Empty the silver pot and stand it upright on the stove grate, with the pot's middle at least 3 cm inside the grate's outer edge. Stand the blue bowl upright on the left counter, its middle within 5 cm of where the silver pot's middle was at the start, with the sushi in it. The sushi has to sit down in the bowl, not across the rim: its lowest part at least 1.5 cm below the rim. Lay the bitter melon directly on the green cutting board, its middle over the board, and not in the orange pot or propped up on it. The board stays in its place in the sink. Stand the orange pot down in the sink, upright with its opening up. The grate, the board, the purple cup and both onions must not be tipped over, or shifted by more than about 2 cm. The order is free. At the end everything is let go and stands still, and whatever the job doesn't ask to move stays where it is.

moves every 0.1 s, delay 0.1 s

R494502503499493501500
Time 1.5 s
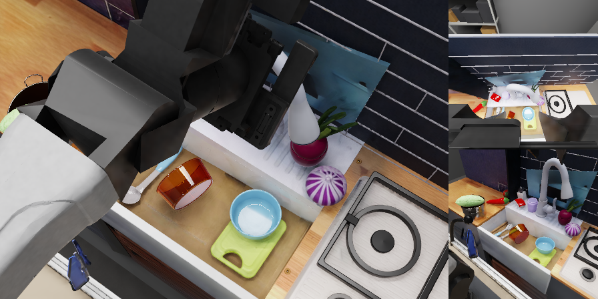C566 R505630323546565561580501440073

R488504507497487502500
R476508513494475503492
R466512518491465504493
R454519522487457505491
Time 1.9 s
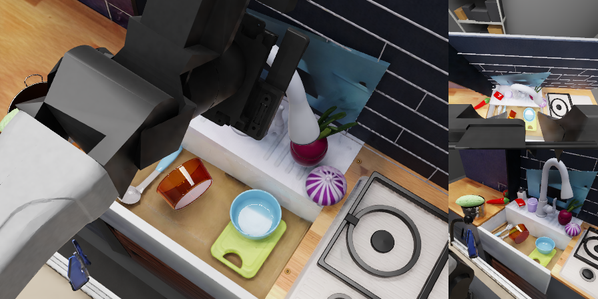C566 R502630326535565567589500454062

R446525523485453505500
R440528523484451504488
R437528523484451503500
R433529525485451501488
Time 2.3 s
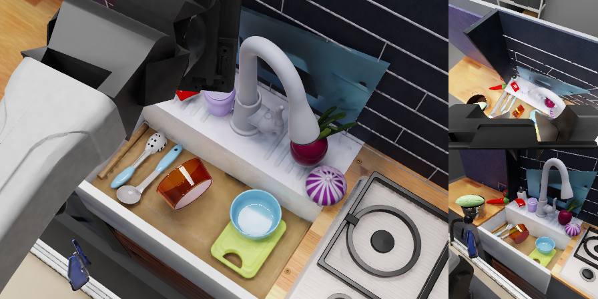C566 R485635336502575566600498498046

R430530526486452499500
R432532524486453498490
R437532522486453496500
R446531519487454494494
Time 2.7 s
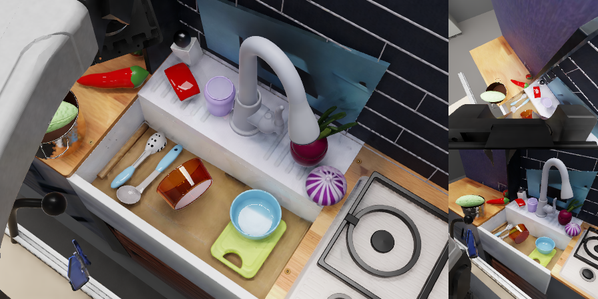C566 R463643346475582551589498546036

R451530516488454493500
R456530512488454491500
R460529510489454490500
R467528506490457490500
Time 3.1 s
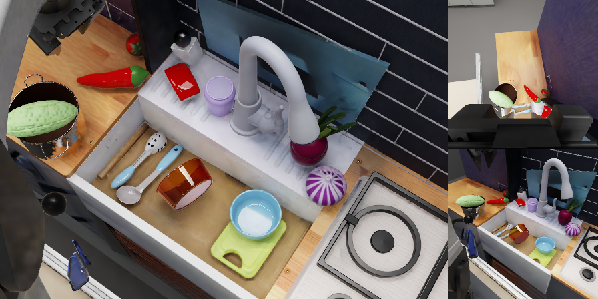C566 R447651353464588530559497581038

R474527502491460490500
R485529497492470492500
R493531496493478493500
R499535494494487495500
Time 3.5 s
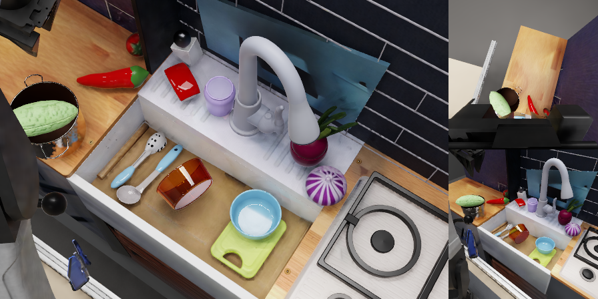C566 R438657356463592514529497596038

R502539494495492496500
R502533494495496497500
R501524496496497497500
R500514500498498498500
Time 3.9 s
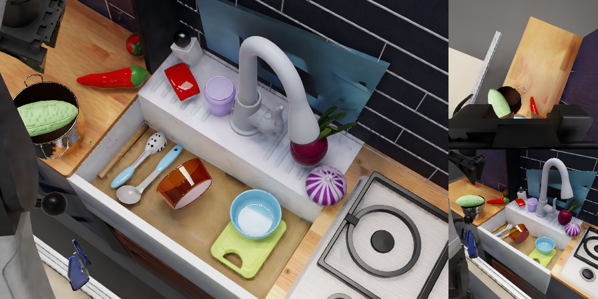C566 R439664354464593510524499597038

R500512499498498498500
R500512497497498498500
R500513496497498498500
R500512495497498499500
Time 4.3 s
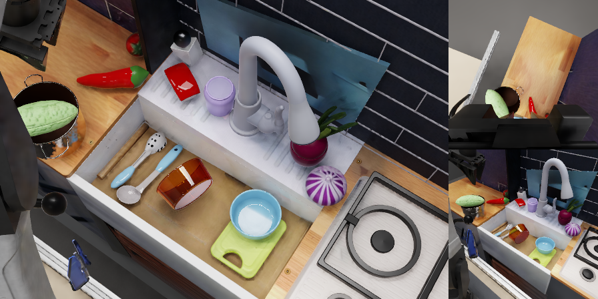C566 R439664355465593511523498597038

R500510495497499499500
R501506497
hold
hold
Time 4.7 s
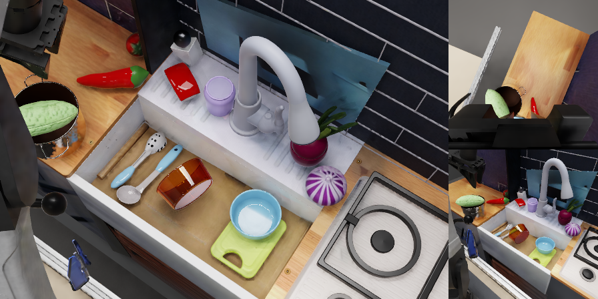C566 R439667354466594508522500598038

hold
R498506499
R496513499499499499500
R495520499
R494523501500498498500
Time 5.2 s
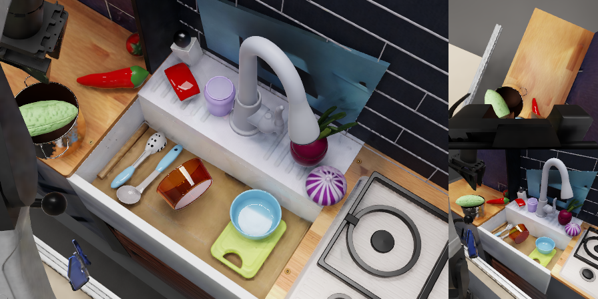C566 R438671353466594506521501598038

R496526503
R498527504
R500523506
R500518507
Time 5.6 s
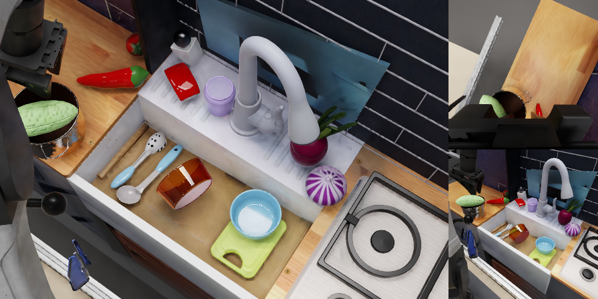C566 R437679352468595504519503598038

R500515507
R500514506
R500510505
R500507504
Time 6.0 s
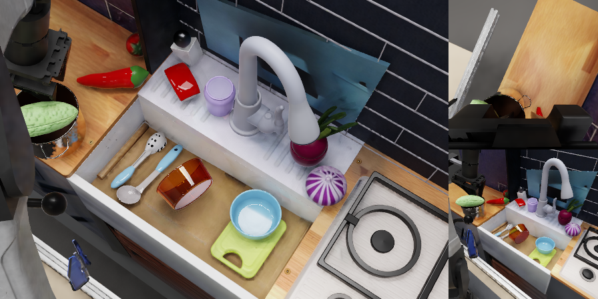C566 R437684353468595505519501598038

R500503503
R500502502
R500501501500501500489
R500500501500501500489
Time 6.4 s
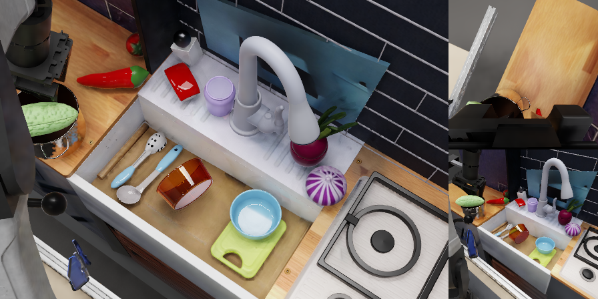C566 R437685353468594506519500598029

R501500501500501500495
R500499501
R500500501500501500473
R500501501500501500479
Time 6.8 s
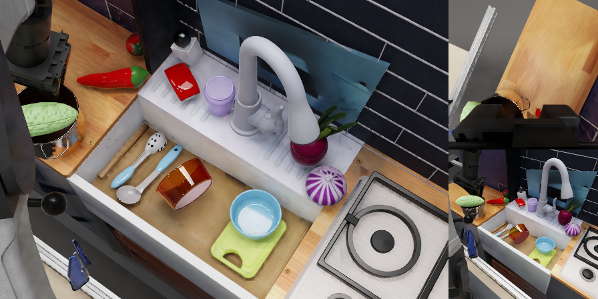C566 R437685353468594506519500598011

R500500501500500500490
hold
R500499501
hold
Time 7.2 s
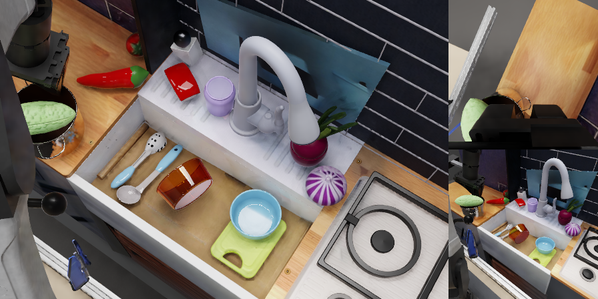C566 R437685353468594506519500598005

R500489503
R500480505502500501496
R500474504
R500470504
R500474501
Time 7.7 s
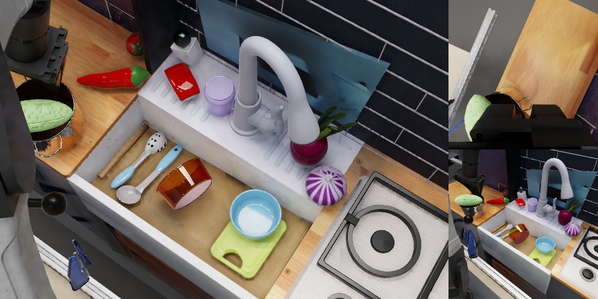C566 R437682354468595506519500598004

R500478500
R500482499
R500483500
R500483501
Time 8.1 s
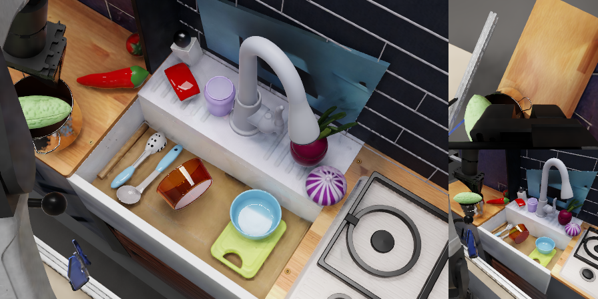C566 R437681354468595505519501598004

R500483502
R500484503503500501497
R499486503503500501497
R499489502
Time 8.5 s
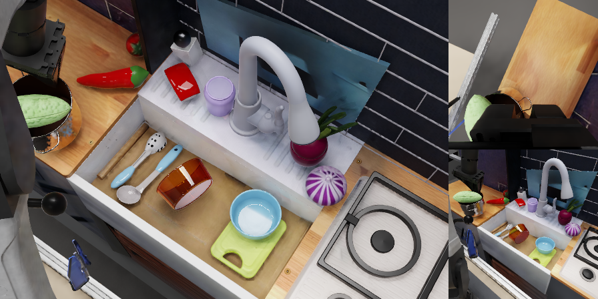C566 R437678354468595506519501598004

R499494501
hold
R499502499
R499502500
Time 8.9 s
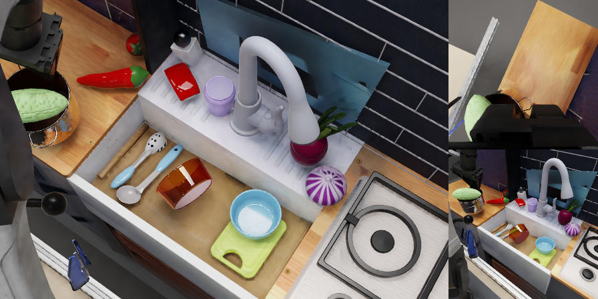C566 R437676354467594507519499598004

R499502500
R499502500
R499502500
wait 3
R500502500
R507499495500504500497
R514496490500507500497
R524491481499512500497
R533485475499517500497
R543479468500523500497
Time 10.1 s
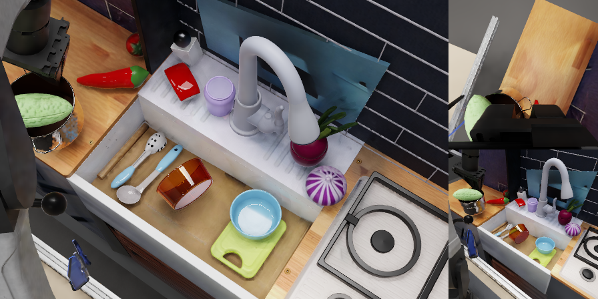C566 R442675351467594509527500596004

R549477462500527500497
R555478456499531500497
R558480454498533500497
R560484452497534501497
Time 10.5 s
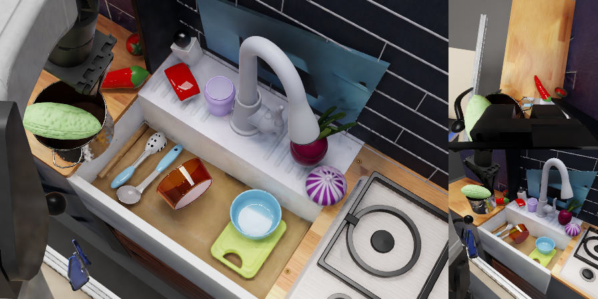C566 R460666341471593520553498585004

R559487449496535501497
R558490447496535501497
R557491447495535502497
R557493447495534502497
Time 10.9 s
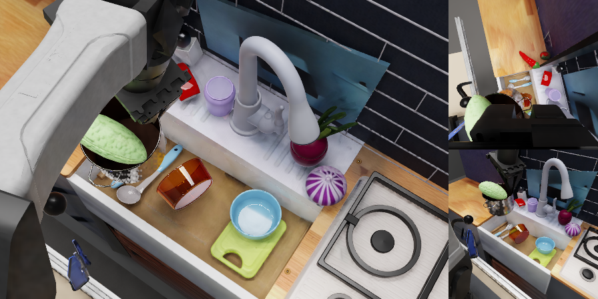C566 R482660327479593530581499559004

R557495448496534502497
R556498449496534502497
R556499451497534502497
R558501454498534502497
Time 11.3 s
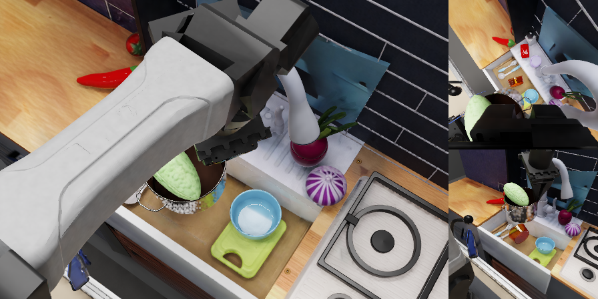C566 R503658313489593534597502525004

R562502458498534502497
R565509463498534503497
R565516465498533504497
R565522466498533504497
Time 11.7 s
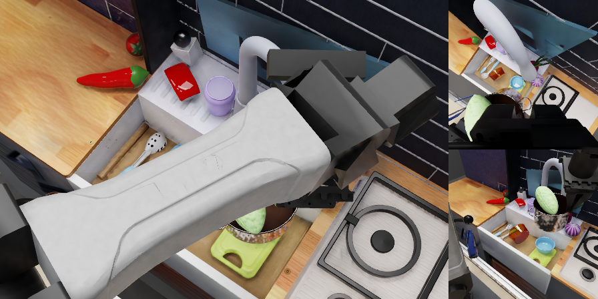C566 R524658300500593536599504489004

R567523468499534502497
R566523473499532501497
R564523476499530500497
R554523482499526500497
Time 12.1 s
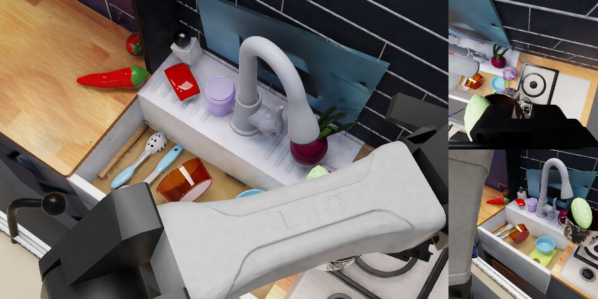C566 R545664291509593535591507458004

R546523485499523500497
R532529489499517501497
R524534491499514501497
R515537494499509501497
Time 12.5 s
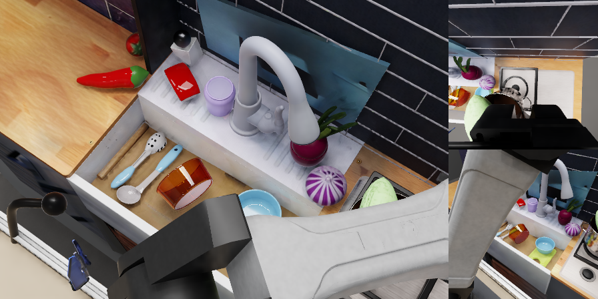C566 R557671288515593533582507443004

R510537495499507501497
R505530496498505501497
R502524496498504501497
R501518496498503501497
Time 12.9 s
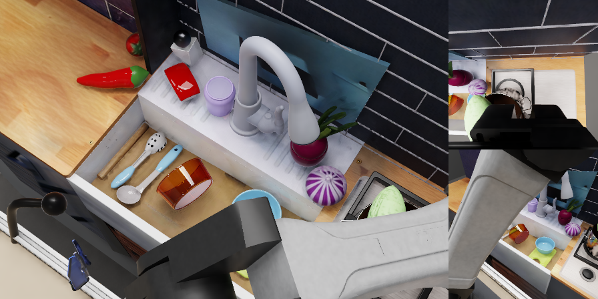C566 R559676288516593533580507441004

R501515496498503501497
R499514495498503502497
R499514495498503502497
R498513495498502503497
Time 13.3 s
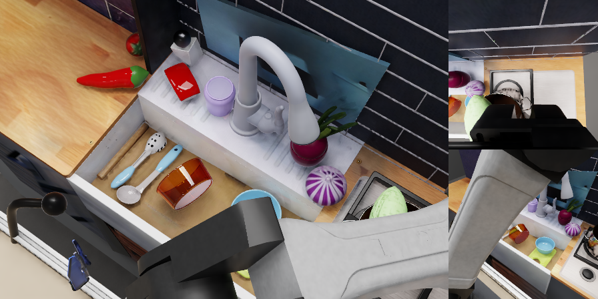C566 R560677288518593533580506440004

R498510496498502502497
R499505497499501501525
R500500499500501500525
R500499500500500500522
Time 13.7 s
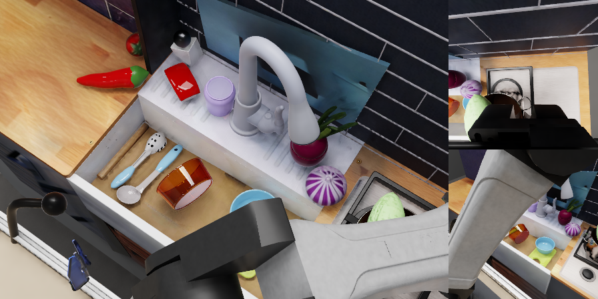C566 R560680287516594531578507438027

hold
hold
hold
hold
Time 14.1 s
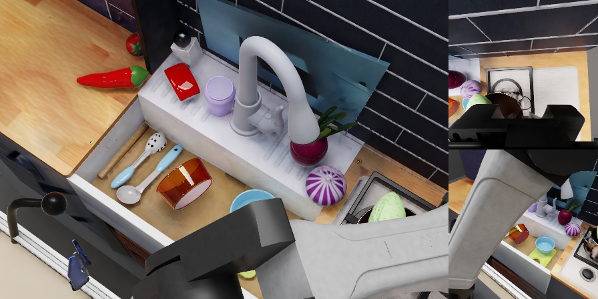C566 R560680287516594531578507438028

R501485500500500499500
R503471501500499498500
R503457500
R504447500500500496500
R496447498498500493500
R487450495496501491500
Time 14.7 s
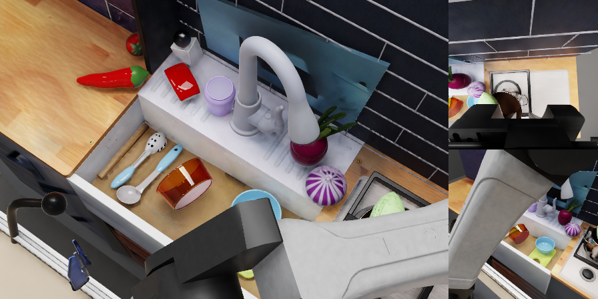C566 R562670287519593531578505438028

R472449498493501485506
R463450502491501479506
R449463517491500474507
R446474528492500469500
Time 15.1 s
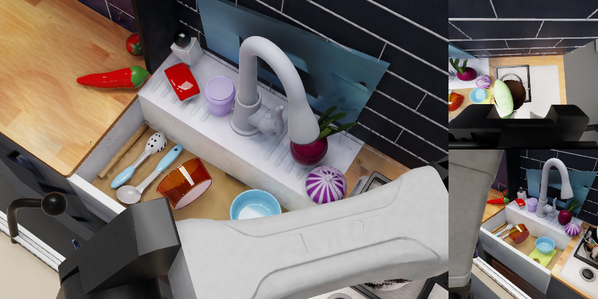C566 R549658286532592523578488438034

R445490536494501468505
R449500539495502469500
R454506541497503469500
R455508541499504470500
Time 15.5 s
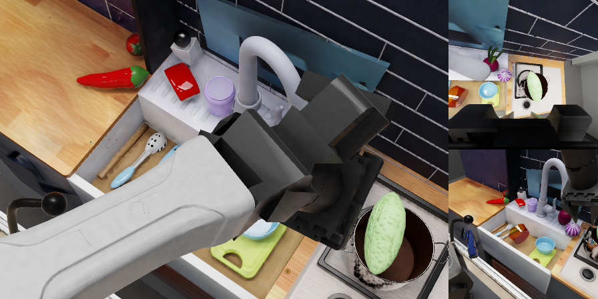C566 R524661298552583519577464448038

R455510542500505471500
R455510542502506471500
R456512543502506472505
R455518543501506473505
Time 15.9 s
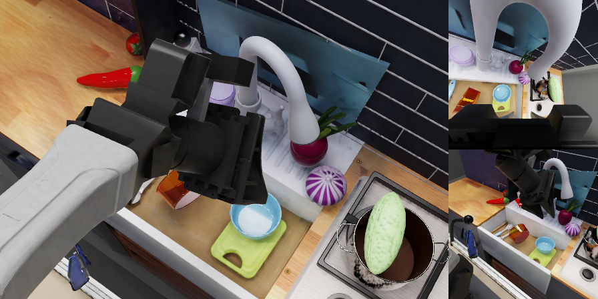C566 R503668312570569520569443455039

R455523543499505474500
R454524544499504474500
R458519548500503475500
R460517549501502476500
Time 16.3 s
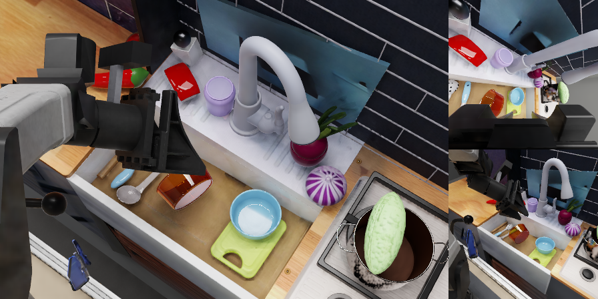C566 R485682325583553517555425464042

R469513540501502479500
R475511529499501482500
R490506510499501487500
R500505497499501491500
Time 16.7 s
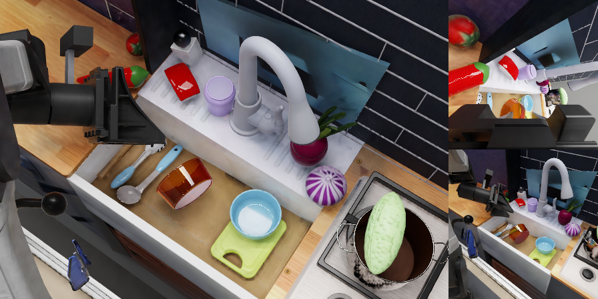C566 R475690338591538518542417464042

R509504486499500494500
R513508481499500496500
R510507486
R506500498
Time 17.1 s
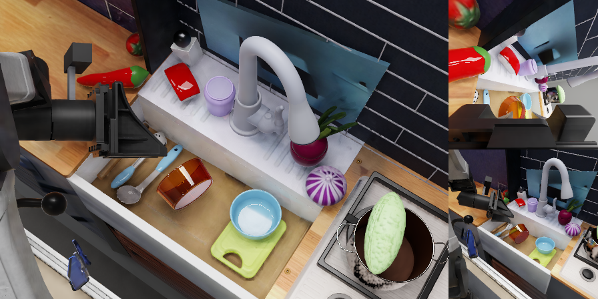C566 R478693330593534515537413468042

R501494509504499499500
R499493509504499499500
R499493507
R499493506
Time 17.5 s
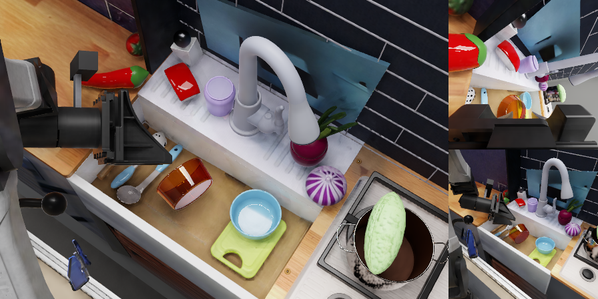C566 R479693331593534515537414466042

R499493506
R499494506
R499495505
R499496503
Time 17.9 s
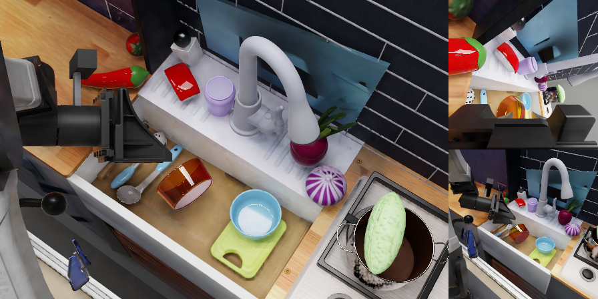C566 R479692332593533516537414465042

R500497501
R500499500
hold
hold
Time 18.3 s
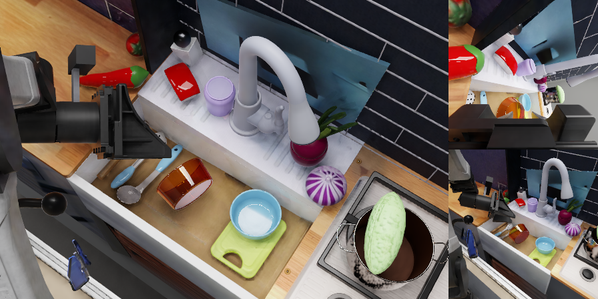C566 R478692332593533517537414465042

hold
R506504501
R511508503500499501500
R517512503
R522515500500499502500
R521516497
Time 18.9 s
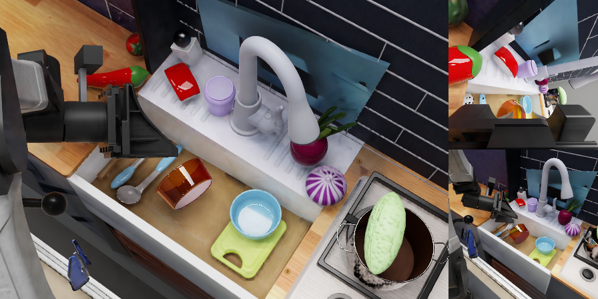C566 R483694333593533517537414465042

R518516494
R512515494501498502500
R509513493501498503500
R505510497502498503500
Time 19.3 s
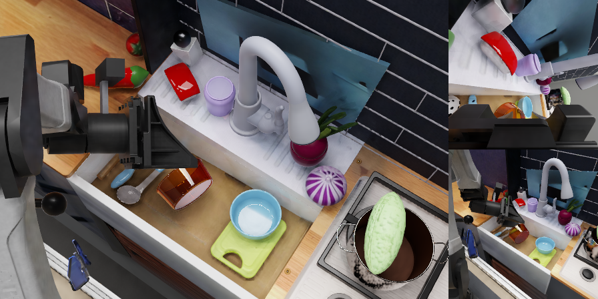C566 R488697330593533517537414466042

R502507499502499503500
R500506501501499503500
R499506500500499503500
R499506499500499503492
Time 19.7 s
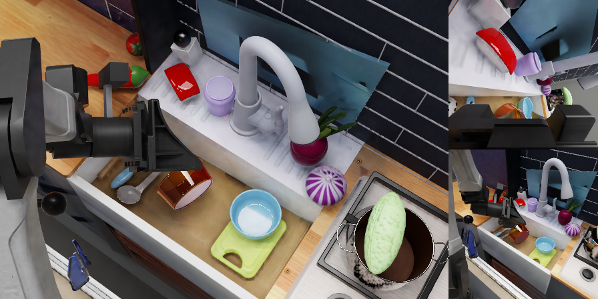C566 R489698330593533518537414464042

R499506498499499503492
R499505497499500503487
R499504497499500502495
R500503498499500501470
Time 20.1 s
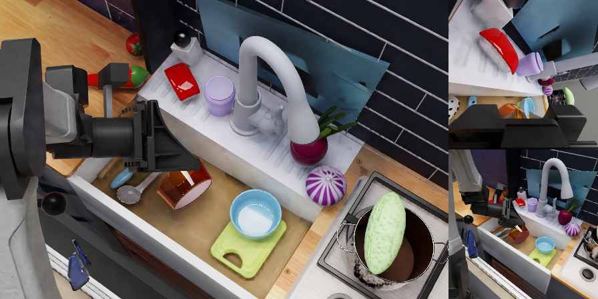C566 R489699330592535519539415464018

R500502497499500501482
R500501498499500500488
R499502499500500501492
R499502499500500501492
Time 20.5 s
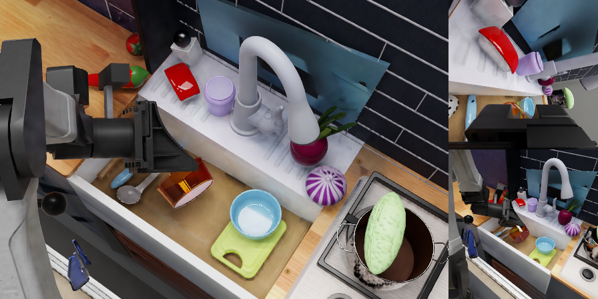C566 R489698330592534519539415465009

R499502500500500501492
R499490501501500501492
R499478503502500501492
R499469503
R500464503502501499494
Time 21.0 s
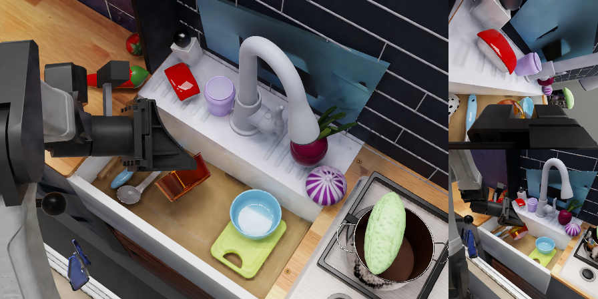C566 R488695331591537520541416464006

R501474501500501498494
R501485500498501498495
R501492500
R501494501
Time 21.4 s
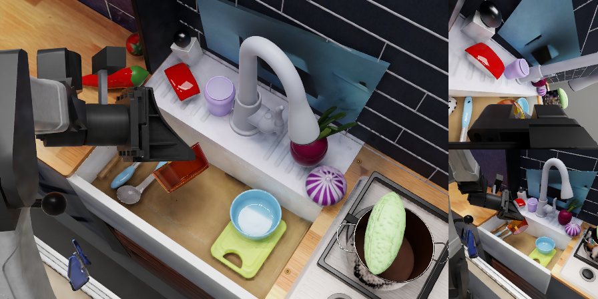C566 R488690330591537519542416464006

R502494503
R502494505
R501494505
R502495503
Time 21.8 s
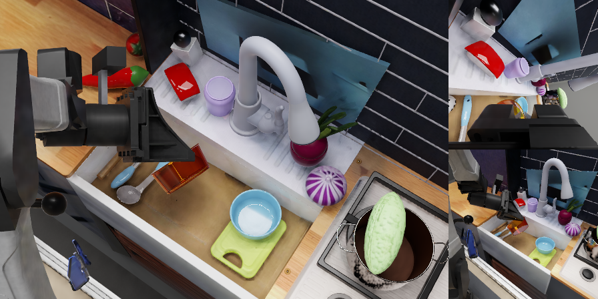C566 R488689331591537519542417464006

R502496500
R502498499
R502498499
R501498499
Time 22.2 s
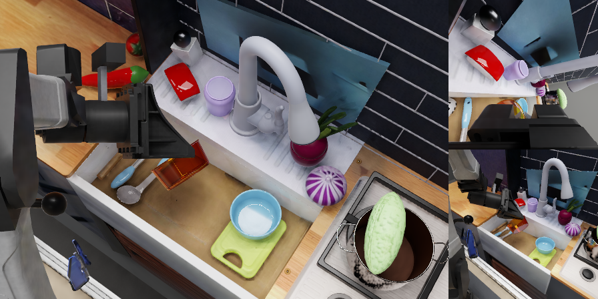C566 R488688331591536519541416463006

hold
hold
hold
hold
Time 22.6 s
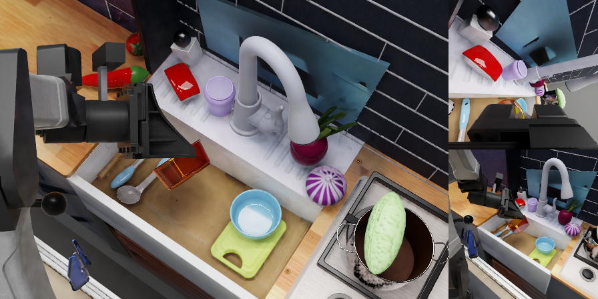C566 R488688331592535518540416463006

hold
R500503499505496505495
R501504499510493510495
R502507498518487519495
R502508504525483527495
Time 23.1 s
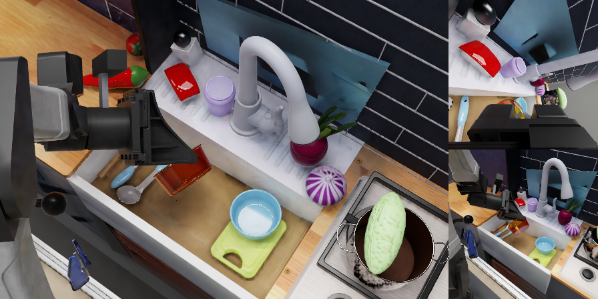C566 R490689327589539523545420461006

R502510509530479532495
R500510515532476535495
R497513517532473536495
R494513517531471537495
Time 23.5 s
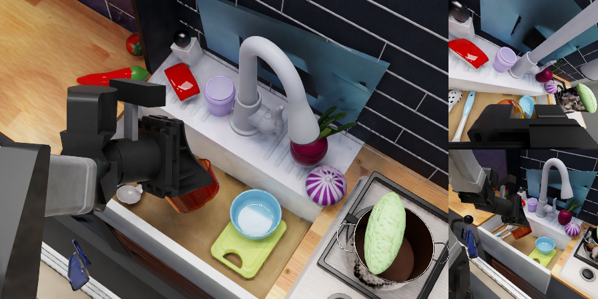C566 R495692321570557543571450450006

R489515518531470537495
R484515518531468537495
R479513520529469534495
R476512519526470532495
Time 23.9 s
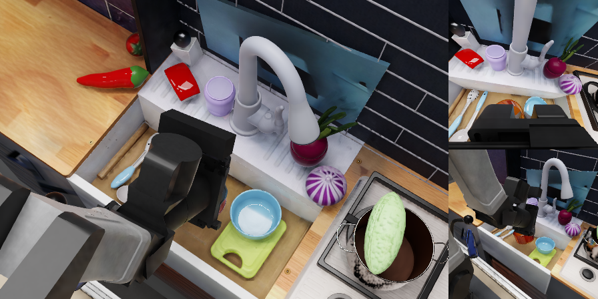C566 R500698319540564566588492453006

R473515518521474524495
R475516518517479517495
R482517518514484509495
R490516517512488503495
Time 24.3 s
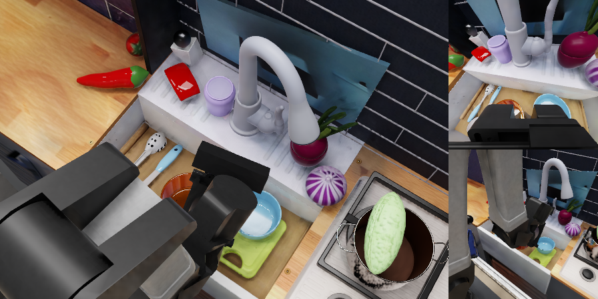C566 R494708320514563577593519467006

R496506516510492499495
R498501510507494498496
R494502503502496500496
R493503500501497501495
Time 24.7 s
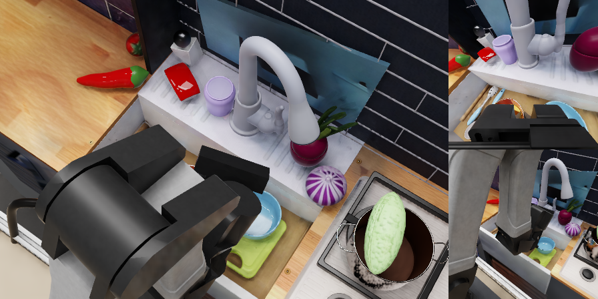C566 R494709324511556582594520473005

R492503500501497501496
R493503500501497501496
R493503499500497502496
R493503498499498502496
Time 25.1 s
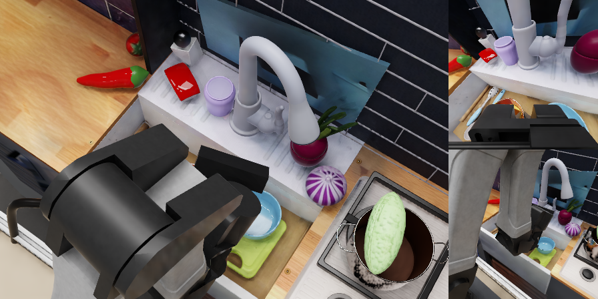C566 R494709324511554583595520474005

R493503497499498502528
R494503497499499502528
R495503497499499502525
R498500499
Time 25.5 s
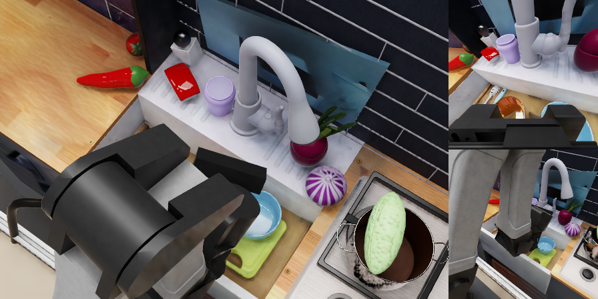C566 R493710323509556583595522475035

R501498501
R502498501
R502497502
R502497502
R502498502
R502498502
R502498502
R502497501
R502498501
R502498501
R502498502
R507487506
R512476511502501498500
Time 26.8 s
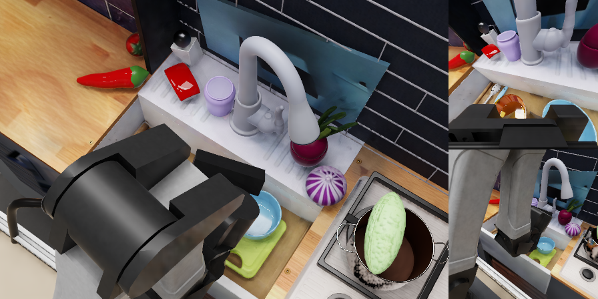C566 R492710323508556582594522476032

R514467510502501498500
R510467506
R502482497493501501500
R496496492486500501500
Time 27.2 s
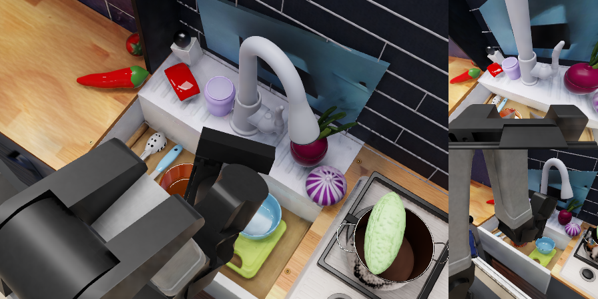C566 R497696328511550586596518477032

R496501484475502498505
R498500477466503495505
R504493468460506493506
R511489459457508492500
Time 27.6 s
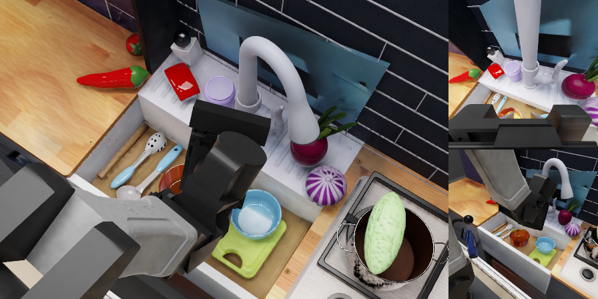C566 R498690328516565574597506475037

R510496454460509494500
R505502453463509497500
R499516460472506499500
R497524470480504500500
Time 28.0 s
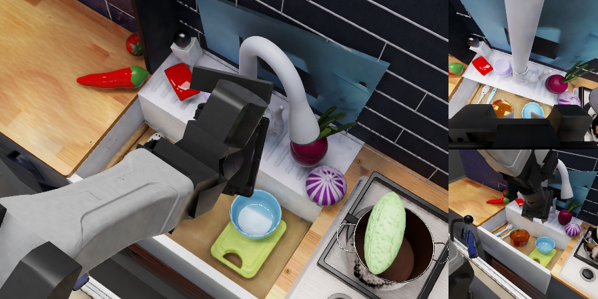C566 R502686321526582552594490468038

R498531480487502500500
R499536487491501501500
R498529491494501500500
R499518495497500499500
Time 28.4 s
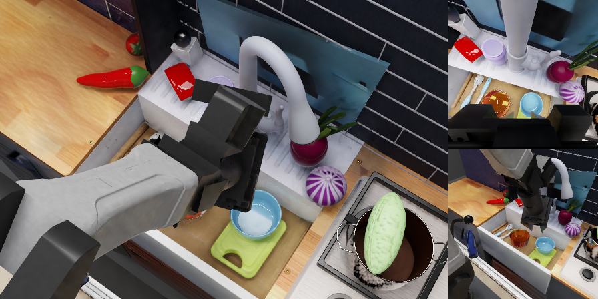C566 R501694317525587542594489468038

R502508499
R503505501
R502506499
R501506498
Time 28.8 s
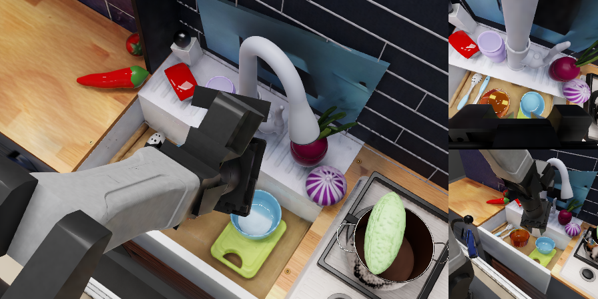C566 R502694317526586543594488468038

R500507497
R499506497
R499504498
hold
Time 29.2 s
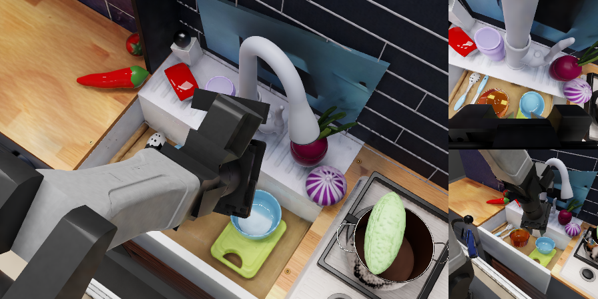C566 R502696316527587542594487468038

hold
hold
R501507502
R503514505499501500500
R504521506
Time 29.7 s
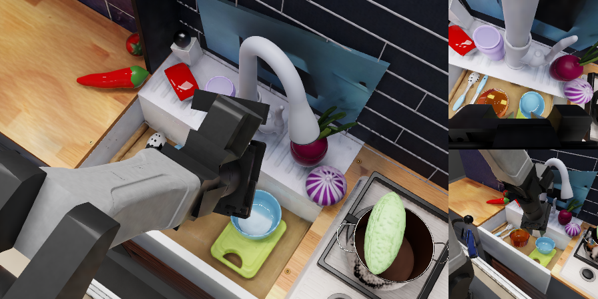C566 R502698317527587541594486468038

R505523508500501499500
R507522510502502498500
R507522510503502497500
R505519508503502497500
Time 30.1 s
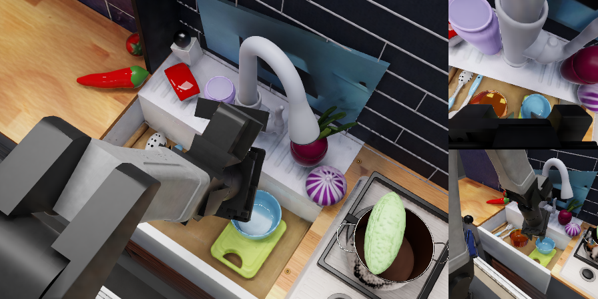C566 R502707318527588539594485469038

R504516506503502498500
R504508506503502498500
R504502506503502499500
R503498505503502499500
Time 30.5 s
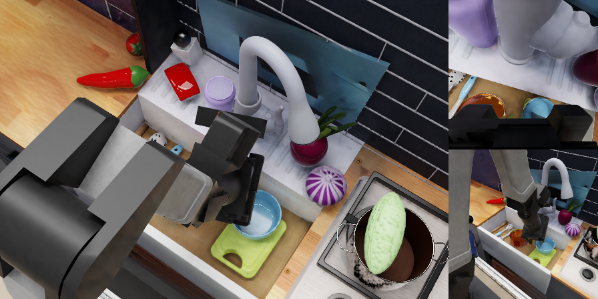C566 R503712318528588539594484469038

R502499504
R501499502502502500492
R500499501501502501492
R500500500500501501489
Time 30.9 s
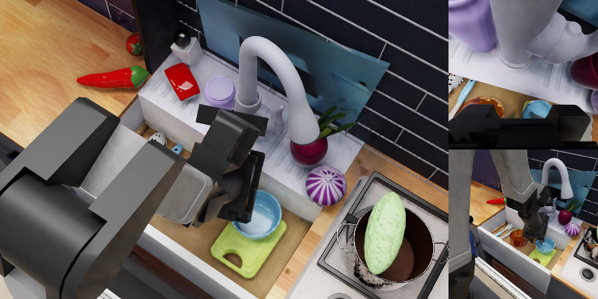C566 R503711319529587541593484468024

R500499500
R500500500500501501472
R500500500500501501481
R500500500500500501489
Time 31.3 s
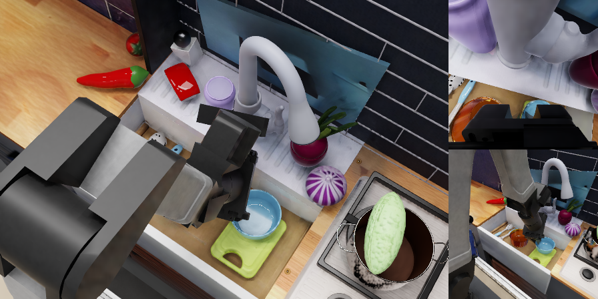C566 R503711319529587541593485467004

hold
hold
hold
R500487501500499500497
R500475501501499499497
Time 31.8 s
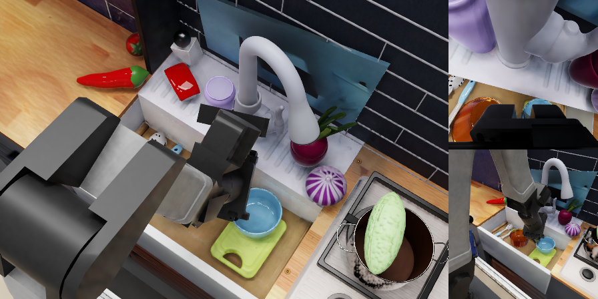C566 R503711319529587540593485467004

R499466499
R500459500503500498497
R501470500502500498497
R500483500
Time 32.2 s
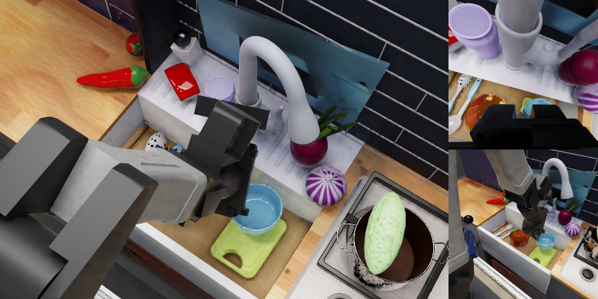C566 R503702319529586542593484467004

R499494498
R499496499
R501495501
R502494502
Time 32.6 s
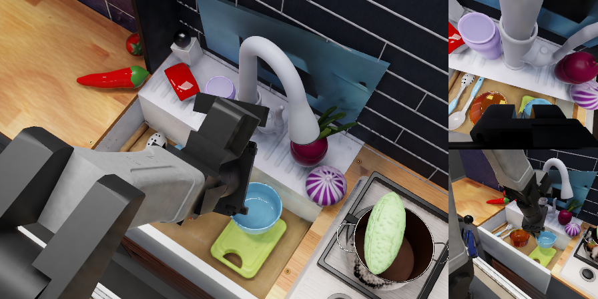C566 R502701318528587540593485467004

R502494503
R502495503
R502496503
R501498502
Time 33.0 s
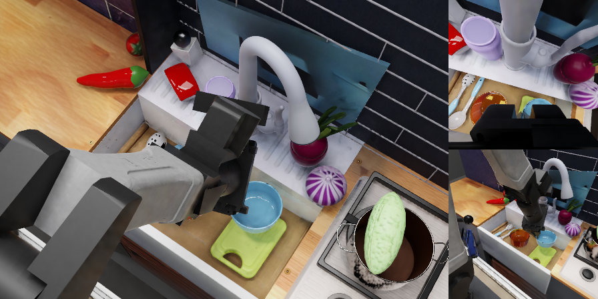C566 R503700318529587541593485467004

hold
hold
R492495506
R482491510502500500497
R464485518
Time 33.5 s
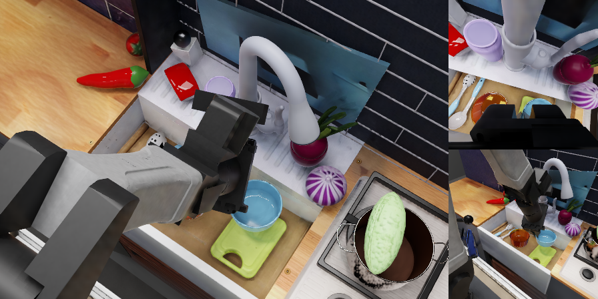C566 R501699320529586542593484468004

R451481522502501502497
R438479523500502504497
R432478524500504505497
R430478524500506505497
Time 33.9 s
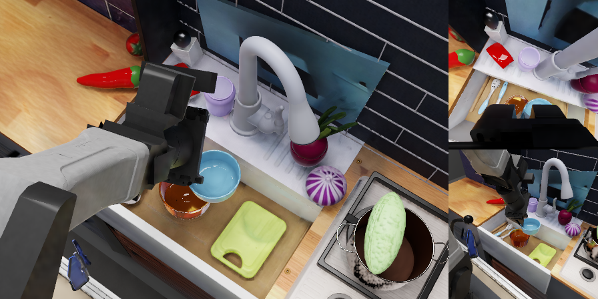C566 R481691330525584548596487473004

R429480522500508505497
R429485519499509504497
R429489518498510504497
R431495518497510503497
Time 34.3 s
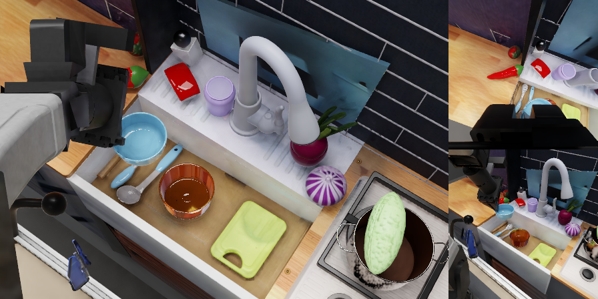C566 R455682340519583552596494474004

R433501516496509502497
R446505511495509501497
R457507507495509500497
R474516503496508499497
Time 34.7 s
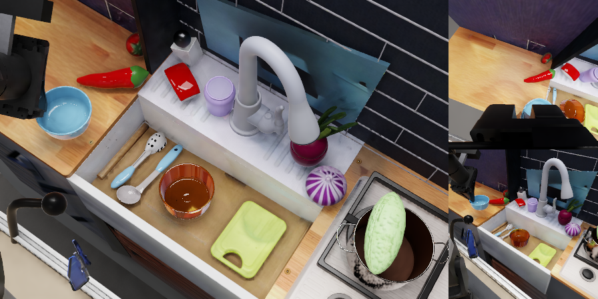C566 R431679346517584552596498473004

R486525500496507498497
R496536496495506497497
R500540497496504497497
R501531499498503498497
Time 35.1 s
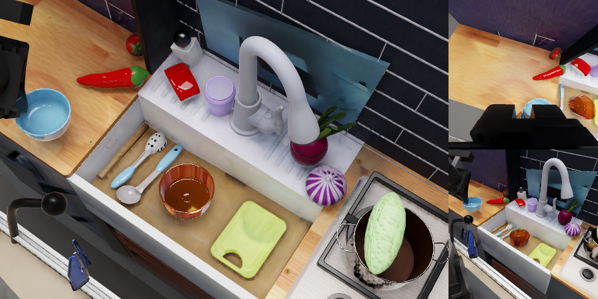C566 R427685347520585549595496468004

R502523499
R502515498
R502514498
R503514496498501498497
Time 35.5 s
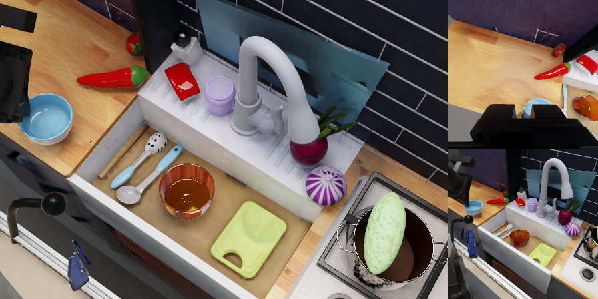C566 R427687348520584550594497467004

R503514495497501498497
R503513495497501498497
R502509496
R501504498499500499529
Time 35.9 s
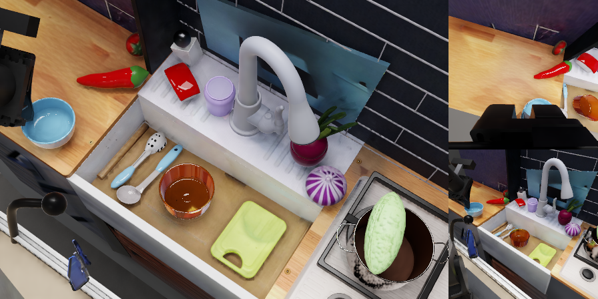C566 R428690346522585548594495466004

R500499500500500500529
R499499501500500500526
hold
hold
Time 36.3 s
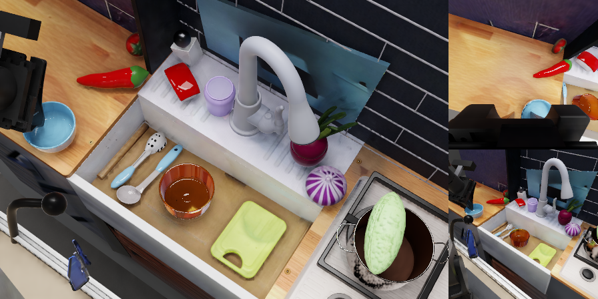C566 R428691346522585548594495466034

hold
hold
hold
R499485503501500500500
R498471505502500501500
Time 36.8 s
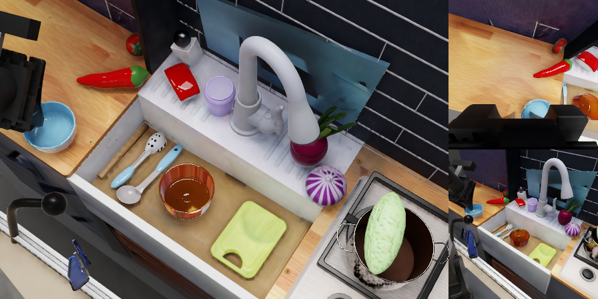C566 R428691346522585547594494466032

R500462505503499501500
R502457503504498501500
R512462498504494499505
R522470496505490498505
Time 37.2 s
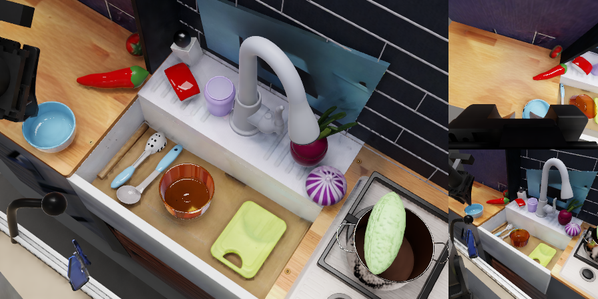C566 R428682348521584550594496467033

R539477491506481496512
R555483486506474494508
R567481485508464493516
R570475491512456493510
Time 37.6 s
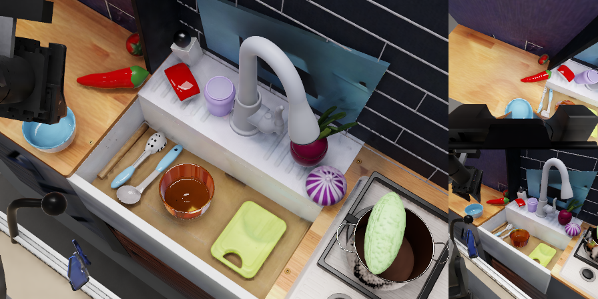C566 R444678342516582554598492482049

R568472504514449494514
R565473514514445494505
R555478530512444495507
R547482540510445495500
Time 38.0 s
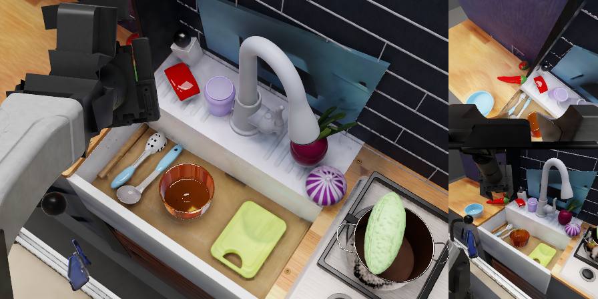C566 R472673343497577564598489517063

R533486543509452496500
R521490535507459498500
R507501519504470499500
R501510511502478500500
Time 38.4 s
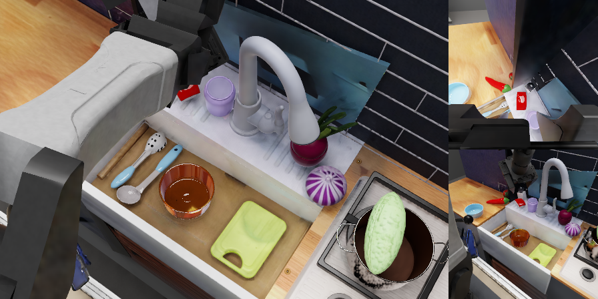C566 R484670358477573564585483550064

R496520504501486501500
R497525503500491502500
R500516502501495501500
R501507503503496500500
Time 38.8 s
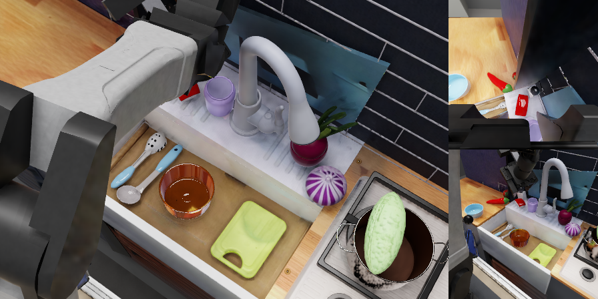C566 R483678358469575559580486559064

R501499502504497500500
R501498502504498500500
R501499500503498501500
R500499499502498501500
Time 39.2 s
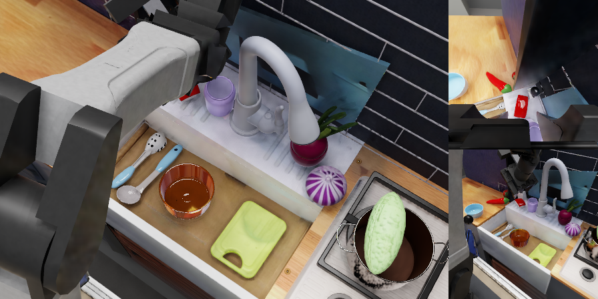C566 R483678359469574560579484559064

hold
hold
hold
hold
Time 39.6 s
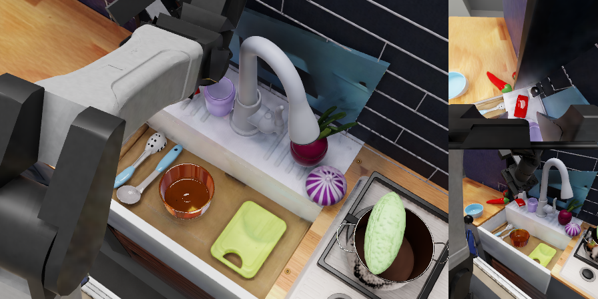C566 R483678359468573560578485560064

hold
R501498500
R499504503
R496510507
R494518510501500500500
R494525511
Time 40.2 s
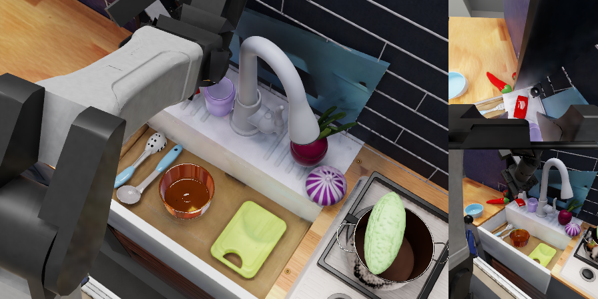C566 R483679360468572562578483560064

R493532510
R494532509
R497527508
R500523508
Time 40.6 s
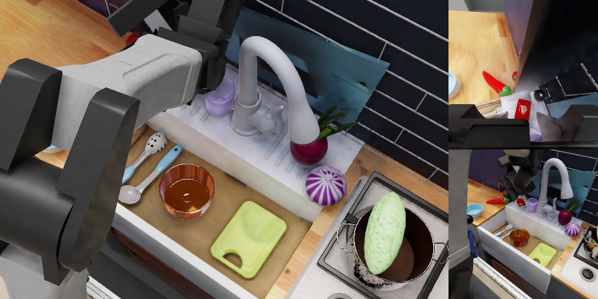C566 R482687362467572561577484561064

R500516506
R499511504
R498508502
R498507502
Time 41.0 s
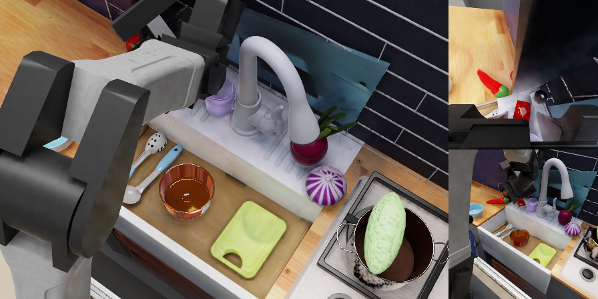C566 R482690363467571562577482561064

R498508500498501501493
R498507499497501501493
R499504499498501501492
hold
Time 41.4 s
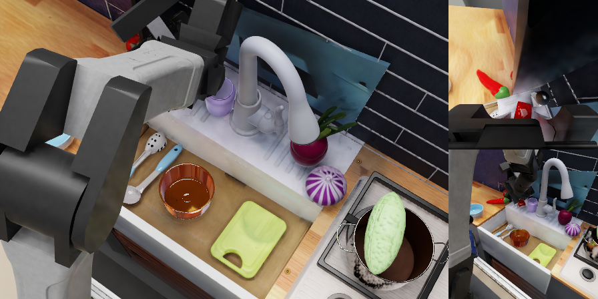C566 R481692363467572561578484561057

R501499500499500500460
R501500501500500499460
R501499501500500500461
R501499501500500500468
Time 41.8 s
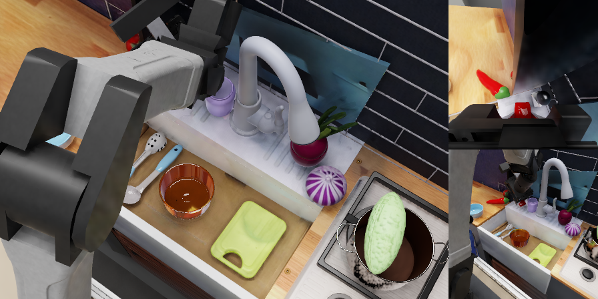C566 R481692363467572561578485560033

R501499501500500500468
R501499501500500500468
R499490495
R497482489
R495475485
R494469481
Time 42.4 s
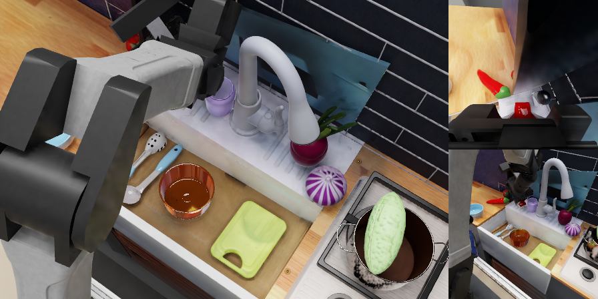C566 R481691362466572560578486561033

R496473486
R498482490
R499492492
R499496492
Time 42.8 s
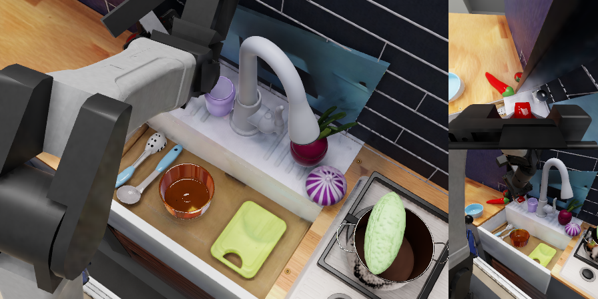C566 R480685360467572561578485560033

R499495493
R499494495
R500492499
R501494501
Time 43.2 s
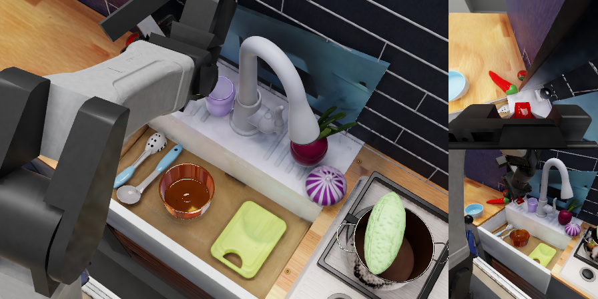C566 R479684358466572560578486561033

R501497501
hold
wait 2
R491499495501500500490
R482497490502501501490
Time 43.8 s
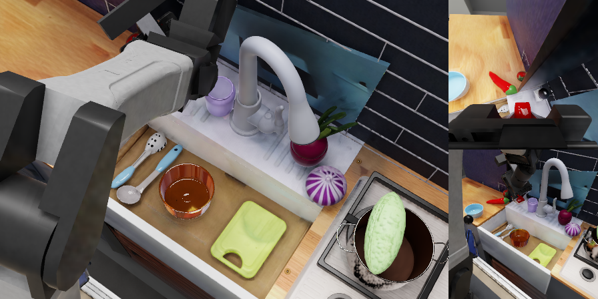C566 R479684358467572561578485561033

R464492481504502502490
R451485480506504503490
R437478486505507501490
R432474494504510500490
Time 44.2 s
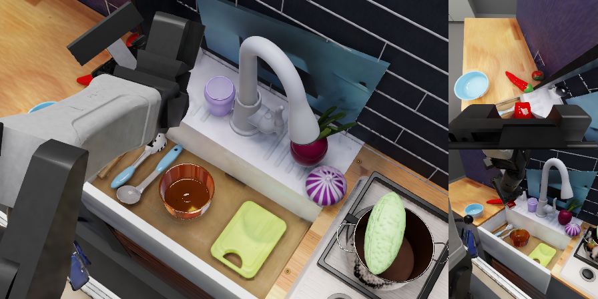C566 R465682346465571561578487561033

R432480501503513499490
R435489501501515499490
R452501499499517500490
R465508498498516500490
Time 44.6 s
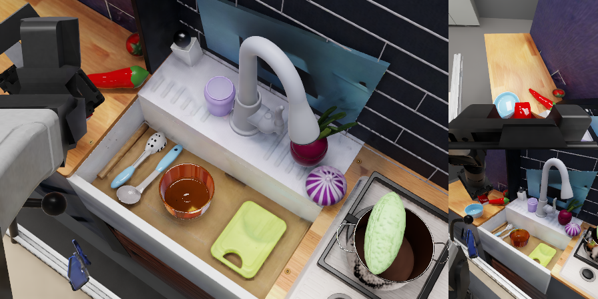C566 R439677344467571563579484559033

R483515500500515501490
R493520503501513500490
R499527505501509500490
R499532506501506500490
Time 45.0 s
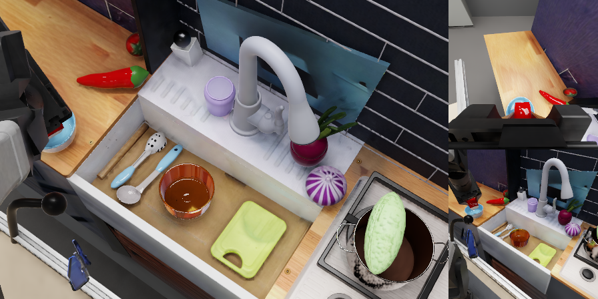C566 R435682342474571565584484551033

R498524506501504501490
R498513507502503501490
R497502509503502501490
R497501509503502501490
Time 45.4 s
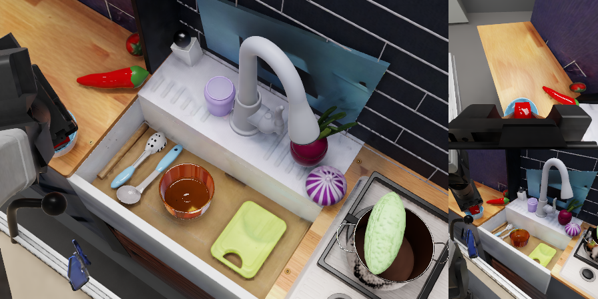C566 R435687342475571565585485550033

R497503505
R497504504
R498504502
R499503501
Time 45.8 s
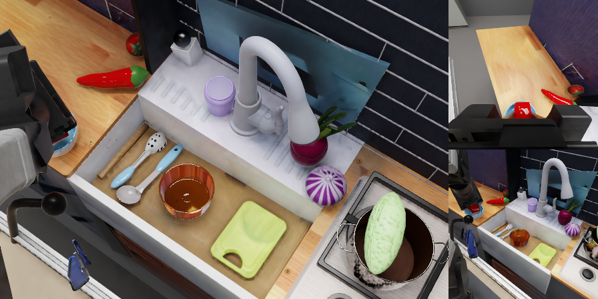C566 R435688343475571566586484549033

R500500501500501500514
R500499501500500500509
R500499501500500500509
hold
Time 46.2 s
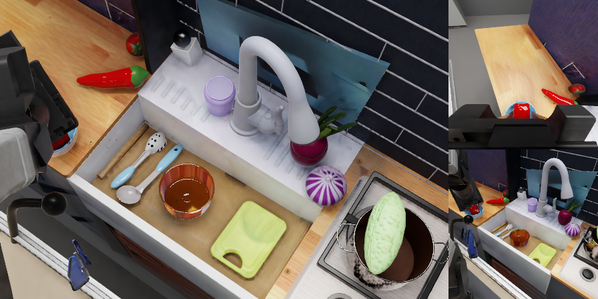C566 R435688343476571567587485548042

hold
hold
hold
R496486502
R492473503502500500500
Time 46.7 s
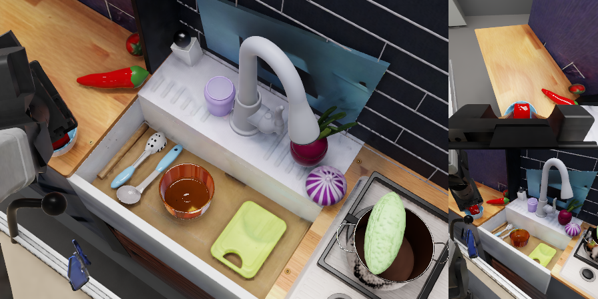C566 R435688343476571566586485548040

R494463501
R498456498
R516464490500504501500
R529475482497507501500
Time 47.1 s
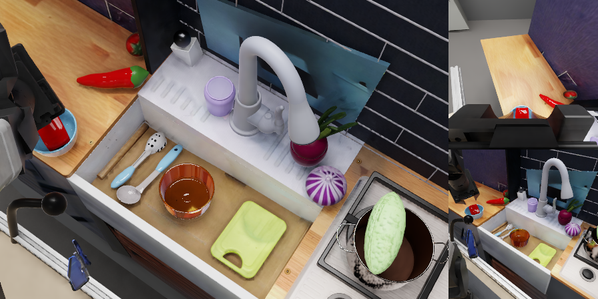C566 R432676345475567570586483548040

R549483469494510501507
R561485461492512502507
R567485454491512503509
R567488448490511503500
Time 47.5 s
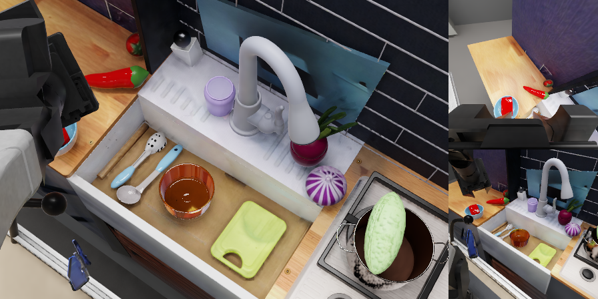C566 R453667340486567573594485532048

R565492446489509504508
R562490447489509505505
R561485452491509506509
R560480456494509506506
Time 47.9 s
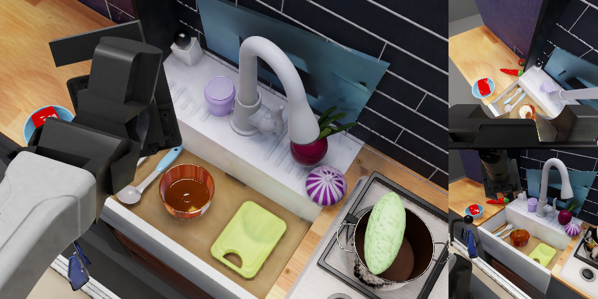C566 R479664326498574567599491513057

R559480458495509506508
R558485459494509507500
R557489459494508509506
R557489460495509509500
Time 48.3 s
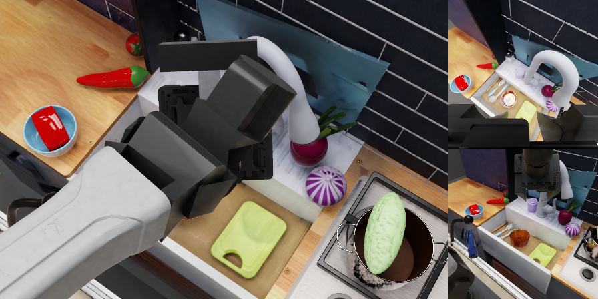C566 R505657315508577564600495494065

R557488461496509508505
R557486463497509508500
R557486465498508508500
R557486465499509508500
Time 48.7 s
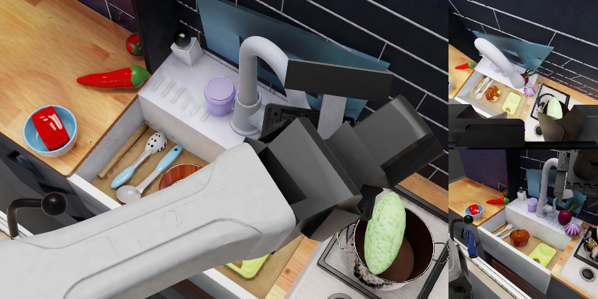C566 R529653304513580559598500478069

R547489470500507507500
R536491474500506507500
R518501483500503507500
R507511490501501506500
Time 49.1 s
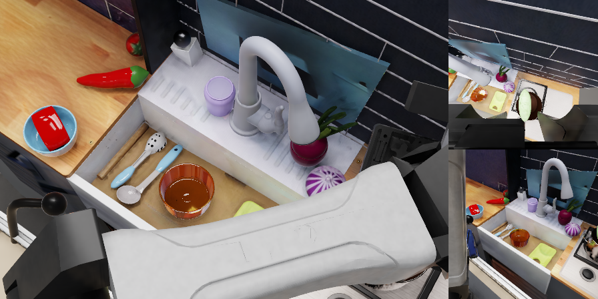C566 R548649295518581556594502467069

R496522495501499506500
R494528498501498504500
R494524499501498503500
R497516499
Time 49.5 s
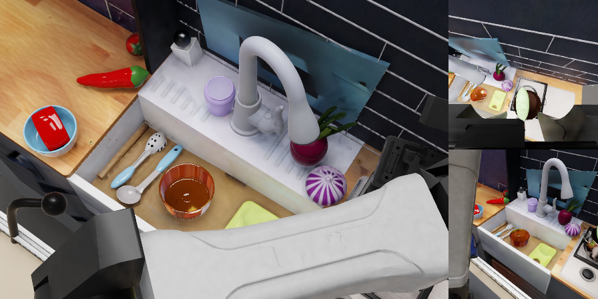C566 R547656294513582555594507467069

R501505500
R502502500
R500502500
R499503500
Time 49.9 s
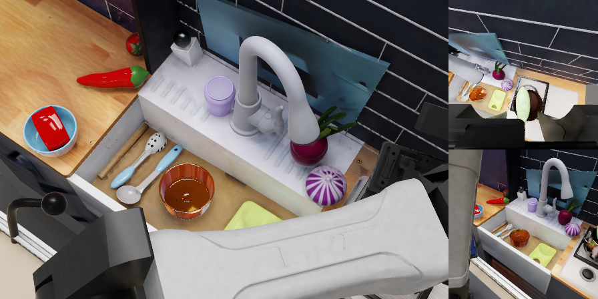C566 R547657295514582556594506467069

R498503499
R498502499
hold
hold
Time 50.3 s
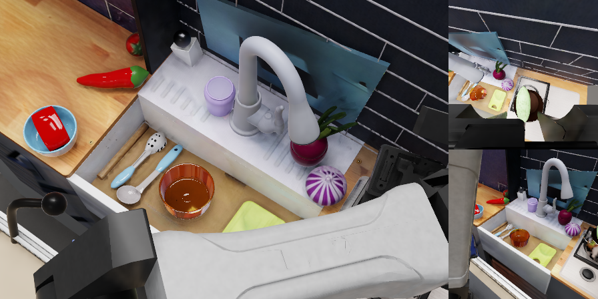C566 R547657295513581557595507468069

hold
hold
R501506503
R502513507
R503521510499500501500
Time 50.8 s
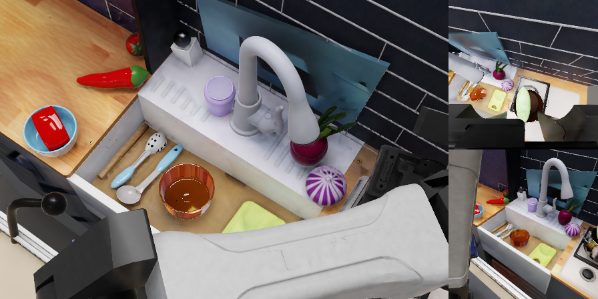C566 R547658295513581557595507468069

R504525512
R505529512
R504530510
R504526506
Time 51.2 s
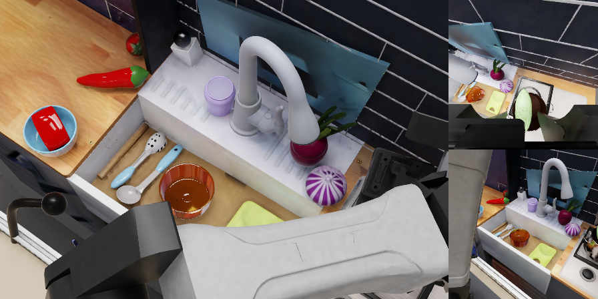C566 R547667297511581557595509470069

R505522503498502499500
R505514502498502499500
R505508502498502499500
R504505502498502499500
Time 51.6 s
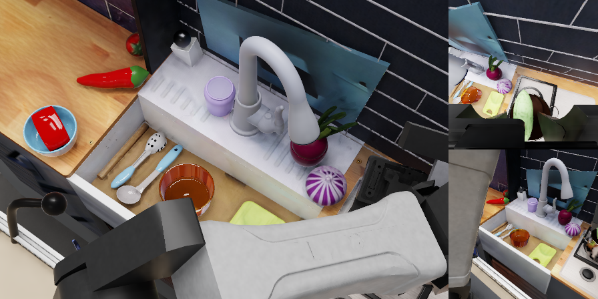C566 R548671298512581557595508469069

R502505501
R501505501498502500495
R500504500498502501495
R500503500498502501495
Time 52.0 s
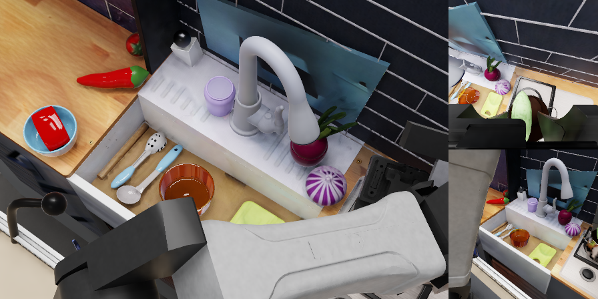C566 R548672298513581557595507469059

R500502500
R500502500499501500460
R501501500499500500460
R501500500500500500460
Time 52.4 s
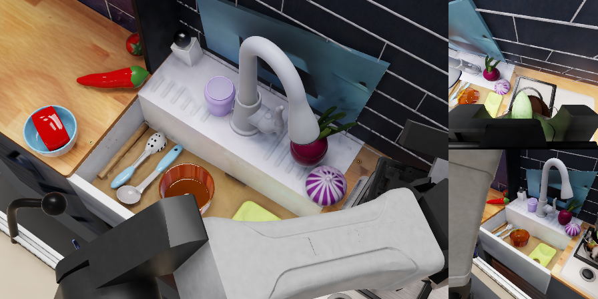C566 R548672298513582556594507467040

R500500500500500500461
R500499500500500500461
R500499500500500500461
R502488500500500499490
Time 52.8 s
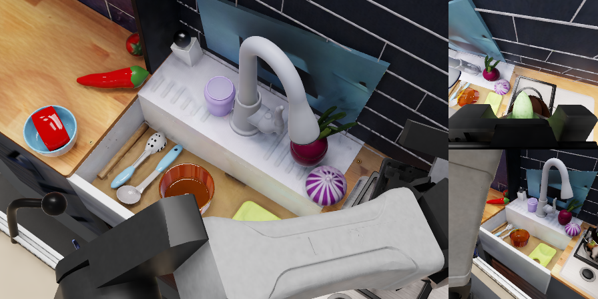C566 R548672298513582556594507467040

R503478501501500498490
R503470501
R503466501
R500473500
R497480500
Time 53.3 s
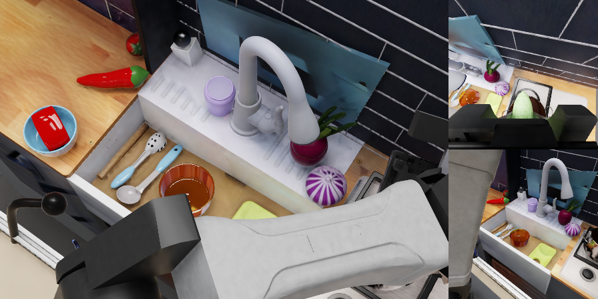C566 R550667299514582556594506467040

R496486499
R497487499
R499486500
R500486500
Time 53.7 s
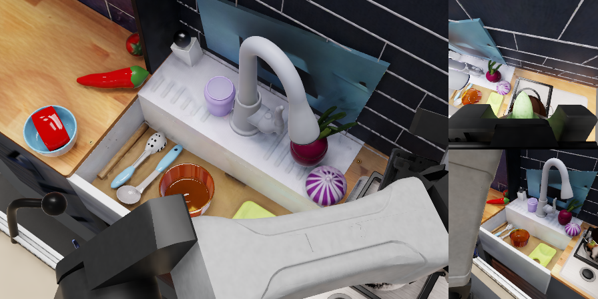C566 R549667298513582555594508467040

R501486501
R501487501501499497490
R501489501
R500493500
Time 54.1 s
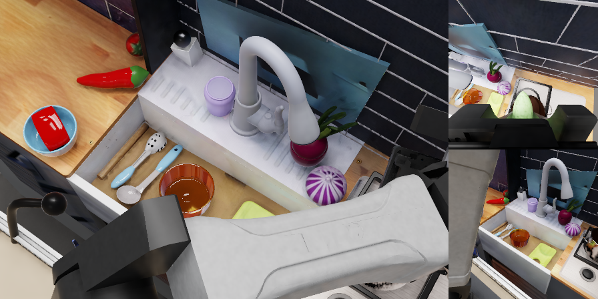C566 R549664298514582556594506467040

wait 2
R500503500
R500503500
R500502500
R500502500
R500502500
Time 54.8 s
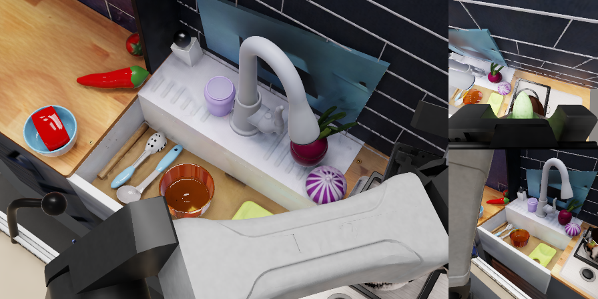C566 R549663298515582556594505467040

R500502501
R499502501
R499502501
R491502502500502501490
R483502504500503500490
R466504508500505500490
R456503511500507498490
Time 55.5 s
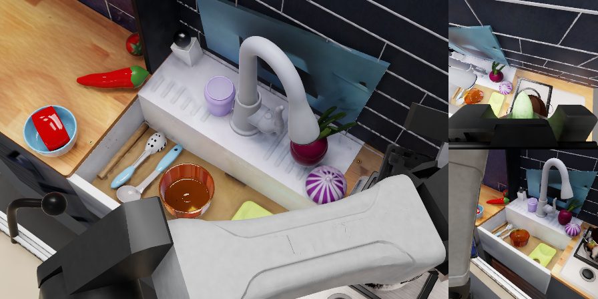C566 R544664299513582556594507467040

R448508512500511497490
R446514511500514495490
R450528508499516495490
R456538507499518495490
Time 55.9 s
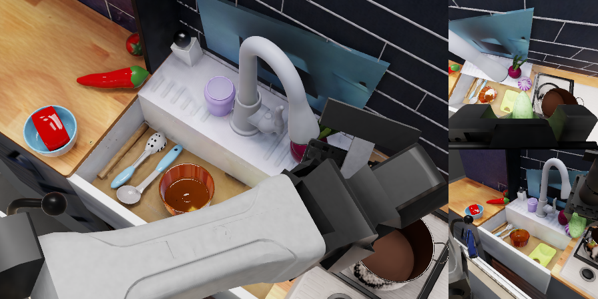C566 R521669302516582555592507463040

R470551508498518495490
R481558510498519495490
R494559512499518494490
R503558514500517493490
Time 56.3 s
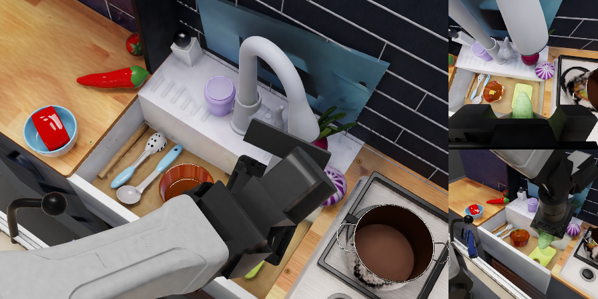C566 R506687303520585548588506453040

R510554513500514493490
R514549512501512493490
R516537510503509492490
R516528508504507492490
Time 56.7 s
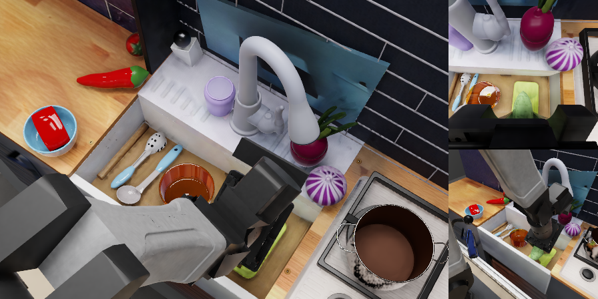C566 R505705305524587543584504446040

R513515507504505493490
R511506506503504494490
R508502503502504496490
R504503500501503497490
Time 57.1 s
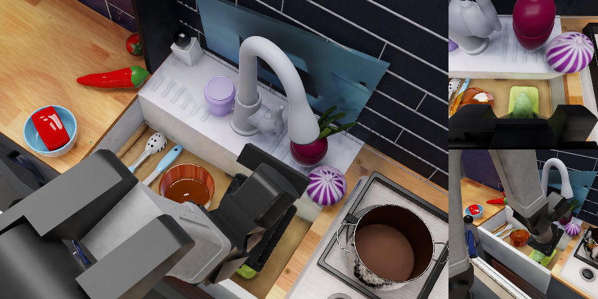C566 R508708307529584546583502444040

R501504498499503499490
R499505497499503500490
R498505496
R498504497
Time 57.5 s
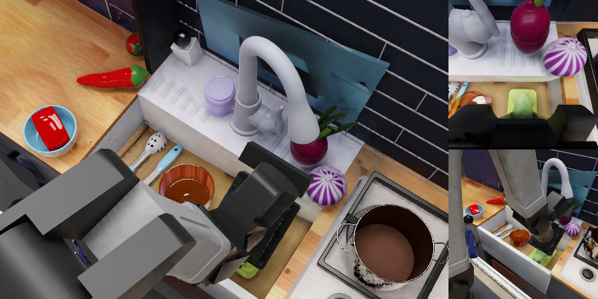C566 R509708307531583546582501443040

R498502498499501500517
R500500500500500500517
R500499500500500500517
hold
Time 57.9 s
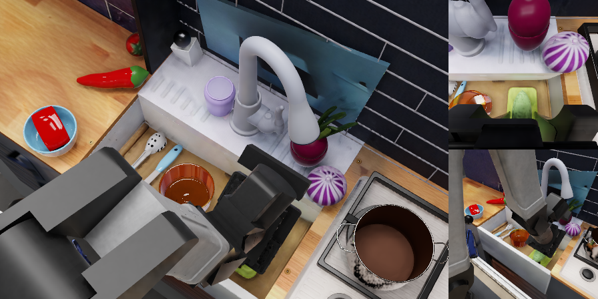C566 R508709306531584545581501442058

hold
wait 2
R498492502
R495484504
R495469503
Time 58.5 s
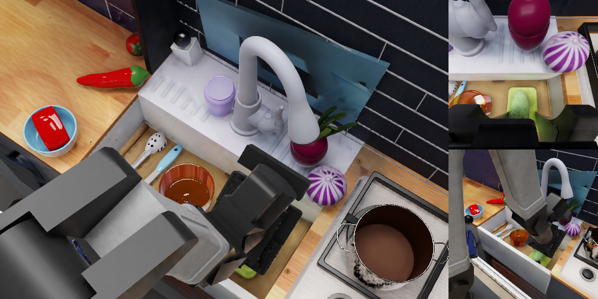C566 R507709306530584545581501442056

R498456503
R498444499
R496437496
R485442491498500502500
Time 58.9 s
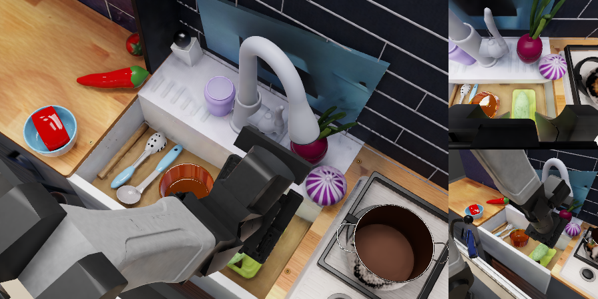C566 R508692308534581548582500442056

R475450487496500504500
R471467485495500506500
R472478485494500506500
R481489488495501505500
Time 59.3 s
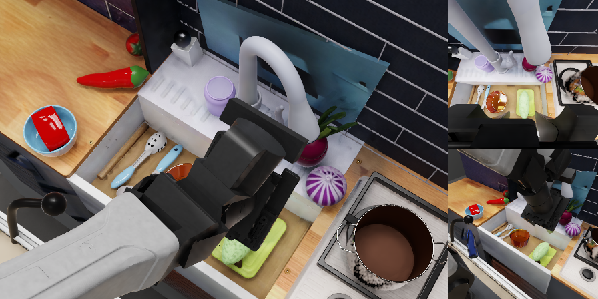C566 R503677307533581549582501443056

R488494491496501504500
R495495495497501502500
R499494498
R501493501
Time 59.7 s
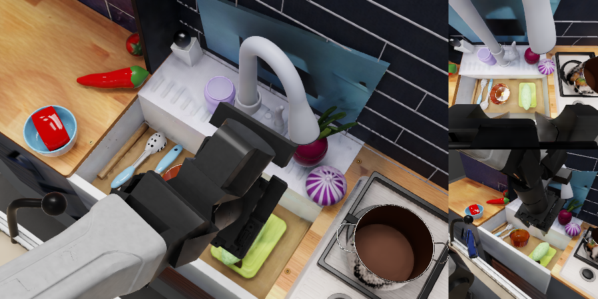C566 R500678304530584545582501442056

R501492502
R501493502
R501496501
R500498500
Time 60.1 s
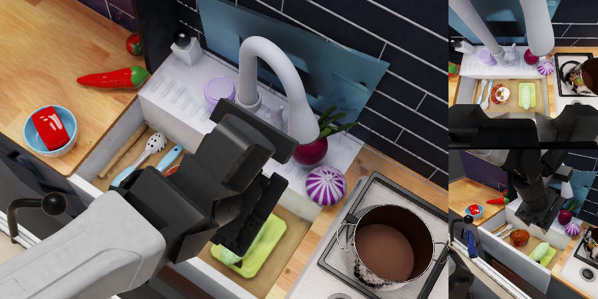C566 R500676304531584545582501442056

hold
hold
hold
hold
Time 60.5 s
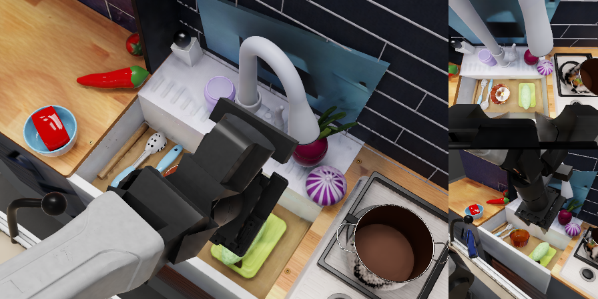C566 R500676304531584545582501442056

hold
hold
hold
hold
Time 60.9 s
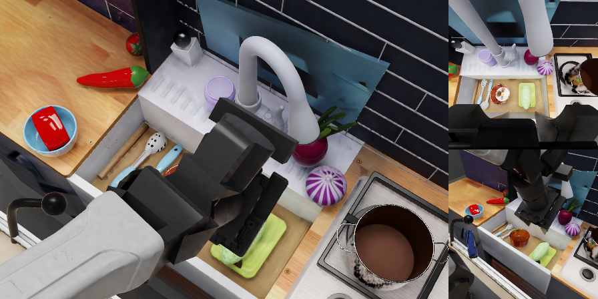C566 R500676304531584545582501442056

hold
hold
hold
hold
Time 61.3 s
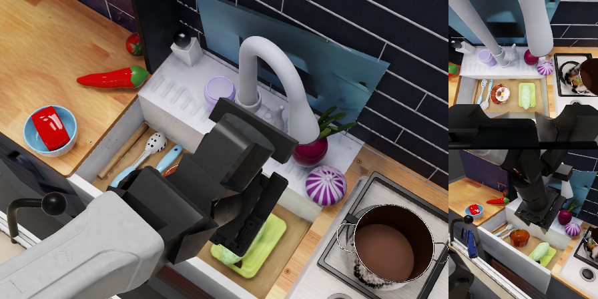C566 R500676304531584545582501442056

hold
hold
hold
hold
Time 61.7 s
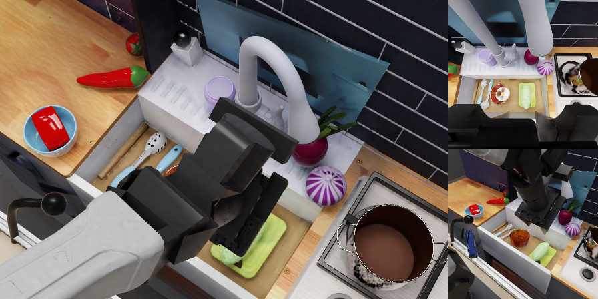C566 R500676304531584545582501442056

done
